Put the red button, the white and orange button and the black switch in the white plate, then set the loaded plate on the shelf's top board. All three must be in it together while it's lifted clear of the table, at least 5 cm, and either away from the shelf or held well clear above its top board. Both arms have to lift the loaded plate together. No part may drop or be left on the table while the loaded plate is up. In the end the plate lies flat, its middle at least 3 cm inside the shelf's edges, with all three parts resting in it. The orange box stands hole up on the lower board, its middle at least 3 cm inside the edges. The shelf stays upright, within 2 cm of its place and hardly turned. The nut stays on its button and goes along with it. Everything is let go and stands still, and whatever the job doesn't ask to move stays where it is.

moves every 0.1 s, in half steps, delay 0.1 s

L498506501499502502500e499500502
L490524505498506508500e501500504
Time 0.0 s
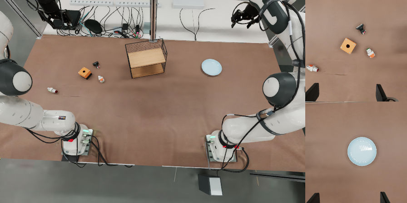C566 R628650439501599513600500495089e626606312 L367649431495600498600505501089e363604317

L478552512495512517500e501502511
L463584520491522529500e503504518
L453614525488532538500e505504525
L446638527484544545500e508506530
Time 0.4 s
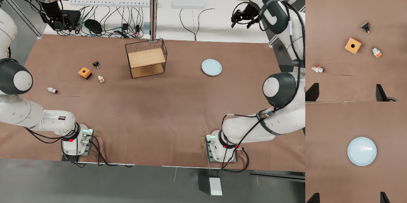C566 R628650439501599513600500495089e626606312 L364657433487599496599513495089e363605319

L444652527480554552500e509508532
L447660524477566556500e513508533
L456662522472578558500e515508532
L468662517467588559500e520510531
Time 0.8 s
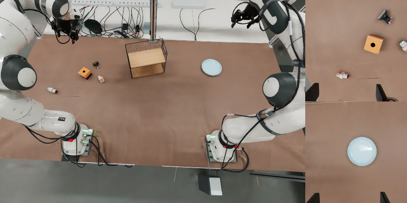C566 R628650439501599513600500495089e626606312 L355680437460592492588535467089e365606325

L484660512463598560500e522510530
L500660506460604557500e525510528
L516658496455608553500e528510525
L529656486452608548500e528510523
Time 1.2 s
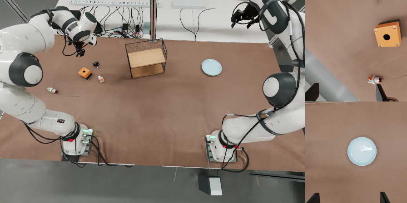C566 R628650439501599513600500495089e626606312 L353706440433575503548545425089e368608331

L539650474449606543500e530510519
L545642461449602539500e526510516
L548630452450594533500e526508512
L546616445454584528500e522508509
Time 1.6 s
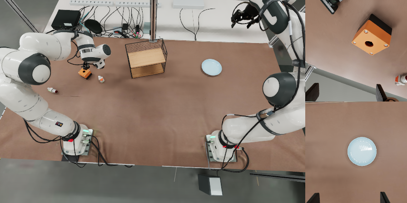C566 R628650439501599513600500495089e626606312 L360731436425562524492527404089e373610336

L540596445459572523500e517506505
L531572453468558517500e512502502
L520544468478542512500e507500498
L511518485488526507500e502498494
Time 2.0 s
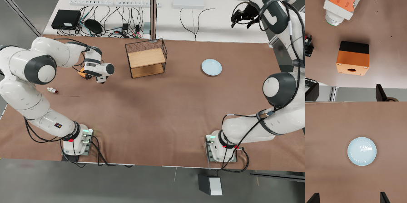C566 R628650439501599513600500495089e626606312 L366747427429561537457505410089e376612339

L503500497494514505500
L501492504497510503500
L500492506499508502500
L501492504500506500500
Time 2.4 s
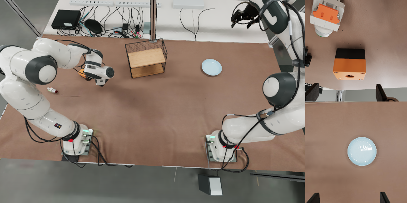C566 R628650439501599513600500495089e626606312 L367750425430561538452500412089e377612339

L503492505500506500500
L501492502
L502492501
L500492500
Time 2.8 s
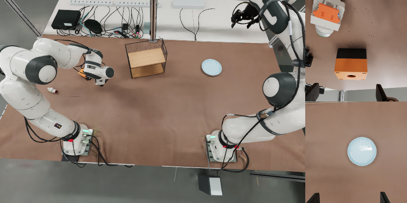C566 R628650439501599513600500495089e626606312 L367750426431561539450499413089e377612339

L501492498
L499494496
L497496495
L499500496
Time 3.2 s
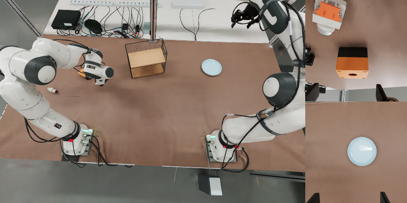C566 R628650439501599513600500495089e626606312 L367749426431561540450500414089e376612338

L499500498
hold
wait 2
L491530508
L482558511
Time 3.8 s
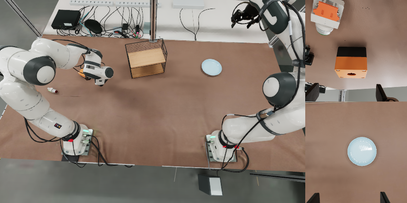C566 R628650439501599513600500495089e626606312 L367748426431561540450500414089e376612337

L479566513
L468582517
L463586526
L465578533
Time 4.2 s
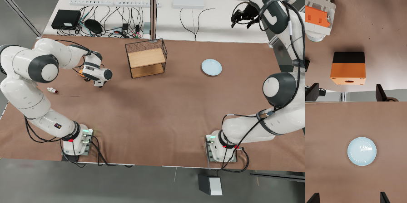C566 R628650439501599513600500495089e626606312 L363754426432561541448499415089e377614342

L466566536502494499500
L471556535502494499500
L482540530504496499500
L492530525
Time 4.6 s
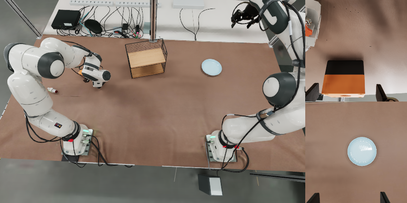C566 R628650439501599513600500495089e626606312 L358762428431561540449498414089e378618348

L499522518
L501518517
L502518515
L502518515
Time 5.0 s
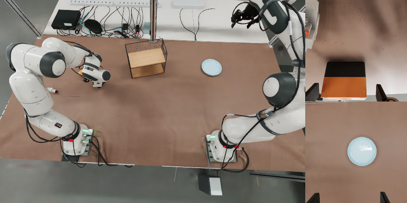C566 R628650439501599513600500495089e626606312 L357763430431561540449498414089e379619350

L493524517
L487528517
L483526514
L487520509
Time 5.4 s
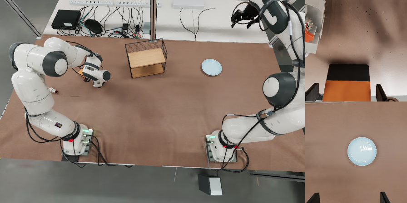C566 R628650439501599513600500495089e626606312 L357765431431560541449500414089e379621352

L487514509
L489510509
L489510509
L487510509
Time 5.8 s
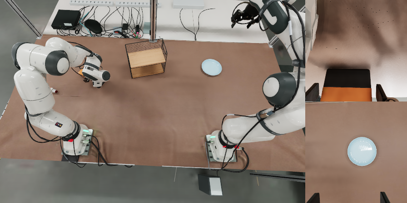C566 R628650439501599513600500495089e626606312 L355768433431560540450500414089e379623354

L488510507
L490508505
L493504504
L497502503
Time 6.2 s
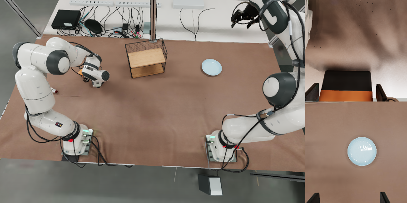C566 R628650439501599513600500495089e626606312 L353769434431560540450500414089e379624356

hold
hold
hold
L498500499500498500460
L498500499500498500460
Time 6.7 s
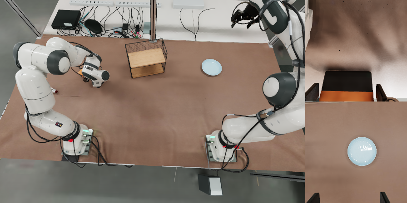C566 R628650439501599513600500495089e626606312 L353769434431560540450500414089e379624356

L498500499500500500460
L498500499500500500460
L498500499500500500460
L498500499500500500460
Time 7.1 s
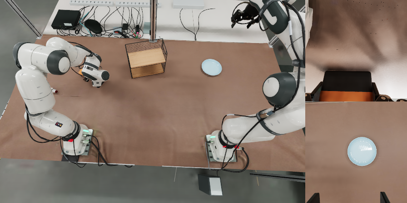C566 R628650439501599513600500495089e626606312 L353769434431560540450500414075e379624355

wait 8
L502452499
L505404497
L541378483498506499490
L572364463498510499490
L595388443498514501490
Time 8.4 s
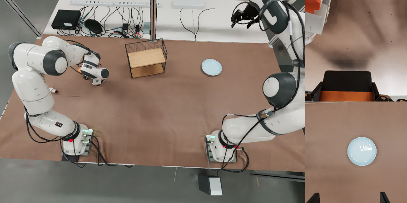C566 R628650439501599513600500495089e626606312 L355762436432561542448501414075e377620352

L603420431497516503490
L597450427496516505490
L567470439496510507490
L561478445496508507490
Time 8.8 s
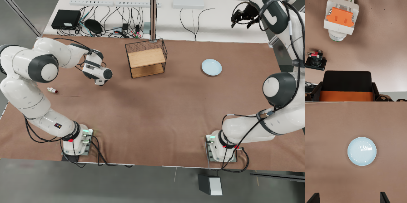C566 R628650439501599513600500495089e626606312 L369752432437561548441503419075e377613341

L563478450496508505490
L575476447496510505490
L562472454498508506490
L565470451498508506490
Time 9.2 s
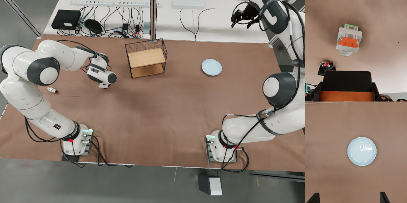C566 R628650439501599513600500495089e626606312 L382752426441562552435502424075e379613338

L568470450498510506490
L575470446499510504490
L559470451498508506490
L561468452500508506490
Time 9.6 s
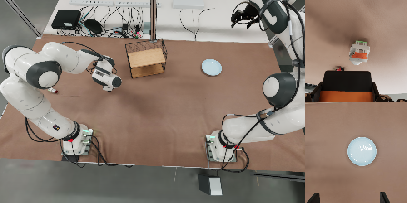C566 R628650439501599513600500495089e626606312 L394752422445562556430502429075e382613336

L563468450500510506490
L572470449498512506490
L558470455498508506490
L561470456498508506490
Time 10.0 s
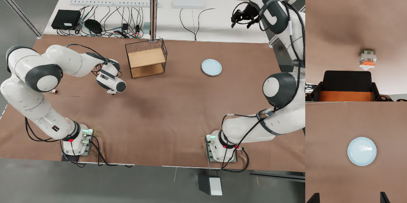C566 R628650439501599513600500495089e626606312 L405751417449562560425502434075e385612334

L565468457500508506490
L578470457500512506490
L564470463500508506490
L569474460498510506490
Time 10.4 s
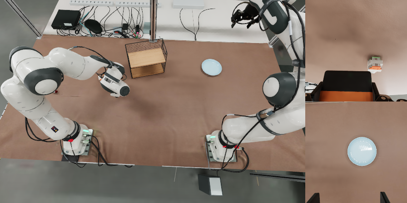C566 R628650439501599513600500495089e626606312 L415750413453561563421503439075e387612332

L570476461498510506490
L580478457498510508490
L564480463498508508490
L569484465497508510490
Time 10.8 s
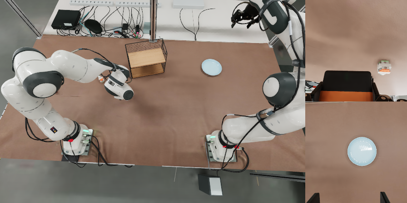C566 R628650439501599513600500495089e626606312 L425748409458561567417504444075e389612330

L574488464497510510490
L583490462497510510490
L568492468498508508490
L571492472497508510490
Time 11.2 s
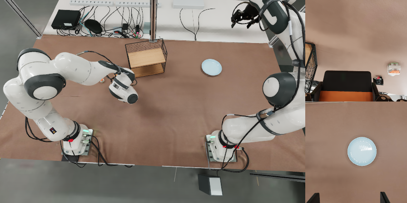C566 R628650439501599513600500495089e626606312 L438747405463561570413504451075e392613329

L577492475495508509490
L586490478495510509490
L571490480497508510490
L573492487497508510490
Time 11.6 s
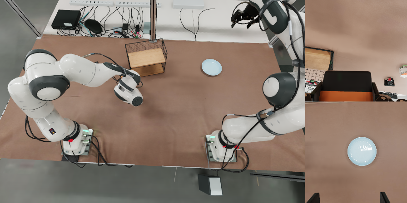C566 R628650439501599513600500495089e626606312 L450746403468561572410504457075e396615330

L578494492497508510490
L589494498498510508490
L574494497498508508490
L577500501500510508490
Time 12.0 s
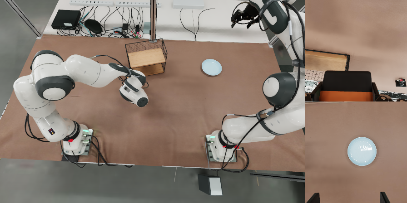C566 R628650439501599513600500495089e626606312 L462746403472561574408504462075e400618331

L583504502500512508490
L591504505501514509490
L578504505501514509490
L572506503501512509490
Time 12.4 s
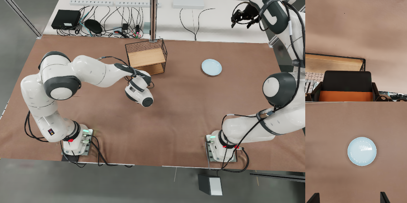C566 R628650439501599513600500495089e626606312 L473747404476562575406503467075e404622334

L562506502501510509490
L558502503501510509490
L550500501501508509490
L544498501502508507490
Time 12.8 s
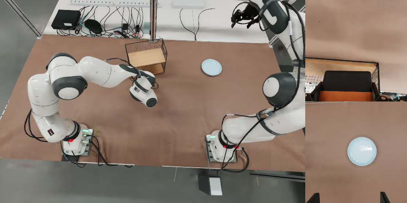C566 R628650439501599513600500495089e626606312 L481749405480562576404503472075e408625336

L536496498502506507490
L532496497502506507490
L528496496502506507490
L528494496502506507490
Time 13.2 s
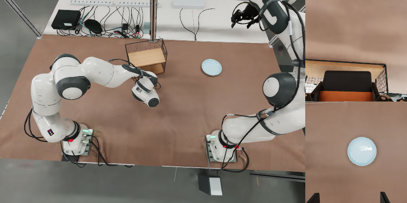C566 R628650439501599513600500495089e626606312 L485750406481562576404503474075e410628337

L528494496502506507490
L525494495501506509490
L519494493501504509490
L514492494502502507490
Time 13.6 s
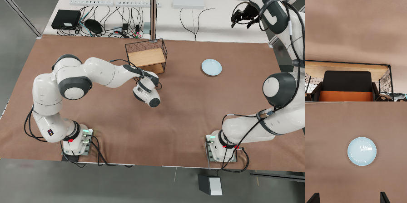C566 R628650439501599513600500495089e626606312 L488751406482562577403503476075e412629337

L511490493502502507490
L509490492502502507490
L509488492502502507490
L507490492502502507490
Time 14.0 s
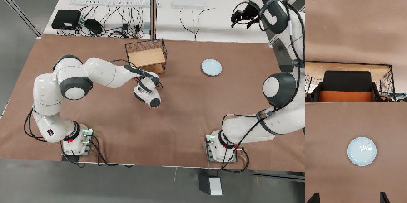C566 R628650439501599513600500495089e626606312 L489751406482561577403502476075e412630337

L504494493
L501500496
hold
L496504501
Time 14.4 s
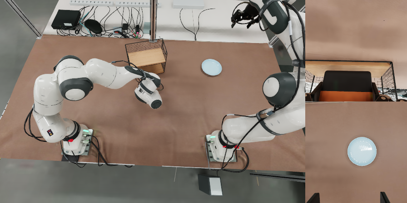C566 R628650439501599513600500495089e626606312 L490749405482560578403500478075e413630336

L496502501
L496502501
L496500501
L496500501
L496500501
hold
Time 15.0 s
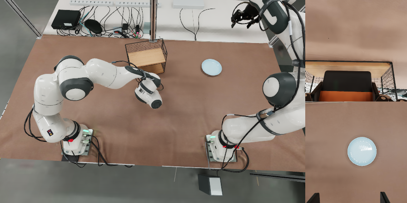C566 R628650439501599513600500495089e626606312 L490750406482560578403499477075e413630337

hold
hold
hold
hold
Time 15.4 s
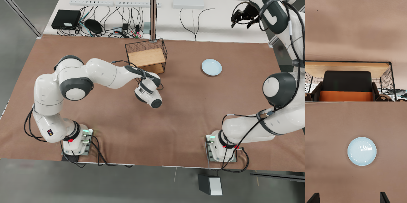C566 R628650439501599513600500495089e626606312 L489750406481560578403499477075e413630337

L495514524
L487528548
L486536560
L484544579
L490544589501506498490
L496540582502508499490
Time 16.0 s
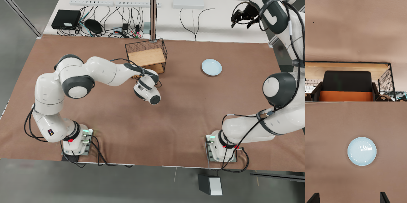C566 R628650439501599513600500495089e626606312 L485754413479561576403499475075e413632340

L497534587502508499490
L496530589502508499490
L500524582503508497490
L501522580505508497490
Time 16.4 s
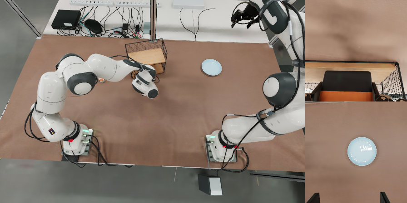C566 R628650439501599513600500495089e626606312 L482758426479562576403499475075e412635345

L501520571504508499490
L504520562504506499490
L507518552502506499490
L509516545504508499490
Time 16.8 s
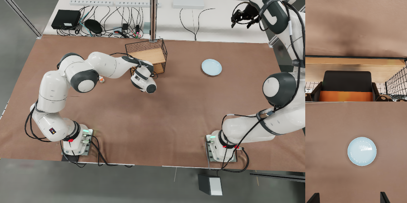C566 R628650439501599513600500495089e626606312 L480760435480562576403499475075e412638349

L511512533504508499490
L510512528504508499490
L509512526504508499490
L509512526504508499490
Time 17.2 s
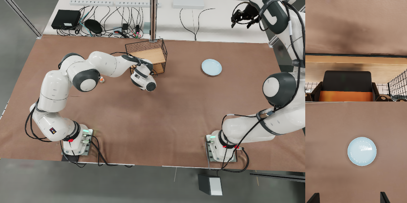C566 R628650439501599513600500495089e626606312 L480762439480562576403499475075e412640351

L508512528502508499490
L506514527502508499490
L506514527502508499490
L508512523504508499490
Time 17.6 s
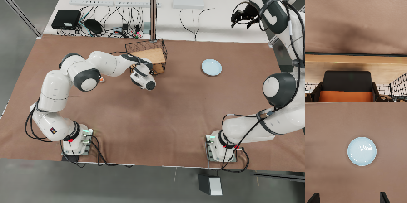C566 R628650439501599513600500495089e626606312 L479762442480562576403499475075e412641352

L509510517504508499490
L511508512504508499490
L512506508504506499490
L512504508504506499490
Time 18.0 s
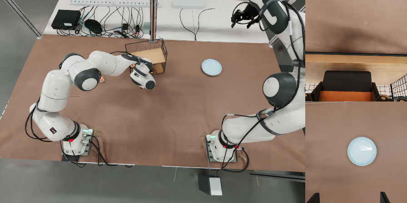C566 R628650439501599513600500495089e626606312 L479763443480562576403499475075e412642353

L512504508504506499490
L510506507502506499515
L507506504502504499515
L503502503501500498515
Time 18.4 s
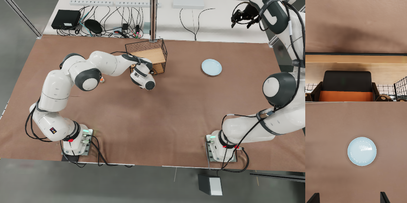C566 R628650439501599513600500495089e626606312 L480763444482561577402499478076e412643353

L500500500501500498512
hold
hold
hold
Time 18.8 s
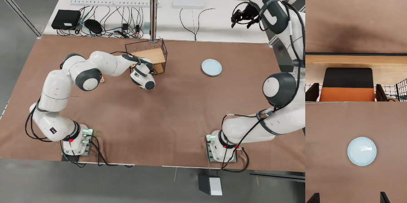C566 R628650439501599513600500495089e626606312 L481764445483561577402500478089e412643353

hold
hold
hold
hold
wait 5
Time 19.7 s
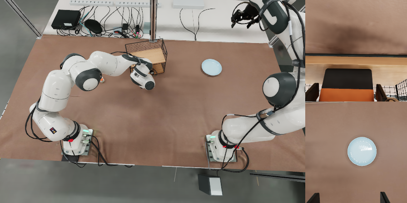C566 R628650439501599513600500495089e626606312 L480764445483561577402500478089e412643353

hold
hold
L500496500
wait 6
L506488473
L511480445
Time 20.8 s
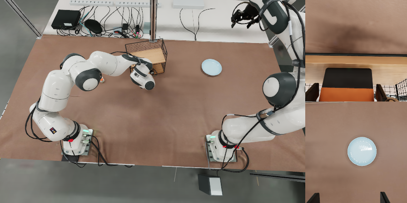C566 R628650439501599513600500495089e626606312 L480764444483561577402500478089e412643353

L516470419
L511472428
L506464425
L502460423499494504500
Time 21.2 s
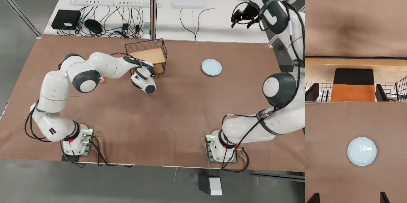C566 R628650439501599513600500495089e626606312 L484760436486560579402501481089e413639349

L500456416497492503500
L495464434497492503500
L495446421497492503500
L493428408495492503500
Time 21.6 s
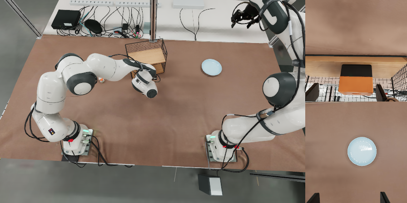C566 R628650439501599513600500495089e626606312 L487754426486560579402501481089e412633344

L465408408491490501500
L438390414487490500500
L399386442485490502500
L370390467482492503500
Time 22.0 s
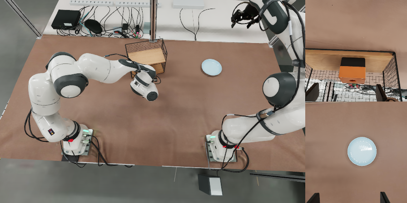C566 R628650439501599513600500495089e626606312 L485742414484562577402503478089e406624336

L352404484479492502500
L346416491475492501500
L359436490473492498500
L378452488474494496500
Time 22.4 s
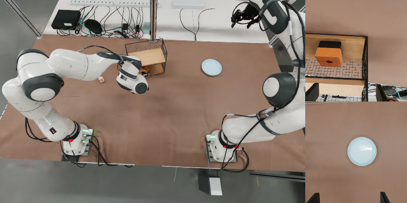C566 R628650439501599513600500495089e626606312 L465727413481567571404501473089e389611327

L393466486476494497500
L427480486482496499500
L430494489482496497500
L430504491480496496500
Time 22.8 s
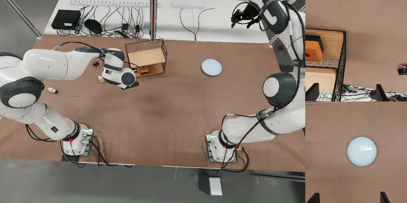C566 R628650439501599513600500495089e626606312 L450722412480573565405501470089e378606318

L418510494476494495500
L435504499480496496500
L433504509483496495500
L433508513481496494500
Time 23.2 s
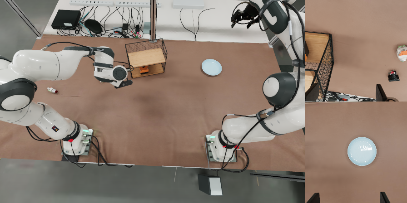C566 R628650439501599513600500495089e626606312 L439724412480579558406500467089e373604314

L425514519479496494500
L442510518483498495500
L443510529483496493500
L443510535483496493500
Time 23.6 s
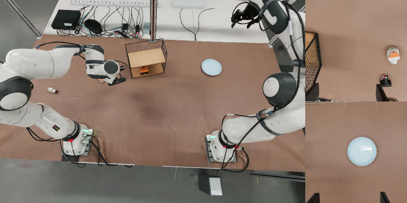C566 R628650439501599513600500495089e626606312 L426727415480584550407500464089e369604313

L439514544481496492500
L453510538485498493500
L452512546483496493500
L455518553481496492500
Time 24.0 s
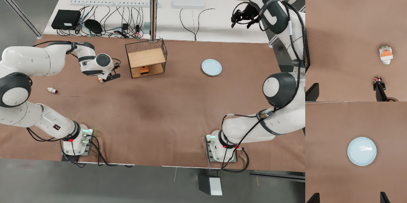C566 R628650439501599513600500495089e626606312 L416729419482588544408500461089e367604314

L451522565480496492500
L465520560485498495500
L464522571485496495500
L465524575483496493500
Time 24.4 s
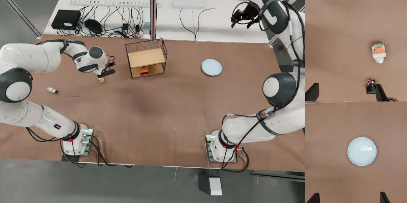C566 R628650439501599513600500495089e626606312 L407731424483592537409500458089e366604317

L458528583481496492500
L467522576485498493500
L462524578485498493500
L462526578484498491500
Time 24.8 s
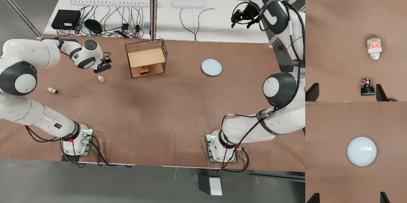C566 R628650439501599513600500495089e626606312 L399734431485595529411500455089e367606323

L453526584482496490500
L463522574487498494500
L458524577485498493500
L460528578483496493500
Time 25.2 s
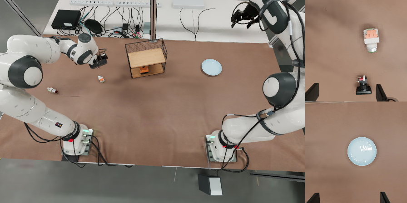C566 R628650439501599513600500495089e626606312 L391737439488597523412501453089e368608330

L452528582480496492500
L461524572483498493500
L461526574483498493500
L460528576482498490500
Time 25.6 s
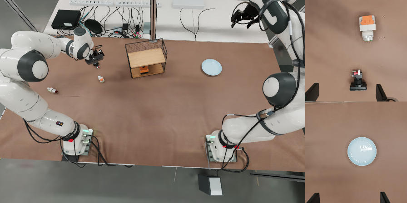C566 R628650439501599513600500495089e626606312 L384739446490598517413500450089e368610336

L458530577481496488500
L466526569485498489500
L473526567485500489500
L484524558486500490500
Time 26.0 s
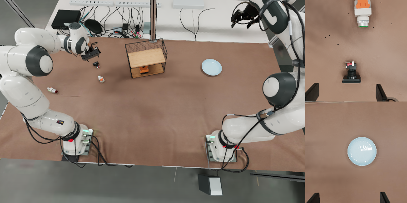C566 R628650439501599513600500495089e626606312 L374742454493599509415499447089e368614345

L492522554486500490500
L496518549489500488500
L499518544489502488500
L502516540491502489500
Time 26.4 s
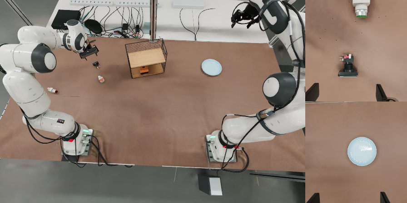C566 R628650439501599513600500495089e626606312 L369744459494600505417498445089e367618351

L503514537491504489500
L507514533493504489500
L508514534493504489500
L509514532493502489500
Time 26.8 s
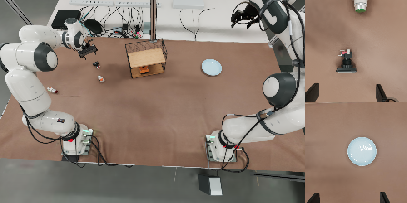C566 R628650439501599513600500495089e626606312 L366745462495600503417497444089e366620354

L512512529493502489500
L515512526495504490500
L518510522495504490500
L519510518495504488500
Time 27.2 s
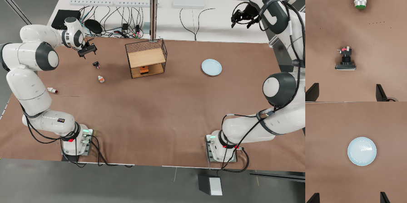C566 R628650439501599513600500495089e626606312 L365745463495600502417497444089e366621356

L520508517495504488500
L520508517497504491500
L516506517498504493500
L510504516
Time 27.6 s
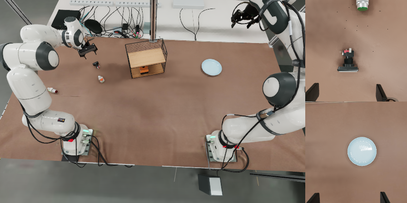C566 R628650439501599513600500495089e626606312 L366746464498600500417499444089e366622357

L507502511
L503498505
hold
L499496498
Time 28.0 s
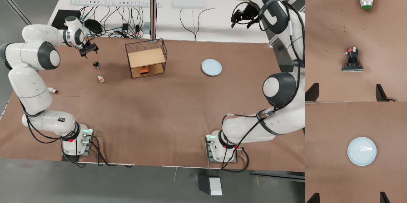C566 R628650439501599513600500495089e626606312 L368747466500600500416500445089e365624359

L499496496
L499498496
L499498496
L499498496
L499498496
L499498496
L499498496
L499498496
L499498496
L499498496
L499498496
L499498496
L499498496
hold
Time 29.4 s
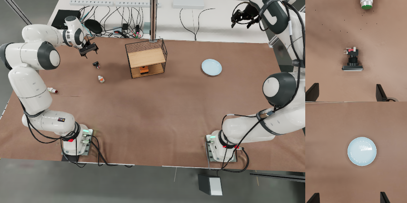C566 R628650439501599513600500495089e626606312 L368747466500600500416500445089e365624358

hold
hold
R505522510499500504500e503502511
R520580537494498513500e511510541
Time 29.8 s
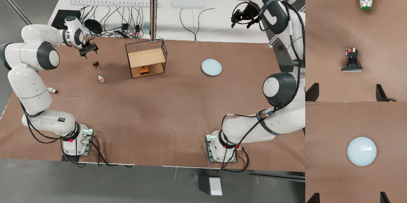C566 R628650439501599512600500495089e626606313 L368746465500600500416500445089e365624358

R545666570489496528500e526526581
R582760596487498544500e548546625
R576722580489500536500e543542607
R605766574492508541500e561560623
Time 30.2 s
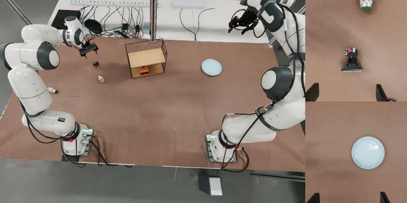C566 R634672447488599508599513496089e629609322 L368746465500600500416500445089e365624358

R621792556496516547500e577576624
R588714535500514535500e559558587
R614744512500520534500e572572587
R616746491503526532500e577580576
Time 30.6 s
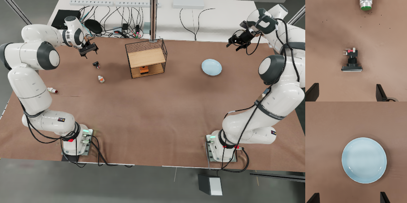C566 R651713455468595506594533488089e639619339 L368746465500600500416500445089e365624358

R614738474504530528500e576580565
R594692466502526520500e563566546
R555612477503516511500e538540526
R516538495505506506500
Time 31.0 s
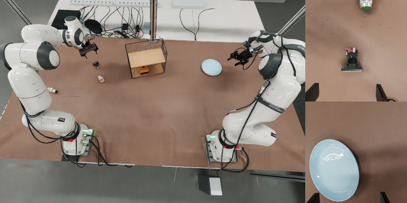C566 R669749450457590511586545475089e650630349 L368746465500600500416500445089e365624358

R491488508
R486472512
R489474509
R490480505
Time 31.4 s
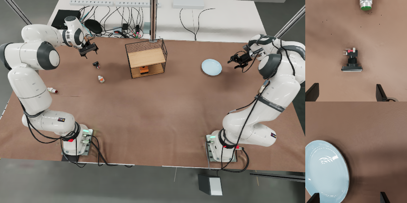C566 R670753450456589512585546473089e652633351 L368746465500600500416500445089e365624358

R491486501
R495492496
R495498494
R497502491
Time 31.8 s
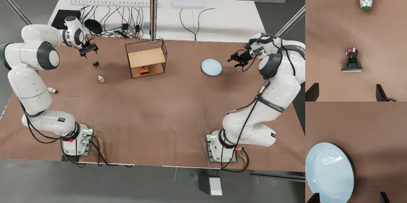C566 R670750452456589514585547475089e651632350 L367746465500600500416500445089e365624358

R499504491
R498502493
hold
hold
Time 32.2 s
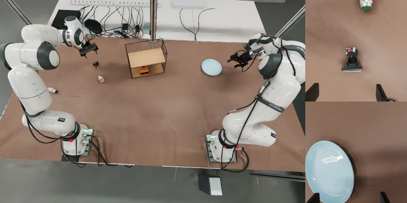C566 R669751451455588514585547475089e651631350 L367746466500600500416500445089e365624358

hold
hold
hold
hold
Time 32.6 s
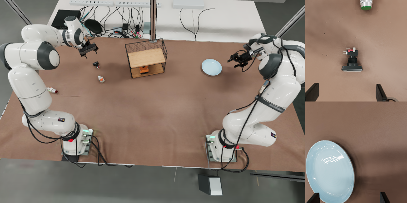C566 R669750450455588514585547475089e651631349 L367746466500600500416500445089e365624358

hold
R489516501498500499460
R478530504498500499460
R467544505500500500460
R460554509500500500461
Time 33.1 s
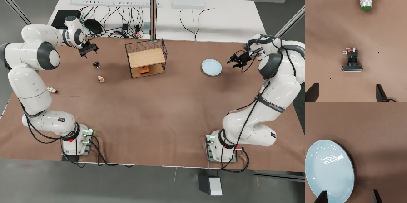C566 R668752450456589514585546474063e651631350 L368746466500600500416500445089e365624358

R459560511500500500477
R464564514500500500483
R477552514
R483550516
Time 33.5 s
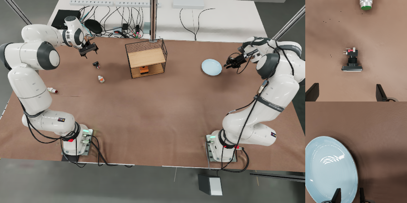C566 R662758450456589514585546474032e649632351 L367746466500600500416500445089e365624358

R487546517
R486544519
R488538517
R488536517
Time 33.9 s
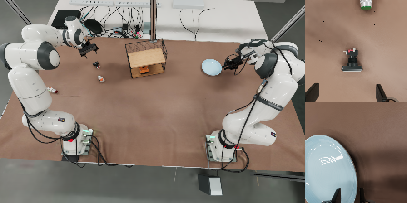C566 R660763450456589514585546474032e649634353 L367747466500600500416500445089e365624358

R488532517
R488532519
R490532520
R490534520
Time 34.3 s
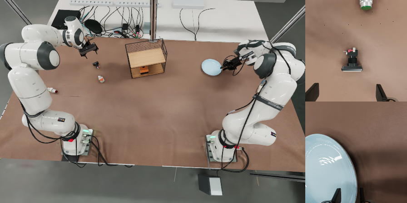C566 R658765450456589514585546474032e649635354 L367747466500600500416500445089e365624358

R490534520
R492528519
R494524519
R497518518
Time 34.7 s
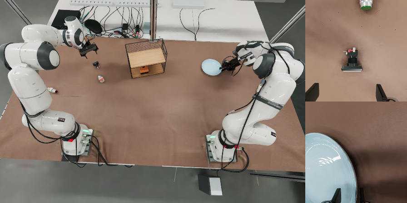C566 R657768450456589513585546474032e649636355 L367747466500600500416500445089e365624358

R499516518
R499516518
R499516518501498502490
R499514518499498502490
R501512517499500502491
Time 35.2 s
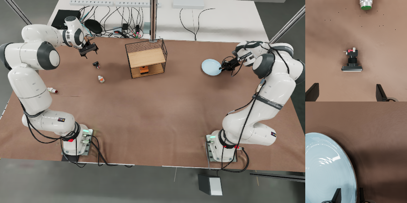C566 R657769451456589513585546474027e649637355 L367747466500600500416500445089e365624358

R500508513
R500502506
hold
R499492498
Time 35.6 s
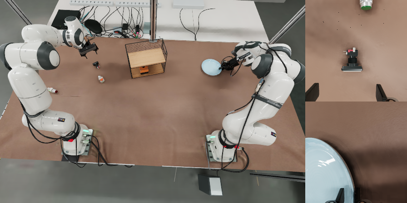C566 R657771453456589514585546475022e649639357 L367747466500600500416500445089e365624358

R498492493
R498494493
R500494492
R500494494
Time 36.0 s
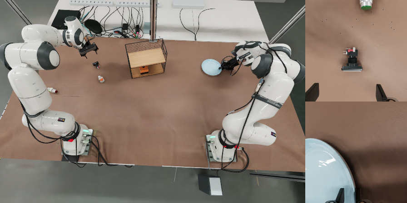C566 R657771454456589514585546475022e650640357 L367747466500600500416500445089e365624358

R502494494
R502494494
R502494494
R502494494500500500478
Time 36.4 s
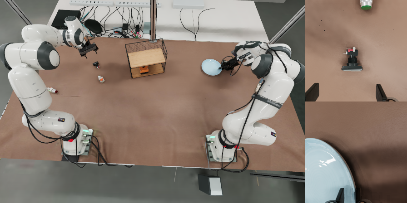C566 R657771453455588513585547474022e650640357 L367746466500600500416500445089e365624358

R501496496500500500478
R499496496500498500479
R497498495501498498495
R499500496501500498495
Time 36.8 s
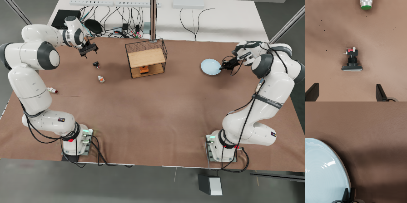C566 R657770453455588513584547474006e650639357 L367746466500600500416500445089e365624358

R499502496501500498495
R499502496
R499504496
R501504496
R501504498
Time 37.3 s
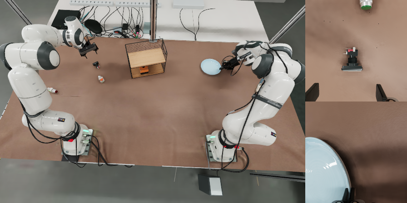C566 R657769453455588513584547474006e650639357 L367747466500600500416500445089e365624358

R501504498
R501504498
R502504499
R502504499
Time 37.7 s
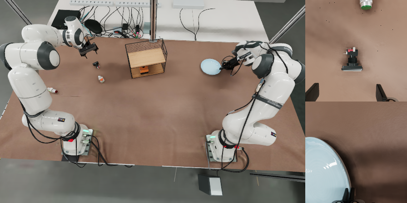C566 R657769453455588514584547474006e649639357 L367747466500600500416500445089e365624358

R502504499
R502504499
R502504501
R502504501
R502504501
R502504501
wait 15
R500456500
R498408499
R463384483500496500495
R427366465499496502495
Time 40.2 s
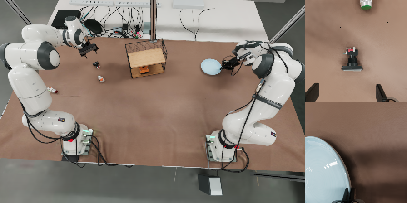C566 R657767453457589514586545476005e649637355 L367747466500600500416500445089e365624358

R424386462
R406414452496498505495
R401440447496496505495
R394456445496496505495
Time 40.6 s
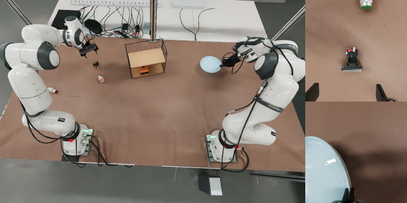C566 R650756450457589513587545479005e645629350 L367747466500600500416500445089e365624358

R415464457
R414464459499500504495
R410460460499500504495
R400458457501500504495
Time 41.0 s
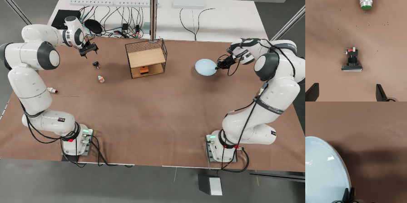C566 R640757444456589509588545482005e641625347 L367747466500600500416500445089e365624358

R414456466
R410456464503502505495
R407456461503502505495
R400458457502502507495
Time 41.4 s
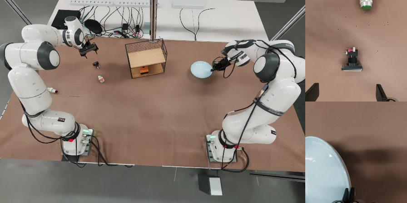C566 R629757439456590507589544486005e637622345 L367747466500600500416500445089e365624358

R414458466500504506495
R413458463501502504495
R409458462503502505495
R400458459503502505495
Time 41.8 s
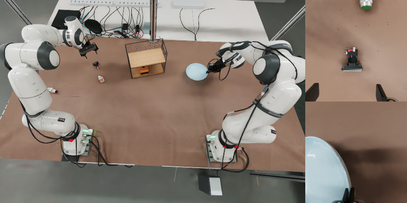C566 R617757433456590505589544489005e634620342 L367747466500600500416500445089e365624358

R416458466503504505495
R413458463501502504495
R412458461500502506495
R402460458500502506495
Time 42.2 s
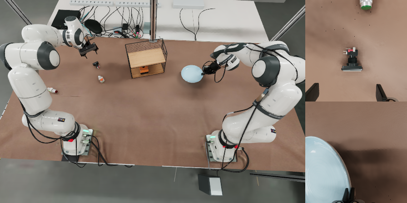C566 R606757428456590504589544492005e630617339 L367747466500600500416500445089e365624358

R419460465500504506495
R415460464501504504495
R413460463501504504495
R404460458503502505495
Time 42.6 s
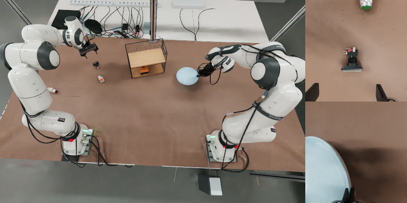C566 R595757423456590502589544495005e627616337 L367747466500600500416500445089e365624358

R419460465501504504495
R415460462501504504495
R414460459501504504495
R405460456501502504495
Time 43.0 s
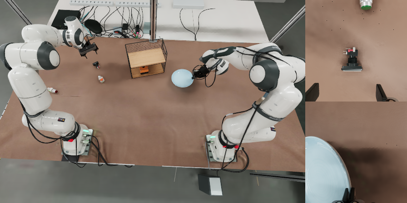C566 R584757418456590501590544498005e624615335 L367747466500600500416500445089e365624358

R421462463
R417462462501502504495
R415462462500502506495
R406462457500502506495
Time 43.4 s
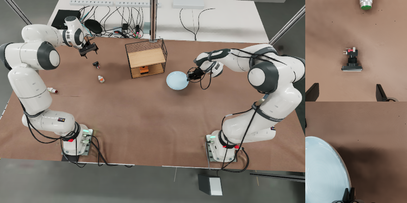C566 R573757413456590499590544501005e620614334 L367747466500600500416500445089e365624358

R421462465501504504495
R417462464499504504495
R412462465499504504495
R404462465499502504495
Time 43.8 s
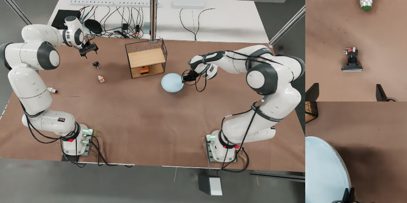C566 R562756408455590498589545504005e617614333 L367747466500600500416500445089e365624358

R421464472
R416466472501502504495
R411468475
R399470474498502506495
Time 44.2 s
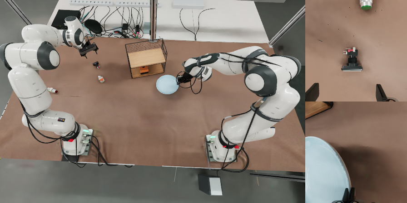C566 R552756404456590497589544507005e614614332 L367747466500600500416500445089e365624358

R414472480498504506495
R407474484496502505495
R400478491496502505495
R390480492496500505495
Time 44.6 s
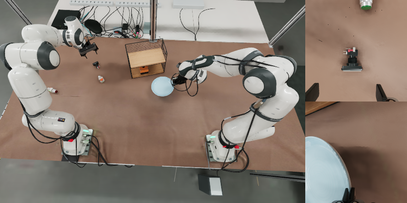C566 R541754400456590496589544510005e611614332 L367747466500600500416500445089e365624358

R405484496496500505495
R401488495496500505495
R397488494496500505495
R387488493496500505495
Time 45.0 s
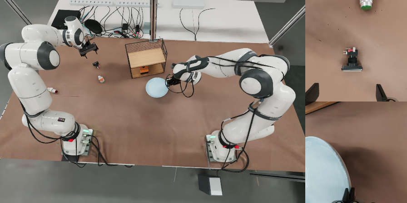C566 R530754397456590495589544513005e608616333 L367747466500600500416500445089e365624358

R403486496496500505495
R400488493
R398488492496500505495
R388488491497500503495
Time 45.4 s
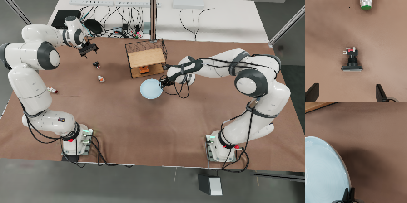C566 R518754395456589494588545516005e604618335 L367747466500600500416500445089e365624358

R404488494
R401492495497500503495
R401496495495500503495
R393500495495500503495
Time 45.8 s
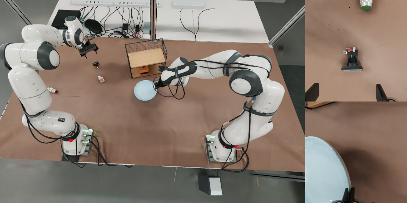C566 R506755392456589493587545519005e599622337 L367747466500600500416500445089e365624358

R409498497495500503495
R406502494
R403504496495500503495
R397506494495500503495
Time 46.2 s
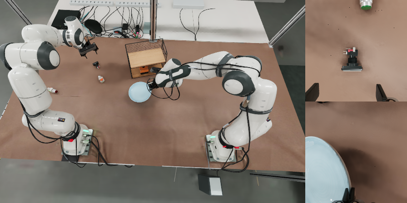C566 R495757390456589491587545522005e593626339 L367747466500600500416500445089e365624358

R409502495
R433516500
R456524506495504503495
R474526509495504503495
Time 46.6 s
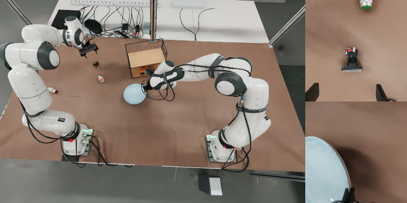C566 R485760388456589490586545523005e588631342 L367747466500600500416500445089e365624358

R480524511
R478510510
R478504510
R476498509
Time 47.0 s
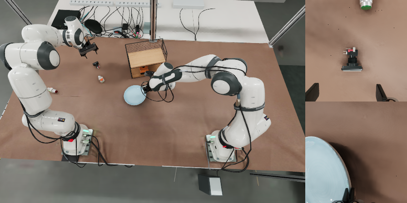C566 R485766388456589489587545522005e586635344 L367747466500600500416500445089e365624358

R479498508
R479498506
R479500506
R479502506
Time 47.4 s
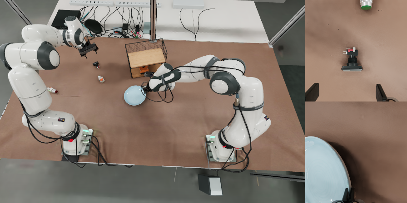C566 R485768389456589489587545522005e585636345 L367747466500600500416500445089e365624358

R477502506
R478500504
R478498504
R478498504
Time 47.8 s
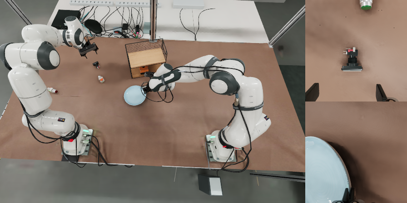C566 R485769389456589489586545522005e585637345 L367747466500600500416500445089e365624358

R480496504499502504524
R480496504499502504524
R480498502497504503524
R484496499498502501511
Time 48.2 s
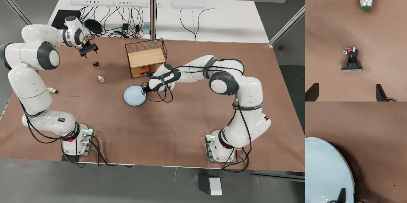C566 R484769389456589489586545522024e585637346 L367747466500600500416500445089e365624358

R488492498
R493490496
R499490496
R503494497
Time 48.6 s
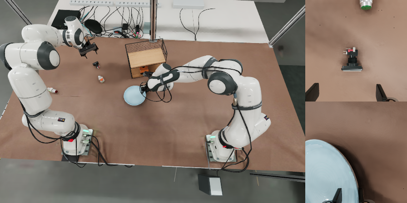C566 R481769390455589489586546522029e584639346 L367747466500600500416500445089e365624358

R505494497
R507494498
R507494498
R507494498
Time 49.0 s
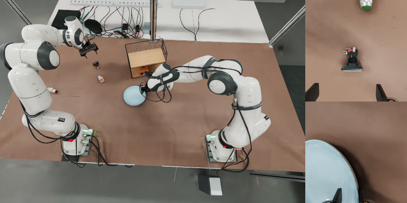C566 R481769389455589489586547521029e584639346 L367747466500600500416500445089e365624358

R507494498
R505494497
R505494497
R505496497
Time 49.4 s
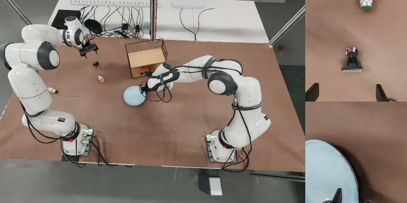C566 R481769390455589489586546521029e584638346 L367747466500600500416500445089e365624358

R505498497
R505500497
R505502497
R506502495
R505502497
R503500497
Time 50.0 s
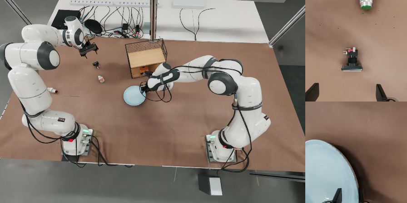C566 R482769389455589489586546521029e584638346 L367747466500600500416500445089e365624358

hold
hold
hold
hold
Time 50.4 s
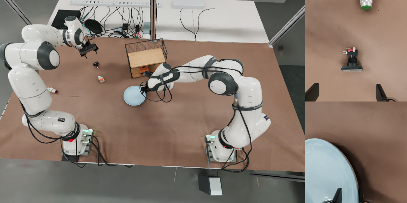C566 R482768389455589489586546521029e584637345 L367747466500600500416500445089e365624358

hold
R513474506 L499528498500496500500
R527448508 L499556496500492500500
R541426510 L499582496500490500500
R558414503 L501598498502492499500
R569412494 L501604498502494499500
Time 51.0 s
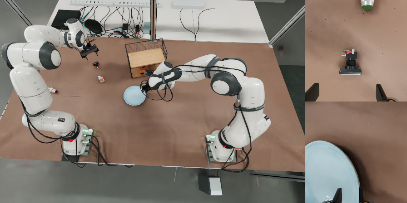C566 R484763390455589490586546521029e587633343 L367753465499600499418499443089e366626361

R575416487 L502602499
R578424478 L502576501
R578430471 L501554502
R579436468501494502500 L501534504
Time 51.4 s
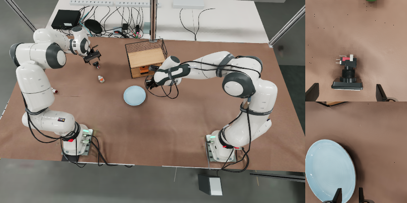C566 R493752391455589490587546518029e593624337 L367766464499600498419498442089e366632366

R579436468501494502500 L500520506
R581434468501492502500 L500514506
R578434469502492501500 L500514506
R578430471502492501500 L500512506
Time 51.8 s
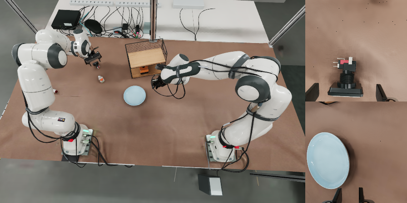C566 R505742386455589490587546518029e602615327 L367770464499600498419498442089e366634368

R575430473502492501500 L500510506
R571434473504492501500 L502506507
R554450481503492503500 L502504507
R545456482504494501500 L501504504
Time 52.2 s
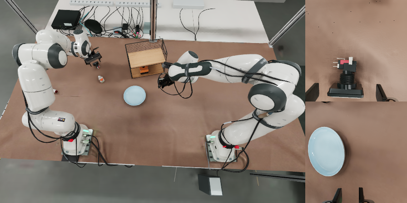C566 R516733383455589489587546518029e608609316 L367771464499600499419498441089e366634368

R538464484504492501500 L501504502
R533468489502492501500
R528470492501492502500
R524472497503494503500
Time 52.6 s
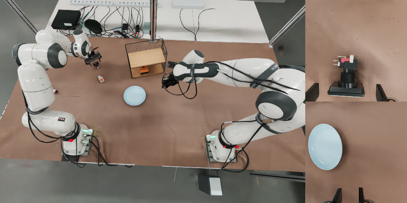C566 R521728380456589490587545518029e611606309 L367772465499600500419499441089e366634368

R521474498503494503500
R519476500503492503500
R517478499503492503500
R516478501503492503500
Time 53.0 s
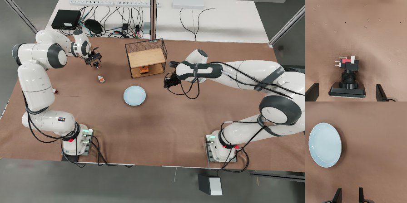C566 R525726379455589490587546518029e613605304 L368772465500600500420500441089e366634368

R515478500503492503500
R510482501503492503500
R505484504504492501500
R503488505504492501500 L499498498500500500460
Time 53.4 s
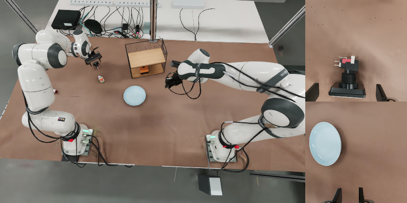C566 R527724378455589490587546518029e614605302 L368772465500600500420500441089e366634368

R503490505502492501500 L499498498500500500460
R503492505502492501500 L499498498500500500460
R502492507502494501500 L499498498500500500460
R500492506502494501500 L499498498500500500460
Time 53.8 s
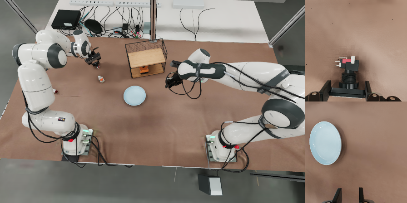C566 R527724378455589489587546519029e614605301 L368772465500600500420500440055e366634368

R498492506 L499500498500500500460
R494494505 L499498498500500500460
R493496504 L499498498500500500460
R493498502
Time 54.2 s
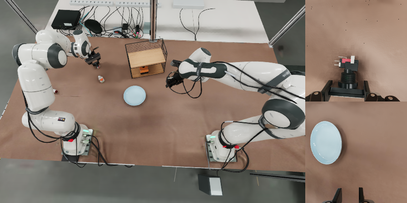C566 R527723379455589489586546521029e615605301 L368772465500600500420500440053e366634368

R498502501
R499504502
R501504502
R499504502
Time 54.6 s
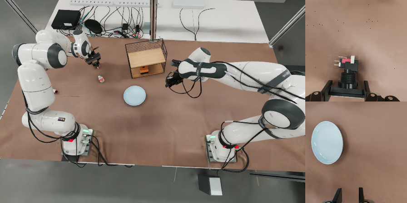C566 R527722379455589489586546522029e614605301 L368772465500600500420500440053e366634368

R499504502
R498504501
R498504501
R498504501
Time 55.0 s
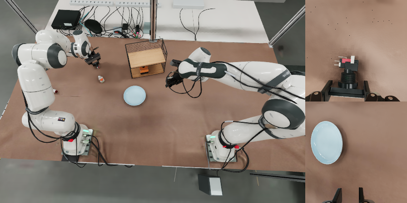C566 R527722379455589489586546522029e614605301 L367772465500600500420500440053e366634368

R498504501
R498504501
R498504501
R498504501
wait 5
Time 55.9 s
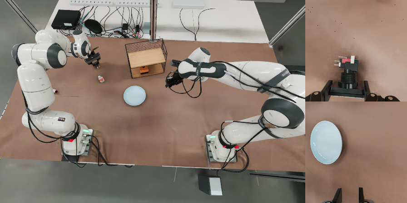C566 R527723379455589489586546521029e614605301 L367772465500600500420500440053e366634368

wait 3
L502454501
L502406499
L520370481499504502490
L537352461498508501490
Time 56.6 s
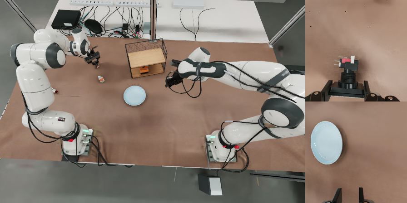C566 R527723379455589489586546521029e614605302 L368766465501600500420501440053e366631365

L560362433498510501490
L573382411499512504490
L581402399499510504490
L583414393498510506490
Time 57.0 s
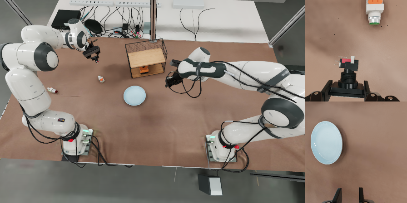C566 R527723379455589489586546521029e614605302 L377745459503600500417503445053e367620353

L571430403498508508490
L559440416500508508490
L549448427501508509490
L528466450501506509490
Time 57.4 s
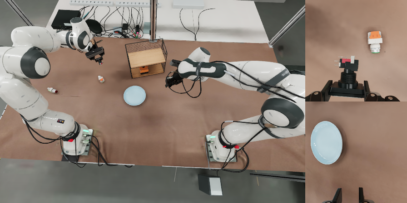C566 R527723379455589489586546521029e614605302 L390735447503600499414503449053e368612341

L530476449501506509490
L537482447500506508490
L550484440500508508490
L540484452501506509490
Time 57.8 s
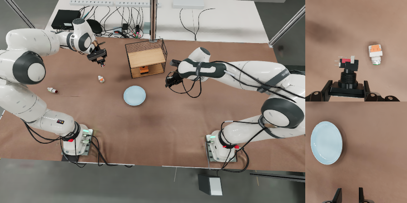C566 R527723379455589489586546521029e614605302 L397730438503600499411503454053e368609334

L540492450502506507490
L541498448502508507490
L549506442504508507490
L539504455504506507490
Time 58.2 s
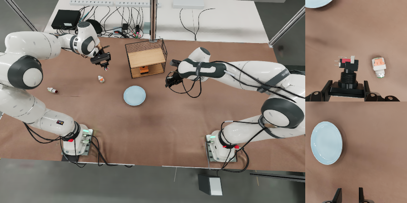C566 R527723379455589489586546521029e614605302 L405730430503600498409502459053e369607329

L543510456506506506490
L544514457506508506490
L552518451506508506490
L541514462506506506490
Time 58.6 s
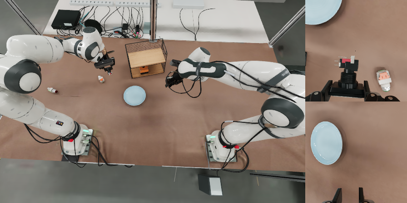C566 R527723379455589489586546521029e614605302 L414732420502600497407501464053e370606325

L545514461506506506490
L548514460507508504490
L554516454507510504490
L542512465507506504490
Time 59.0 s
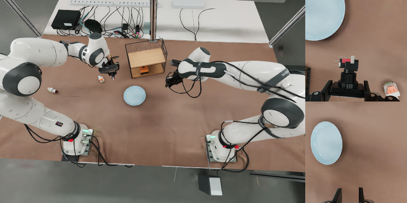C566 R527723379455589489586546521029e614605302 L423736412502600497405501469053e371606324

L545512461507506504490
L550514461507508504490
L558516453507510504490
L547512464507506504490
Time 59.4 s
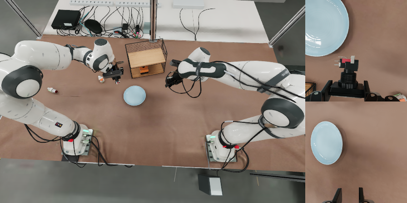C566 R527723379455589489586546521029e614605302 L430739404502600497403501474053e373606323

L549514463507506504490
L551516463507508504490
L556520461507510504490
L549518469508508502490
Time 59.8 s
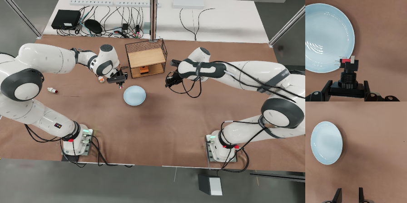C566 R527723379455589489586546521029e614605302 L438741396501600497402500479053e374606322

L548520473508506502490
L544520480506504502490
L540520485505504504490
L537518488505504504490
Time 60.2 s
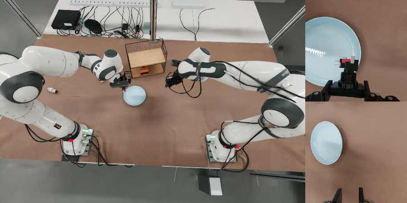C566 R527723379455589489586546521029e614605302 L444743389501600498401500484053e376606321

L533516493506502502490
L532514497
L527512500506502502490
L525512499
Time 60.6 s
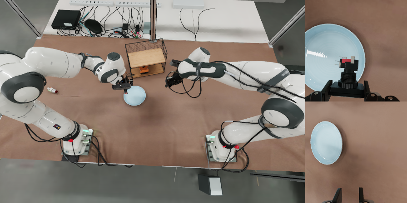C566 R527723379455589489586546521029e614605302 L447745386501600498401500486053e377606322

L525512499
L527512500
L524512503
L520510508
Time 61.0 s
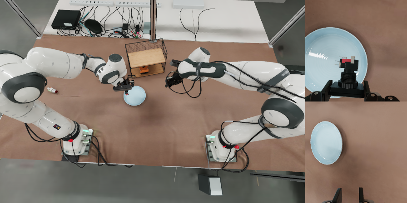C566 R527723379455589489586546521029e614605302 L449746384500600498401500487053e378607322

L515508511
L515506513
L515506513
L515506513
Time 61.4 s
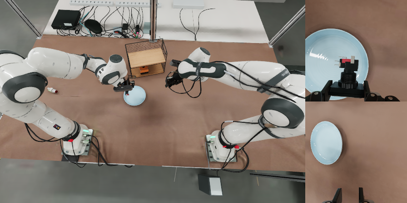C566 R527723379455589489586546521029e614605302 L450746384500600498401500487053e378607322

L514504510
L512504508
L508500509
L504498507
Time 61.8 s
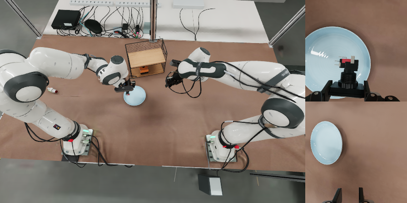C566 R527723379455589489586546521029e614605302 L451747385500600500401500486053e379607323

L501498504
hold
L496498501
L496500501
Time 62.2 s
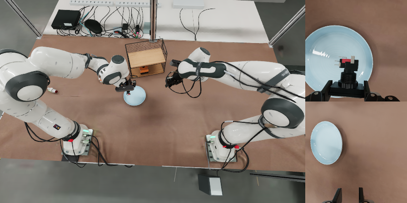C566 R527723379455589489586546521029e614605302 L452747385500600500401500486053e379607324

L496500499
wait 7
L499528496
L505558491
L507568490
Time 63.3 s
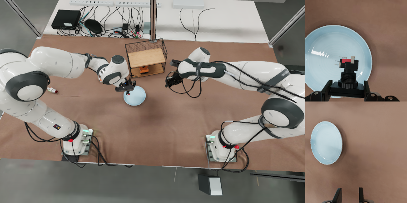C566 R527723379455589489586546521029e614605302 L451748385499600500401499486053e380608325

L509586490
L510596495
L507584498
L504570499
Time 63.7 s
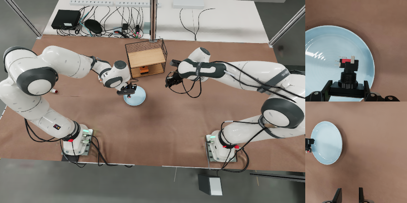C566 R527723379455589489586546521029e614605302 L452759384498600500401498486053e383611332

L503554503
L506536506
L508526507
L510516507
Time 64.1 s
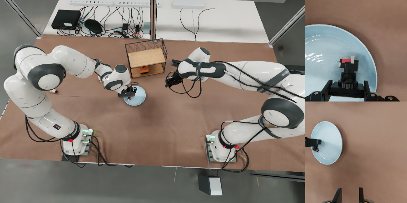C566 R527723379455589489586546521029e614605302 L451768383499600499401498486053e387615338

L511508505
L511504505
L509502505
L508502507503502497514
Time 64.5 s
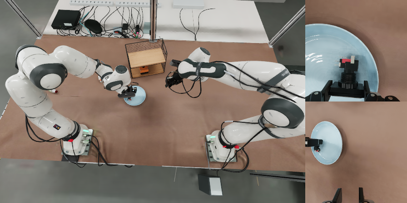C566 R527723379455589489586546521029e614605302 L451769383499600499401498486053e387615339

L506502506503502497513
L505504504502502499513
L504504501501502498509
L502504501
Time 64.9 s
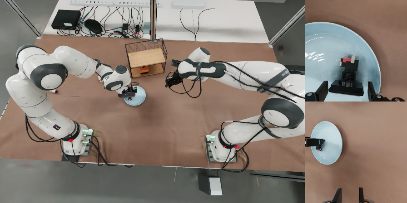C566 R527723379455589489586546521029e614605302 L452769384500600500401500487066e388615339

hold
hold
hold
hold
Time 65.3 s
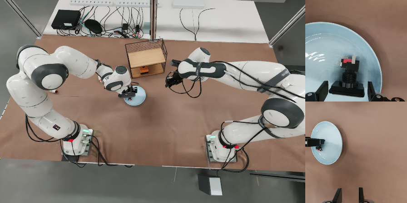C566 R527723379455589489586546521029e614605302 L452769384500600500401500487066e388616339

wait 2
L500458500
L500418500
L499380498
L491352495
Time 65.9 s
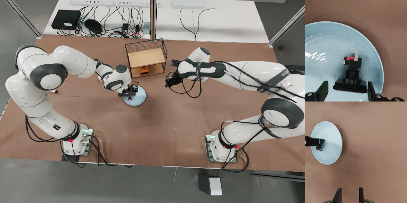C566 R527723379455589489586546521029e614605302 L454766385501600500401501488066e387614337

L486380492
L483420487
L482462482
L484492478
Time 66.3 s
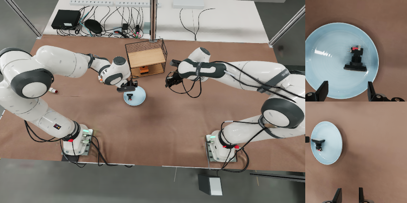C566 R527723379455589489586546521029e614605302 L454750387501600502401501488066e381609327

L484502483
L490500491
L497494497
L502490501
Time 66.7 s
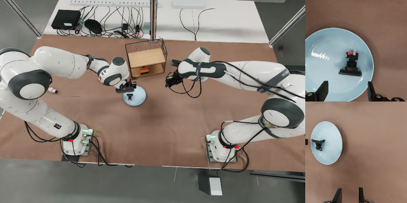C566 R527723379455589489586546521029e614605302 L452750384500600499401500487066e380608326

L502490501
L500494500
hold
hold
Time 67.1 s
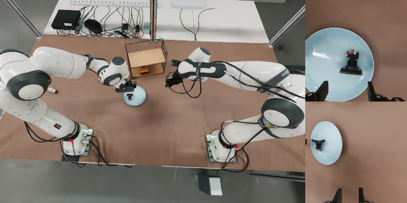C566 R527723379455589489586546521029e614605302 L452749384500600500401500487066e380608325

hold
L487502515499496502500e499502504
L448500553501486502500e491500510
L385496609501472502500e477500514
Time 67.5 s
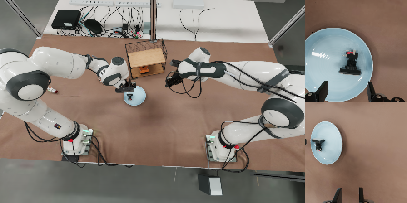C566 R527723379455589489586546521029e614605302 L451749384500600500401500487066e379608325

L306490663503458503500e459498519
L334492633501466502500e466498515
L279488642501458504500e457496512
L221484633501446504500e446496506
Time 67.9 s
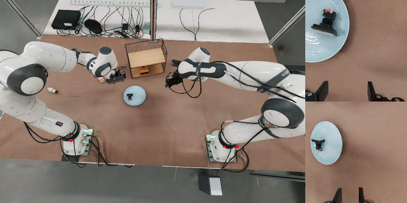C566 R527723379455589489586546521029e614605302 L431748402499600500404499471066e375607327

L283486595501458502500e459496504
L217482585501450502500e446496498
L164480552500440500500e438494490
L241484528500452500500e453496490
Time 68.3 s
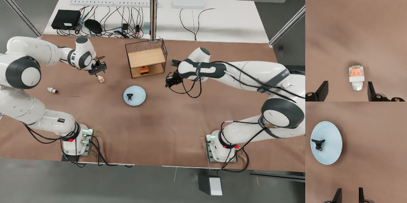C566 R527723379455589489586546521029e614605302 L387746421497600500416498445066e366607328

L192482496500446500500e445496481
L176480452500440500500e444494472
L262486452500454500500e459496477
L247486419501450498500e455496470
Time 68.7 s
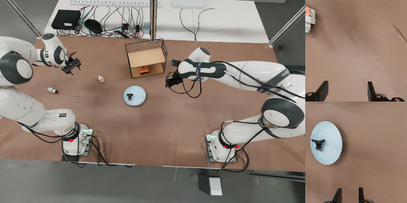C566 R527723379455589489586546521029e614605302 L338743421497600499436498423066e357606325

L259486391501450496500e457496464
L266488370501448496500e458496460
L299490370501456496500e462498459
L370492404501468496500e476498470
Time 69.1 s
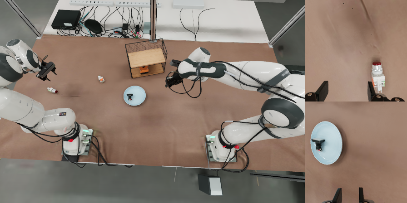C566 R527723379455589489586546521029e614605302 L298741404499600499459499409066e351606320

L445496454502484499500e488500484
L491498495500494500500
L509502513
L504502514
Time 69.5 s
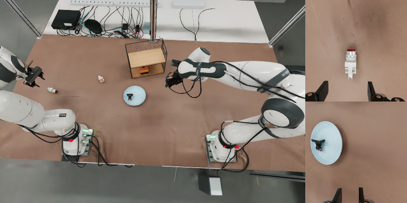C566 R527723379455589489586546521029e614605302 L286740393501600500468500405066e348605316

L499502510
L494502506
L493502504
L493502504
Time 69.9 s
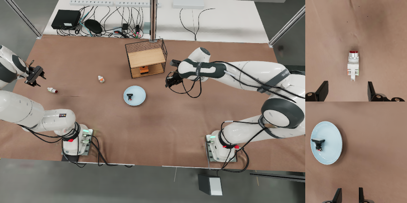C566 R527723379455589489586546521029e614605302 L288740394501600500467501405066e348605316

L491502503
L489502501
L489502501
L489502501
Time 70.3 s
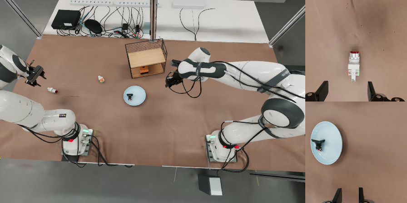C566 R527723379455589489586546521029e614605302 L288740395501600500469501405066e348605316

L491502501
L494502500
hold
hold
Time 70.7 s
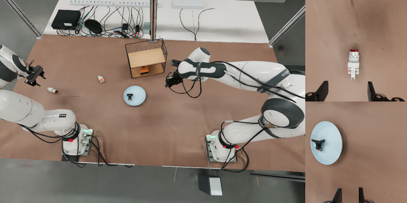C566 R527723379455589489586546521029e614605302 L287740395501600500469500405066e348605317

hold
hold
hold
L501528498
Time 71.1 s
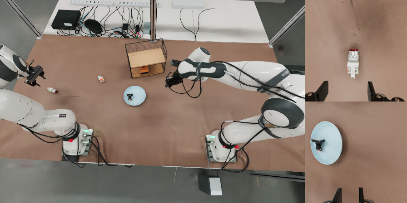C566 R527723379455589489586546521029e614605302 L286740395500600499468499405066e348606318

L501558496
L503568497
L507588496502502499500
L509598497
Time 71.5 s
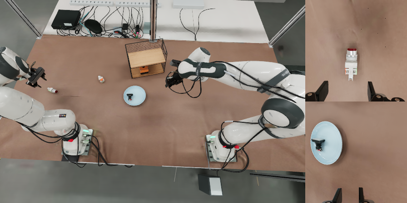C566 R527723379455589489586546521029e614605302 L286745394499600498469498405066e348607322

L509586497
L507582496
L506572500
L506564500
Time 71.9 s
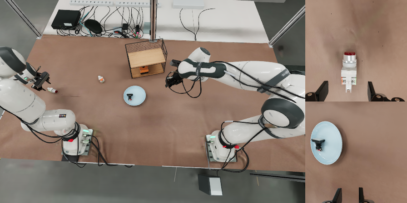C566 R527723379455589489586546521029e614605302 L286758394499600498468498405066e347610333

L502554499
L501544498e473516521
L498534499e467512511
L496526499
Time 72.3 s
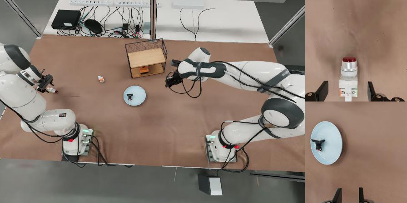C566 R527723379455589489586546521029e614605302 L287765394499600498468498405066e346613339

L492522498
L492520498
L496520499
L498524499e472510502
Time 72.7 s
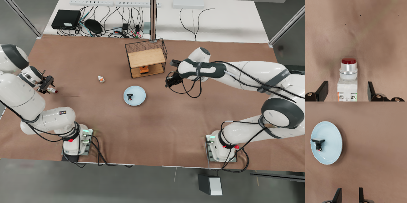C566 R527723379455589489586546521029e614605302 L287769394500600499468499405066e342614340

L498518499e473508498
L496514499
L493506496
L494502498
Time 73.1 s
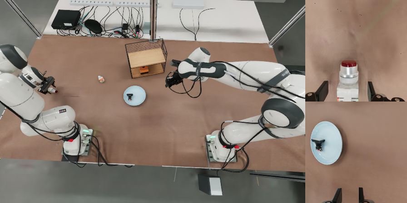C566 R527723379455589489586546521029e614605302 L287771394500600499467499405066e340615341

hold
hold
L499502498502500501460
L497502495500500500460
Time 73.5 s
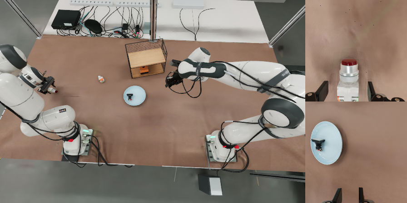C566 R527723379455589489586546521029e614605302 L287771394500600500467500405065e340615341

L499502496500500500460
L501502496500500500460
L502502499500500500467
L502502499500500500469
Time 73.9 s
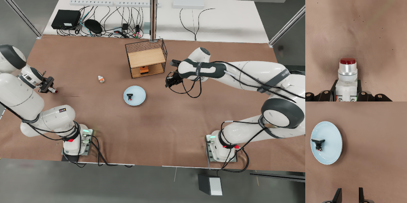C566 R527723379455589489586546521029e614605302 L286771394500600500468500405032e339615341

L502502499500500500469
L502502499500500500469
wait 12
L504454499
L504408499
L530368499
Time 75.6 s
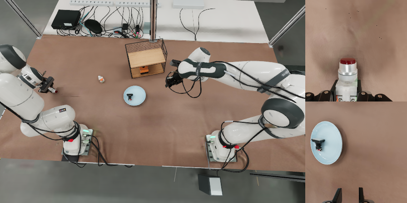C566 R527723379455589489586546521029e614605302 L286770394499600500467499406032e340615339

L555340498
L556368496
L585382490
L605396484501496496490
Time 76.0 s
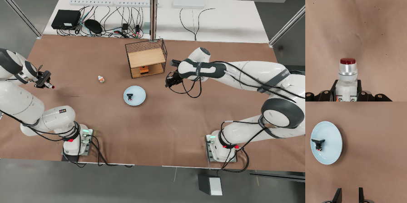C566 R527723379455589489586546521029e614605302 L289755396498600499467499406032e345609329

L626402486
L641396491
L645392492502496499490
L643390489
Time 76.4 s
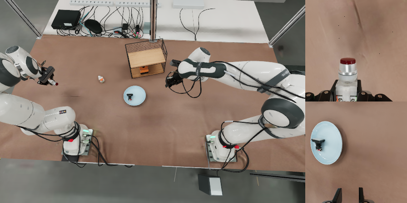C566 R527723379455589489586546521029e614605302 L304743396499600499469499405032e353604314

L640392486
L638394486501496498490
L638396486
L640400488
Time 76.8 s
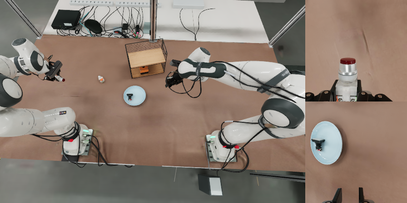C566 R527723379455589489586546521029e614605302 L324729397499600499470499405032e361603298

L633418490504496495490
L626436490502494492490
L618450490502494492490
L590464488500496492490
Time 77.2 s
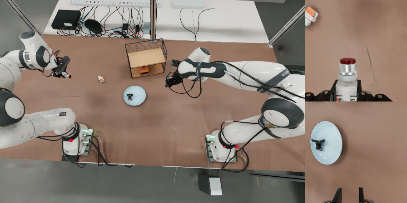C566 R527723379455589489586546521029e614605302 L341718397496600499472498404032e365605287

L589476489500496492490
L597484490500496492490
L610488490500494492490
L593488489500496492490
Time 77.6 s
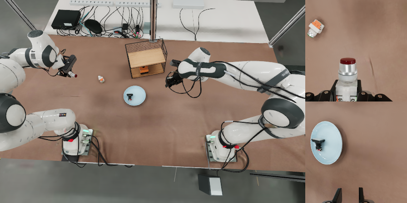C566 R527723379455589489586546521029e614605302 L354716397496600500474499404032e367606284

L593494489500496492490
L595500491500496492490
L605508492500496492490
L587506495502498492490
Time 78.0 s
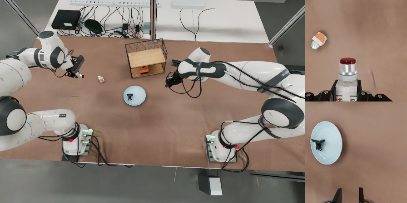C566 R527723379455589489586546521029e614605302 L366717397496600499475498403032e367606284

L590510498502496492490
L594514499501496490490
L606520501499496489490
L589516502499496491490
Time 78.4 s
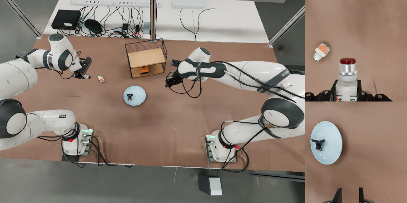C566 R527723379455589489586546521029e614605302 L377720396496600500477500403032e368606284

L593518503499496491490
L597516504499496491490
L609516506499496491490
L593510505499496491490
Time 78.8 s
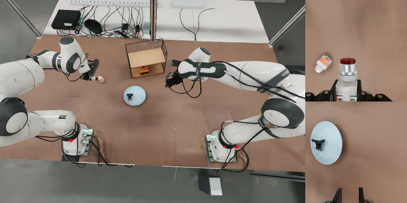C566 R527723379455589489586546521029e614605302 L387724396496600501478500402032e369605288

L598510507497496491490
L602510508497496491490
L612514509497494491490
L596510508497496491490
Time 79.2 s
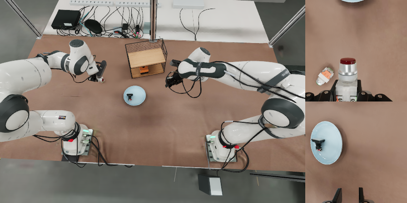C566 R527723379455589489586546521029e614605302 L398728396496600502479501402032e370604293

L598512507497496491490
L600512507497496491490
L609514506496494493490
L593510505496496493490
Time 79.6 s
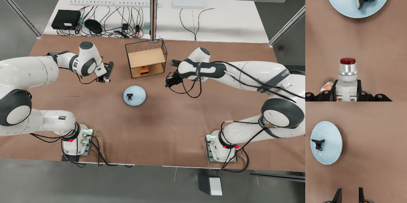C566 R527723379455589489586546521029e614605302 L410731397497600502481501402032e371604299

L594512508495496494490
L593514510497496495490
L601516512
L584512511
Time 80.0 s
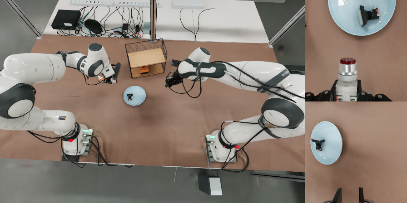C566 R527723379455589489586546521029e614605302 L422735396499600501483501401032e373604307

L588514508497498497490
L591514509
L601518510497496497490
L585512509
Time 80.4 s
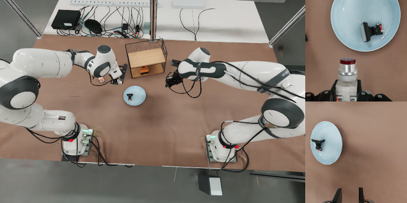C566 R527723379455589489586546521029e614605302 L433738396499600502484501401032e374605315

L589516504497496497490
L589518504
L594518501498496499490
L584514500
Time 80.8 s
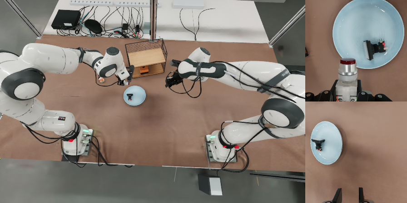C566 R527723379455589489586546521029e614605302 L444741396499600501485501401032e375607325

L576512498
L565510499496496499490
L554508500
L548506500
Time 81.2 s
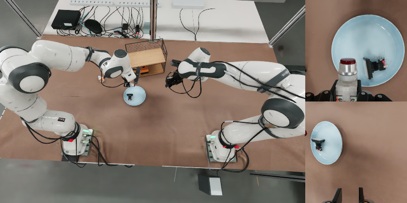C566 R527723379455589489586546521029e614605302 L453744395500600501486501401032e377610332

L539504502
L532502504
L528500504
L525498506e520508510
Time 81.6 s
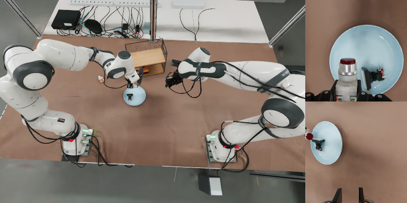C566 R527723379455589489586546521029e614605302 L460746393501600500487500401032e379611336

L523498507
L524498505
L520498504
L515496507
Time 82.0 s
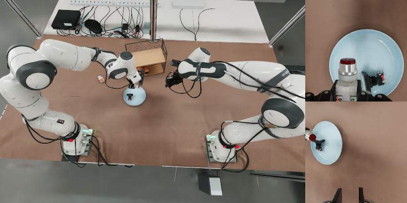C566 R527723379455589489586546521029e614605302 L462747393501600500487500401032e380612337

L510496509
L505494510
L505494510
L505494510
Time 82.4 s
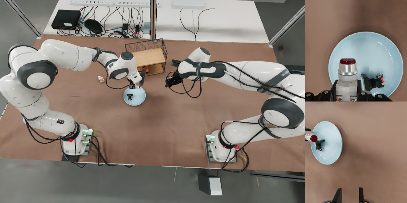C566 R527723379455589489586546521029e614605302 L463747392501600500487500401032e381613337

L504494507
L503496505
hold
hold
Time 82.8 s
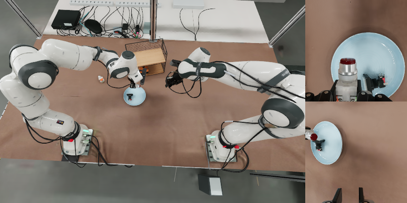C566 R527723379455589489586546521029e614605302 L464746394500600500488500401032e382613338

hold
hold
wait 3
L500530500
L499558502
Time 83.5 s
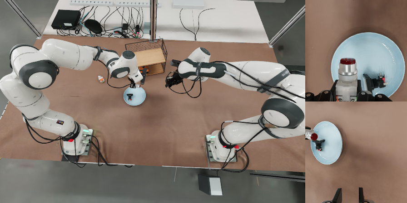C566 R527723379455589489586546521029e614605302 L464747394500600500488500401032e382613338

L502568501
L508586500
L511596499
L511582499
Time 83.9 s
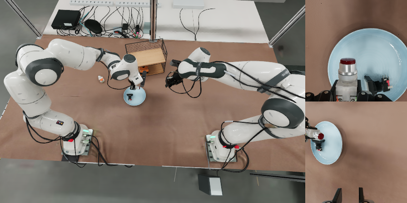C566 R527723379455589489586546521029e614605302 L463756394498600500487500401032e384617343

L513566500
L514550502
L513532504
L511522503
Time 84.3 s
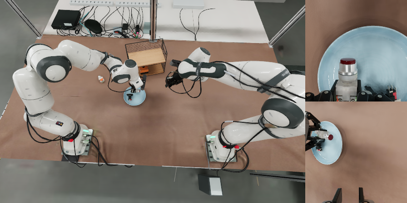C566 R527723379455589489586546521029e614605302 L463766393498600499487499401032e387622350

L511510503
L510504503
L510500503
L510498503
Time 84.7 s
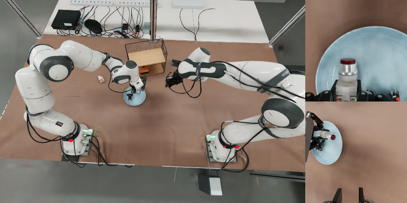C566 R527723379455589489586546521029e614605302 L463769394498600499487499401032e388623351

L508500500501498496514
L508500500501498496513
L506500500501498496513
L504500499501498498509
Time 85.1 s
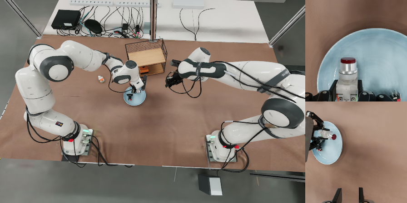C566 R527723379455589489586546521029e614605302 L464769394499600499488499401040e388623351

hold
L499502498
hold
hold
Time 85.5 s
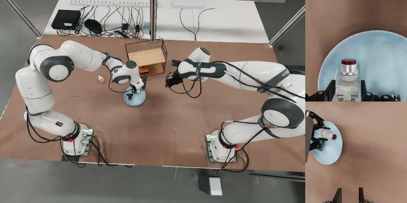C566 R527723379455589489586546521029e614605302 L464769394500600500489500401044e388623350

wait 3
L496452499
L496402499
L475378492500482500500
L447368488499466502500
L422398482499456504532
L406434473499448504532
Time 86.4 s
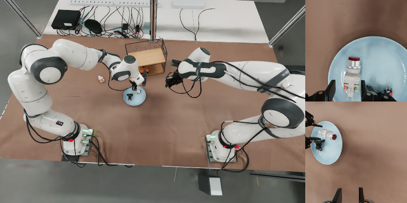C566 R527723379455589489586546521029e614605302 L464756395502600500499500400044e384617344

L400466472499446504531
L404484473497444503519
L410488485498444501506
L415488497498444499500
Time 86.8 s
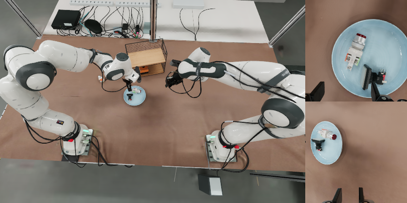C566 R527723379455589489586546521029e614605302 L452751393499600500526500403076e380611335

L420484509501444498500
L423484514501442498500
L425482519501442498500
L427482522501442498500
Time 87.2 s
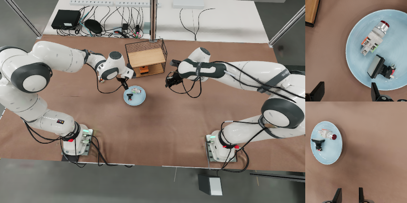C566 R527723379455589489586546521029e614605302 L441751396499600500552500415076e377609332

L428482524501444498500
L430484525501444498500
L432484523501444498500
L434484524501442498500
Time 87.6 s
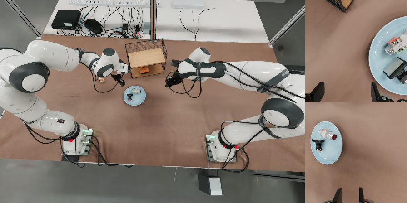C566 R527723379455589489586546521029e614605302 L431750401499600500574501433076e375609330

L435484522501442498500
L435484522499444498500
L433484521499444496500
L431482521499444498500
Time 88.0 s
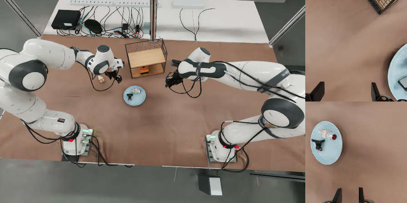C566 R527723379455589489586546521029e614605302 L424750406499600500589501454076e373608331

L431482521501442498500
L432482519501442498500
L434482518499444498500
L435482516499444498500
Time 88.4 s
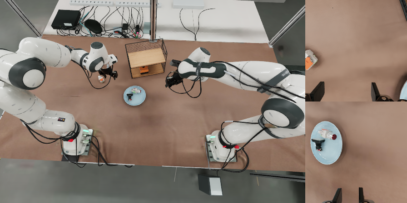C566 R527723379455589489586546521029e614605302 L412749412499600500599501484076e371608331

L435482516499444498500
L436482518499442498500
L438482519499442498500
L437480521499444496500
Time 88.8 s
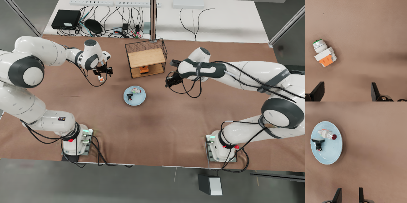C566 R527723379455589489586546521029e614605302 L402749416498600501599501513076e369608331

L459482512499460496500
L462480514499464496500
L469482512499466496500
L471482512497466497500
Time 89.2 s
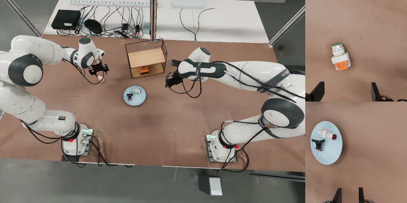C566 R527723379455589489586546521029e614605302 L394749419499600501594501534076e367608332

L479482508497474497500
L481484507497478497500
L482486505497480497500
L482486503495480496500
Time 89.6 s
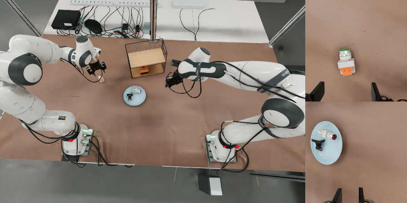C566 R527723379455589489586546521029e614605302 L391748421498600502589501545076e366608332

L482488503495480496500
L484488504495482496500
L484488504495482496500
L489490503495484496500
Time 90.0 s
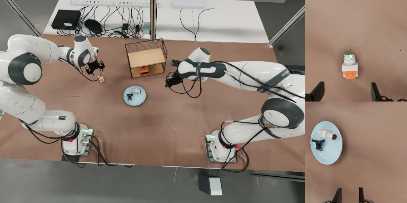C566 R527723379455589489586546521029e614605302 L387747423498600502584500554076e366608332

L494490500495488496500
L499492498495492496500
L501492496495496496500
L501492496495496496500
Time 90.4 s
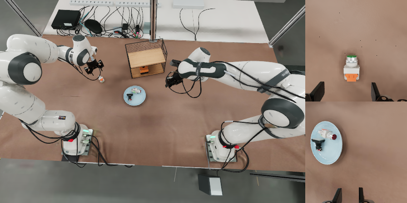C566 R527723379455589489586546521029e614605302 L386747423498600502582500558076e365608332

L503492497495496496500
L501492498
L502494499
L502496499
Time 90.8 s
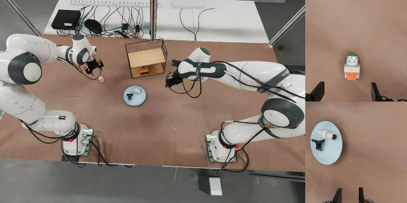C566 R527723379455589489586546521029e614605302 L386746423499600500580501560076e365608332

hold
hold
hold
hold
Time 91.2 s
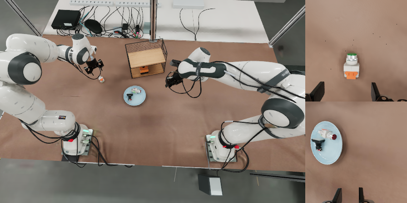C566 R527723379455589489586546521029e614605302 L386746423500600500580500560076e365608332

hold
L501530498
L501560498500498500500
L501580498
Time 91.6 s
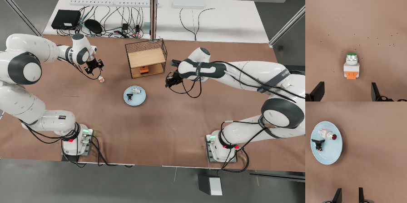C566 R527723379455589489586546521029e614605302 L386746423500600500581500559076e365608332

L502596501502496501500
L499596502
L494586505
L492572506503496503500
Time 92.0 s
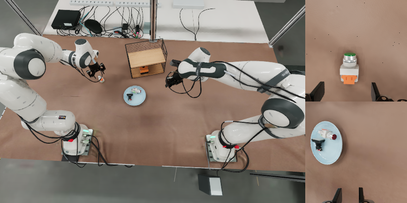C566 R527723379455589489586546521029e614605302 L387758422502600498580500560076e365612340

L492556506505498504500
L493538508505498504500
L495532509505498506500
L496528507505498506500
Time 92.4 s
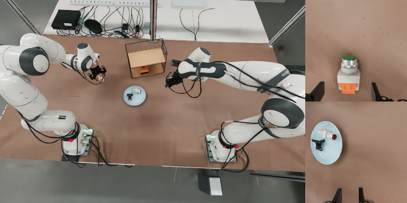C566 R527723379455589489586546521029e614605302 L387765422502600498580499560076e365614345

L495528509505498506500
L497530510505498506500
L497532510505500506500
L497534510505500506500
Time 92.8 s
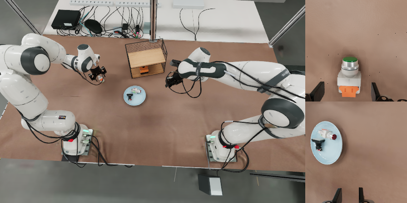C566 R527723379455589489586546521029e614605302 L387767422502600498579500561076e365615347

L499528510505500504500
L499522510505498504500
L499516510505498504500
L499512510505498506500
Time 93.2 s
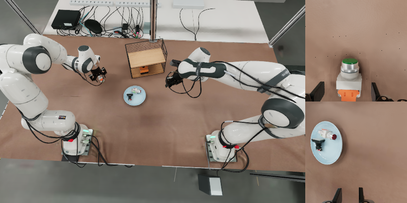C566 R527723379455589489586546521029e614605302 L387770422502600498580499561076e365617349

L499512510505498506500
L500512508505500506500
L500512506503500503460
L501510504501500502460
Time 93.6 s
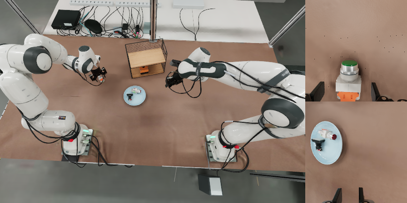C566 R527723379455589489586546521029e614605302 L386770422501600499579500561076e365617349

L499506502502500501460
L499502502500500500460
L499498502500500500460
L500498500500500500461
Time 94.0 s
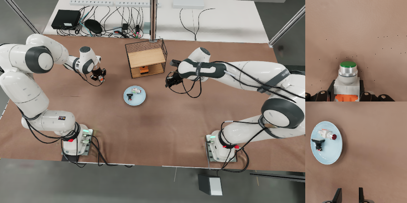C566 R527723379455589489586546521029e614605302 L387771423500600500579500561039e365618350

L498498499500500500461
L498498499500500500461
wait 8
L501448498
L503400497500502500490
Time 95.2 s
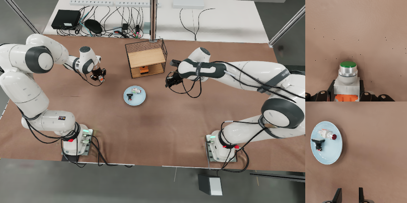C566 R527723379455589489586546521029e614605302 L387771423500600500579500561039e365617349

L524362482500518500490
L548338465498532499490
L581346441499542498490
L601364422499546498490
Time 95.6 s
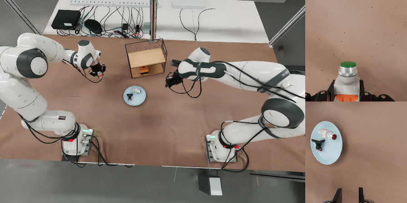C566 R527723379455589489586546521029e614605302 L389758424499600501583501556039e366612342

L598400417497546497490
L592428419497544497490
L573450432497538497490
L567464437495542496490
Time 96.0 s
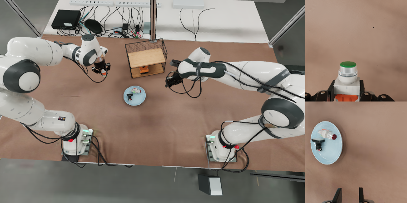C566 R527723379455589489586546521029e614605302 L405739416498600502594501533039e369606325

L569468439495548496490
L576474437495554494490
L582476435495556494490
L586484432495556496490
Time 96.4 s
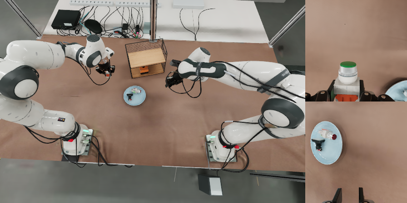C566 R527723379455589489586546521029e614605302 L415735410498600501599502510039e370605320

L584492431497556497490
L583502433497558497490
L582508435495558496490
L580516437495558496490
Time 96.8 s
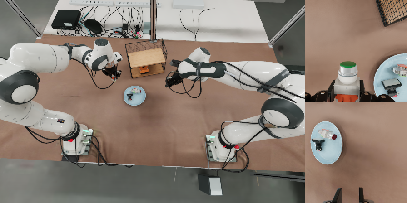C566 R527723379455589489586546521029e614605302 L427734402498600501598502481039e372605318

L581522441495558496490
L584528444495558496490
L587532447497558497490
L588534452497560497490
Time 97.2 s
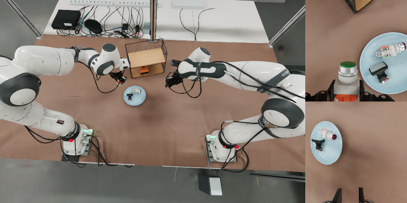C566 R527723379455589489586546521029e614605302 L438736394498600501589502455039e374605318

L589532454497560497490
L590530458497560497490
L592530459497560497490
L589528462497558497490
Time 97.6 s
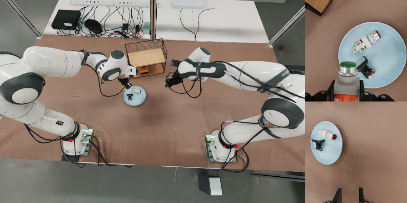C566 R527723379455589489586546521029e614605302 L448740387499600501575502434039e377606321

L581526466497552497490
L569522471497544497490
L551516482497530497490
L543514484497526497490
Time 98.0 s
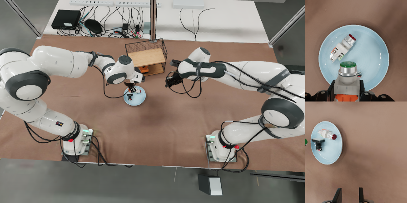C566 R527723379455589489586546521029e614605302 L459743381499600501554501416039e380608326

L538512486499524498490
L538510486499522498490
L538510484499520498490
L536510484497518497490
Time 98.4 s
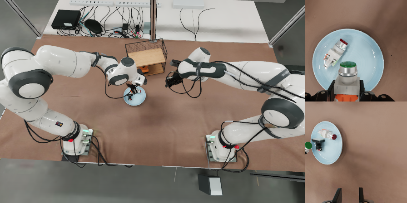C566 R527723379455589489586546521029e614605302 L462745380499600501547501412039e381609328

L534510485497518497490
L534510485496518499490
L531510487496518499490
L526508489496514499490
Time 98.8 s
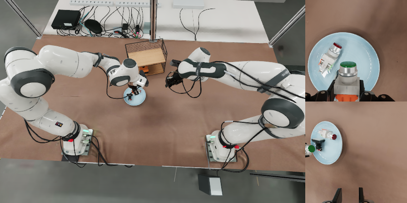C566 R527723379455589489586546521029e614605302 L466745379499600501540501408039e383610329

L522506490496510499490
L517504493498508499490
L514502494498506499490
L512502493498506499490
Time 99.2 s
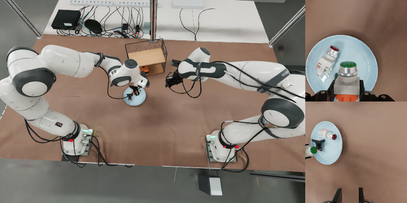C566 R527723379455589489586546521029e614605302 L467746378499600501538501407039e383610330

L513502491496506499490
L511502493
L508504494
L504502495
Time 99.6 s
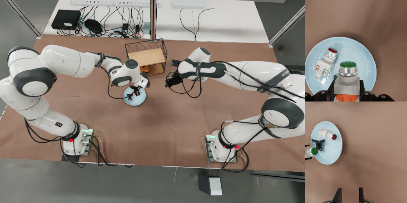C566 R527723379455589489586546521029e614605302 L468746378500600500535501406039e384611331

hold
hold
hold
hold
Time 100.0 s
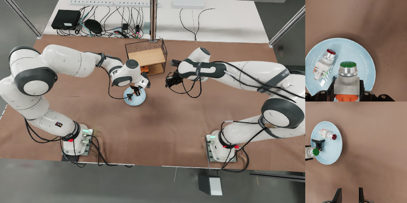C566 R527723379455589489586546521029e614605302 L469747377500600500535500406039e384611332

hold
hold
hold
hold
hold
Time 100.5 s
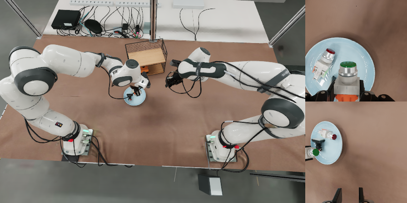C566 R527723379455589489586546521029e614605302 L469747377500600499535499406039e384611332

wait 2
L499528502
L499558502
L499570502
L501594502
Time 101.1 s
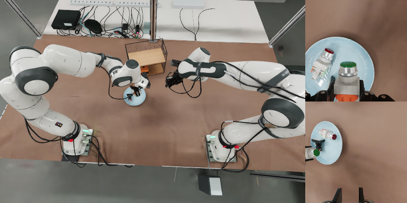C566 R527723379455589489586546521029e614605302 L469748377499600498535499406039e385612333

L503608503
L504598501
L506584502
L506566502
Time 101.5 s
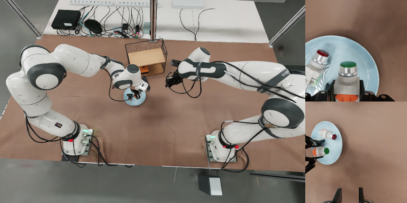C566 R527723379455589489586546521029e614605302 L468759377499600498535498406039e388616339

L508548507507498498490
L510536507507498498490
L510526507507498498490
L508520507507498498490
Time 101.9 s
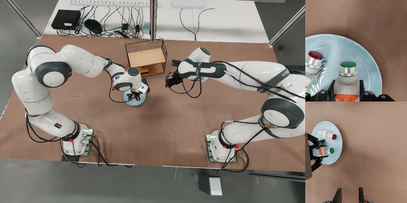C566 R527723379455589489586546521029e614605302 L468767376499600497535498406039e390619344

L508516507507498498490
L506514506
L506514506505500497514
L506514506504500499513
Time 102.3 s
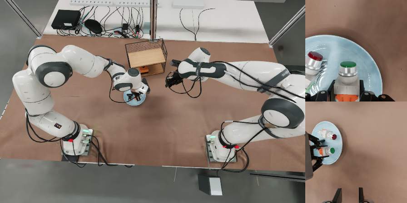C566 R527723379455589489586546521029e614605302 L468767376499600498535498406039e391619344

L505514504504500499513
L504512501502500499509
L504508499
hold
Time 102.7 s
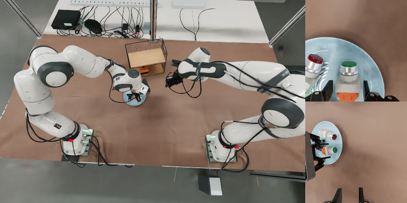C566 R527723379455589489586546521029e614605302 L469769377500600500535500406052e392620344

hold
L499498502
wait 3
L498468499
L498438499
L496412499
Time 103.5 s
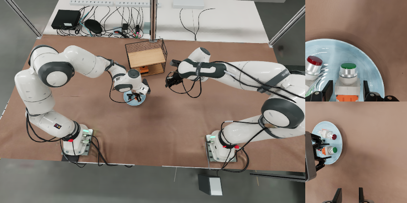C566 R527723379455589489586546521029e614605302 L469769377500600500535500406052e392621345

R477518508 L490400478506502506500
R455534518 L485398460514506508500
R436550524 L484408443518506510500
R418568529 L480432429524506511480
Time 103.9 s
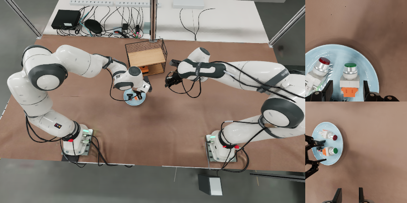C566 R525723380455589490586546522029e614605303 L472757377500600505534505406052e389616338

R408580535 L475454425527506514480
R407584537 L473470431529506515480
R405584536 L474480434529508513495
R405582536 L477484439531508514500
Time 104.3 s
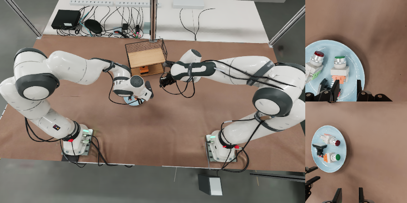C566 R516730383455589490586546523029e609608314 L473750367496598518530519406032e388611328

R408576533 L477484445530508511500
R427562526 L477484459522504509500
R437556523 L476484468520504508500
R446550521 L476484476519504508500
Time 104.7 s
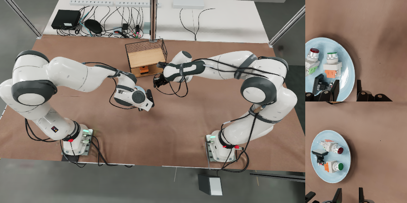C566 R506737387455589489586546523029e604613326 L473750359493595530526531408032e389610323

R452546519 L475484478517504507500
R455544516 L477486478515502507500
R460542513 L477486480515502507500
R465540512 L477486485513502506500
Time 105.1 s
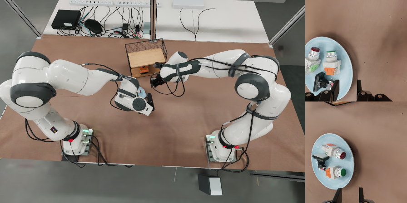C566 R501741389454588488585547523029e601617331 L473749355491592537523538411032e390610321

R469540512 L477488485511502505500
R469540512 L479488485511502505500
R471540512 L479488487511502505500
R472538510 L479488487509502505500
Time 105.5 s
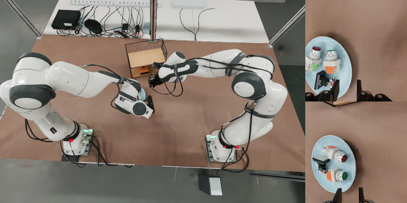C566 R498743390454588488585547523029e600619333 L473749353491591541522542412032e391610320

R477534508 L478490489507502504500
R481532507 L479492494505500504500
R484530505 L478492497505500504500
R486528504 L477492499505500504500
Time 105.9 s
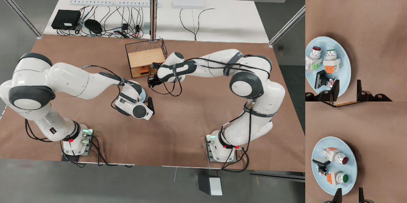C566 R496744391454588488585547523029e599620335 L473749352491590543522544413032e391610320

R486528504 L477492499505500504500
R487528502 L478492497
R487526502 L482490499
R489518501 L486490498
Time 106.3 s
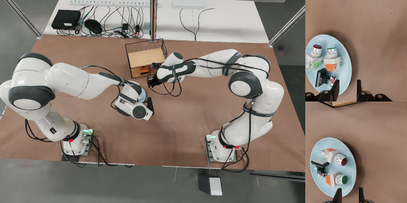C566 R496745391455589489586546522029e598621335 L472749352490589544522545413032e391610320

R495510503 L492490500
L496494501
R503494503
R504492501
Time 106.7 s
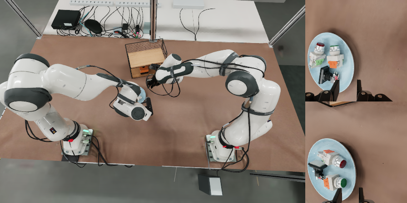C566 R494749391455589489586546521029e596623337 L470747352490588546521547414032e389609318

R503494497 L502504499
R506494495 L502506499
R506496495 L502506499
R506496495 L502506499
R506496495 L502506499
R506496495 L502506499
R506496495 L502506499
R506496495 L502506499
R506496495 L502506499
R506496495 L502504499
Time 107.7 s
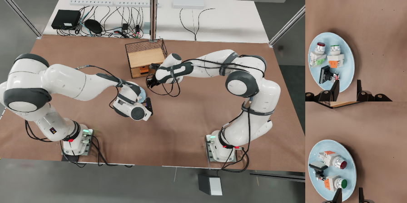C566 R494748392455589489586546521029e596623337 L470747352489588546521547414032e389609318

R506496495 L502502499
R506498494 L504500499
R506500495 L504500499
R503500497 L504498499
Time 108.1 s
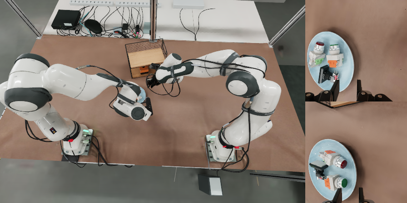C566 R494748392455589489586546521029e596622337 L470748352489588545521547414032e389609318

L504500499
hold
hold
hold
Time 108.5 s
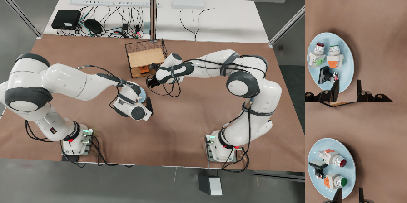C566 R495748391456589489586546521029e596622337 L470748352489589545521547414032e390609318

R484526497 L496526513
R468552495 L494550527
R457572491 L492568539
R447588494 L493580544
R440592498 L496580541
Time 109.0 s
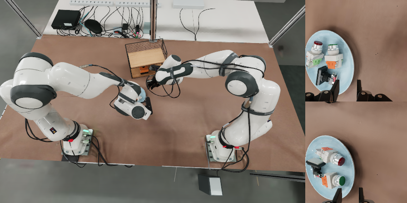C566 R494751389456589488587545521029e595624338 L469753355488589545522546414032e392611322

R439586507 L502568536
R442574514 L506554529
R449562518 L507540525502506499500
R457550518 L509524519503506497500
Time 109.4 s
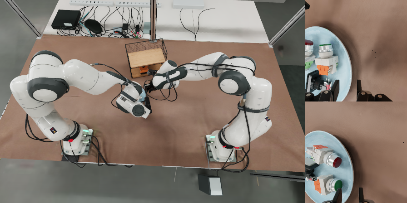C566 R490761386456589487587545521029e591629342 L467763359487589543522545414032e397616329

R463544518 L507518517503506497500
R466540517 L505514516503506497500
R468540517 L504516516505506497500
R468540515 L504516516505506497500
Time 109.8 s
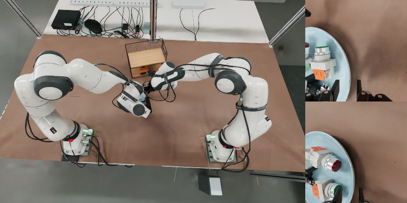C566 R487764387456589487586546521029e589632344 L467766361487589543522545413032e399618332

R468544515 L504518516503504497500
R468544515 L504520516503504497500
R470540516 L504514514503506497500
R472536517 L505510510503506497500
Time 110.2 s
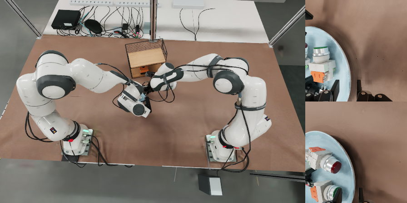C566 R486765386456589487586546521029e588634345 L467768362487589543522545414032e400619333

R476532518 L506504508503506497500
R478528518 L506500506505506497500
R478528516506502502493 L506500508505506497490
R478528516506502502493 L504500507505506497490
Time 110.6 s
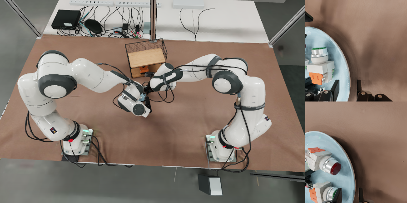C566 R485767387456589487586546521029e587635345 L467770363487589543522545413032e401620334

R481526513504502501493 L503500505502504499490
R485520508
R492510506
R496500505
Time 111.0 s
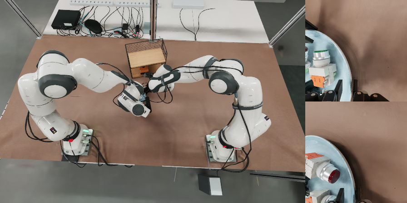C566 R483770388455589489586546521022e585638346 L468770364489589544521546414022e401620334

R501494502
R504492499
R505492497
R507494496
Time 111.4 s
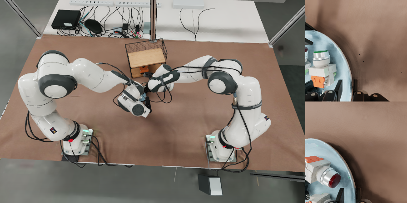C566 R482771389455589489586546521022e584639347 L468770364489589545521546414022e401620334

R507494496
R507494496
R507494496
R507494496
R507494496
R507494496500500500478 L498500499500500500479
R508496494500500500478 L498500499500500500479
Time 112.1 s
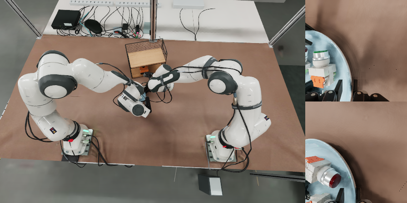C566 R482770389455589490586546521022e584639347 L468770364489589545521546414022e401620334

R506498494498500499480 L498500499500500500479
R502496494 L500498500500500500492
R501496496 L500498500500500500492
R501496496 L500498500500500500492
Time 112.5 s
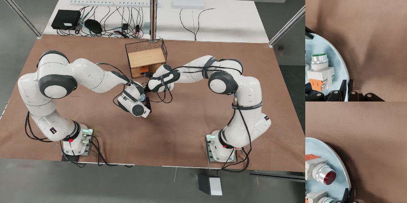C566 R483771389455589490586546521005e585639347 L468770363489589545521546414008e401620334

R501496496
R499496496
R499496496
R499498498
R499498498
R497498497
R497498497
R497498497
R497498497
R497498497
R497498497
R497498497
R497484497 L498486501
R497468497 L498470501
R502430492500512500496 L493432504500512500492
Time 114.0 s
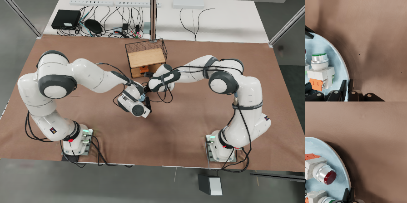C566 R483770389455589489586546520005e585638347 L468770363489589545521546414008e401619334

R505396489502524501496 L486396506500524500492
R520374496504534501496 L494374521500534500492
R532362505504538501496 L500362534500540500492
R541364517506540502496 L512366550500542500492
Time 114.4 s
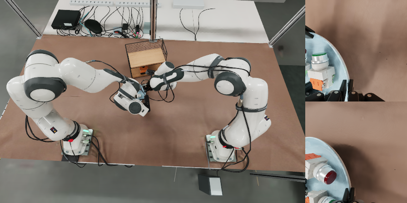C566 R486759388455589492588546510005e589630341 L468758364494589545512546412008e393613327

R549374525506542500496 L520374558500544500492
R552384528506542500496 L526384564500542500492
R551392530506540500496 L530392566500542500492
R551396532506538500496 L531396570500542500492
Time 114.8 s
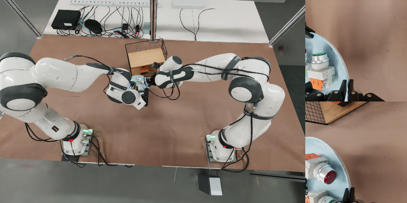C566 R492742391454589501589546494005e595619330 L470742371503589546495546411008e383607317

R550396536504538499496 L532396573500542500492
R546398548506538500496 L531398585502540501492
R543400557506538500496 L532400595502540501492
R533418564506534500496 L524418599502536501492
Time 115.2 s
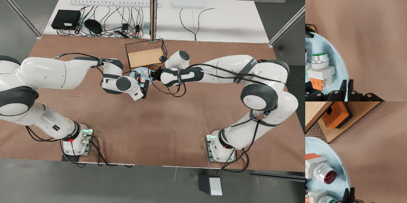C566 R501728396456589510585546474005e602612319 L474727381513589544477546414008e377605312

R525436568506530500496 L520436600499534502492
R515452567506524500496 L513452596499530502492
R506470577507520498496 L508470598499524502492
R499482585505516497496 L504484604499520502492
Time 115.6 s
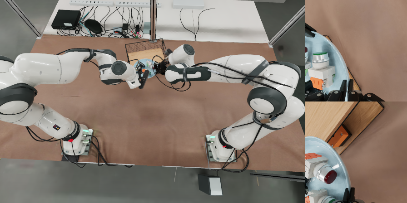C566 R506716404458589520578546458005e606609315 L478715395522588541460547421008e375605313

R496492589505512497496 L502494603499518502492
R491500579505506497496 L499504585497512503492
R487506578506502495496 L497510579497508503492
R486508573506498495496 L495512572496504505493
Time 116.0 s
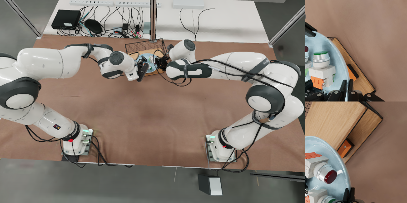C566 R508713412460589523574546451005e606609317 L479712406526588540454548425008e376605317

R485508571506496495496 L496510568
R485506569507494496496 L495508563
R485506562507494496496 L495508557
R484506558507492496496 L497508551
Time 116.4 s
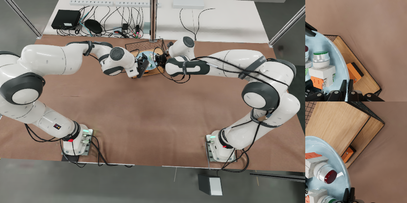C566 R508713418460589523573546449005e604611320 L479713412526588540453548426008e377606321

R485504556507492496496 L496508547
R485504556507492496496 L496506547
R485504556507490496496 L496506547
R486504552507490496496 L497506543
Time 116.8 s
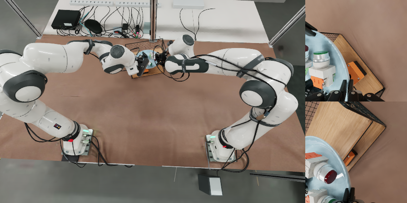C566 R508713421461589523572546448005e603612321 L479713415526588540453548426008e378607323

R486504546507490496496 L497508537
R485504542509490497496 L497508530
R485504537509490499496 L496508528
R483504535509490499496 L496506526
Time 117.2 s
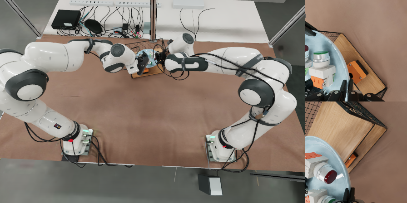C566 R509713423461589523573545448005e603612323 L479713417526588540453548426008e379607324

R483504535509490499496 L494506525
R484504533509492499496 L497506522
R486504525507494498496 L499506516
R491502516505496497496 L502506507
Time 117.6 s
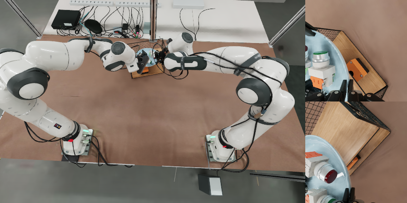C566 R508714426461589524574546451005e602613324 L478713420525589539453546425008e379608326

R494498506 L505502497
R494494498 L507498492
R495492496 L507496490
R495492494 L508496488
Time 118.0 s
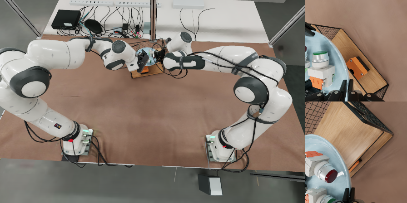C566 R507715428461589524575546453005e601615326 L477714422524589539453545425008e380608327

R495492494 L508496488
R497492495 L507496490
R497492495 L507494490
R493502515 L503504509
R488512534 L499514529
R485528550 L497530545
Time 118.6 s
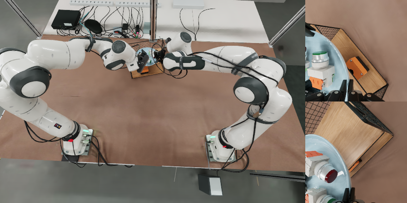C566 R507715428462589525576545453006e600615326 L477714422524589538452545425008e380609328

R483542562 L494544555
R486542554 L498544548
R490548545 L501550538
R493546536 L504548528
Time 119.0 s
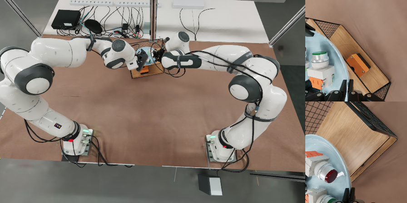C566 R505719432462589524576545453006e598618330 L476718427523590538452544424008e381610331

R496542528 L506544521
R497536524 L509538517
R498532520 L509532513505498497492
R499528518 L509528511505498497492
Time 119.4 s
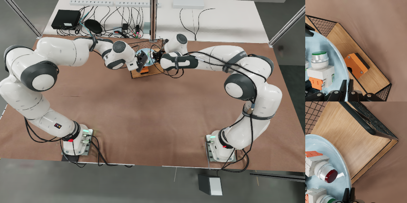C566 R505724434463589525576545453006e596620333 L475724428523590537451544424008e382612335

R497526516 L510526509505498497492
R497520516 L510522509
R497522516 L508522507
R498522514 L508524507
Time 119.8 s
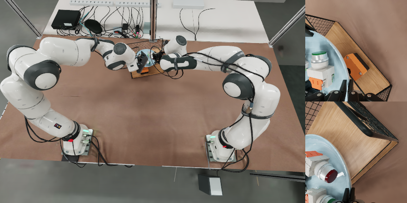C566 R505727435463590525577545454006e595621334 L475727429523590537452544424008e383613337

R496518513498502506495 L508520507
R496514513498502506495 L508516507
R496510513498502506495 L508510507
R496508513498502506495 L508508507
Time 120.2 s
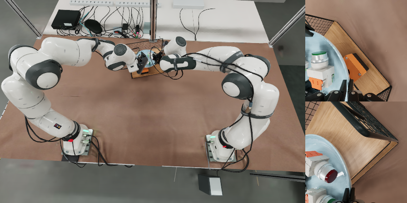C566 R505729435463590525577544454006e594622335 L475729429523590538452544424008e384614338

R497508511498502506495 L509508505
R497506511498502506495 L507506504
R495506509498502508495 L507506504
R495506509498502506495 L508506502
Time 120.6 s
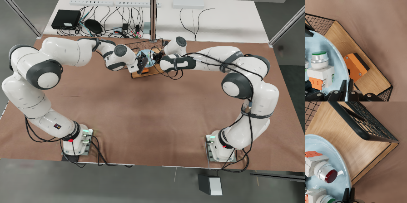C566 R505729435463589525577545454006e595622335 L475729429523589539452545425008e384614338

R496504507 L508506502
R496502505 L506504500
L507502498
L507502496
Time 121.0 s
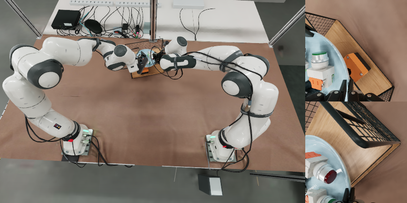C566 R505730437461589525575546453005e595623337 L475729430523589539453546425008e384614338

R498500499 L503500497
R500500500 L501500498
R500500500500500500527 L501500498499502498524
R500500500500500500527 L501500498499502498524
R500500500500500500526 L501500498499502498524
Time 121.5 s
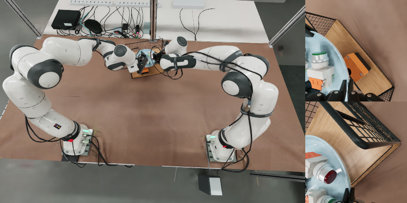C566 R505729437461588525575547453011e595623337 L476729430524589539453546425013e384614339

R507506498498500499514 L494500500500500500514
R518514497 L488494505
R520516496 L486490506
R518512495 L486490506
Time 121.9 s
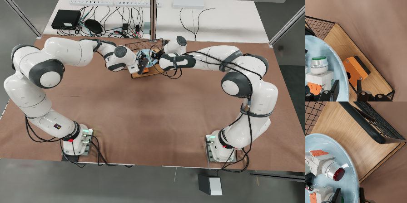C566 R503728437459588525575548454032e595623337 L477731430525589539453546425032e385615339

R512508493 L486492504
R509504490 L487492502
R507502490 L490492499
R507500492 L493494496
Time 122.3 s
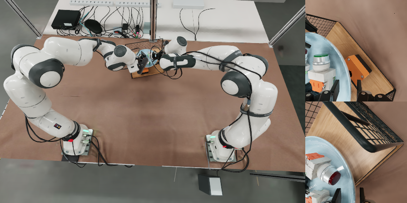C566 R504730438460588525575547453032e595624338 L476730431525589539453547425032e384615339

R506498494 L494496494
R511482491 L490488486
R516468488 L487476481
R527440481 L482452469
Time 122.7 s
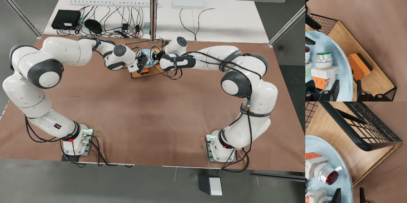C566 R505730437460588524575547453032e595623337 L476728431525588540453547425032e384614338

R539418474 L477432458
R555390464 L467404444
R565370457 L459384435
R573360451501502498540 L453372429498500499540
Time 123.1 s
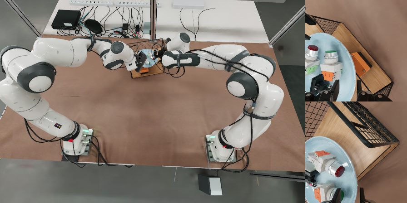C566 R508720435460588524575547454032e599618332 L474718427525589539452546425032e380610330

R576356448501502498540 L449366426500498500540
R559398457501502498540 L461408444500498500540
R540442470501502498540 L474450463500498500540
R524482484501504498530 L487490479498500499532
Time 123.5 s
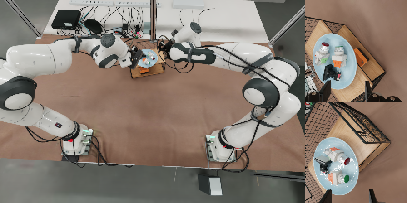C566 R516700430460588524576547454066e607610321 L468699419524588540452547426064e373604314

R512506495501504498517 L500512492496500499519
R508510500 L505518497495500496506
R505504504 L508512500
R502498507 L510508503
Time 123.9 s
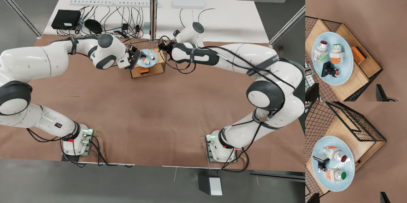C566 R518700427460589524576546454089e609609318 L466698417523589540452546425089e371604310

R501494509 L511504505
R500496506 L511500505
R499498504 L509498505
R499498502 L507496504
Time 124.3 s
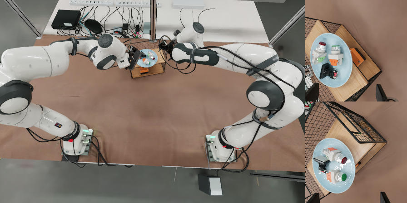C566 R518700428461589525575547453089e609609318 L466700417524589539453546425089e371604311

L505496504
L503496503
L501498502
hold
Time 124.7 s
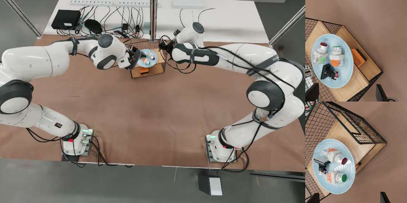C566 R518700428461589525575547453089e609609318 L467699417525589539453546425089e371604311

hold
hold
hold
hold
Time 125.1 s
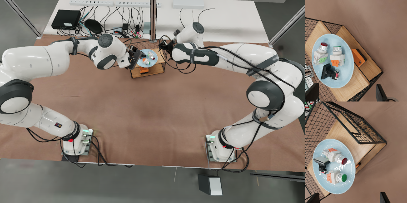C566 R518700428461589525575546453089e609609318 L467699417525589539453546425089e372604311

hold
hold
hold
hold
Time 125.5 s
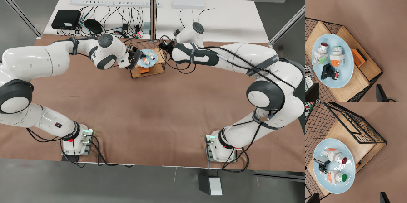C566 R518700428461589525575546453089e609609318 L467699417525589539453546425089e372604311

hold
hold
hold
hold
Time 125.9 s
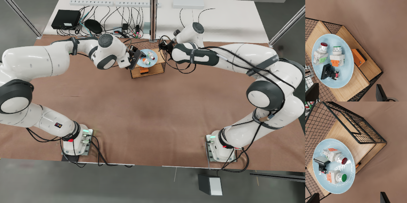C566 R518700428461589525575546453089e609609318 L467699417525589539453546425089e372604311

done
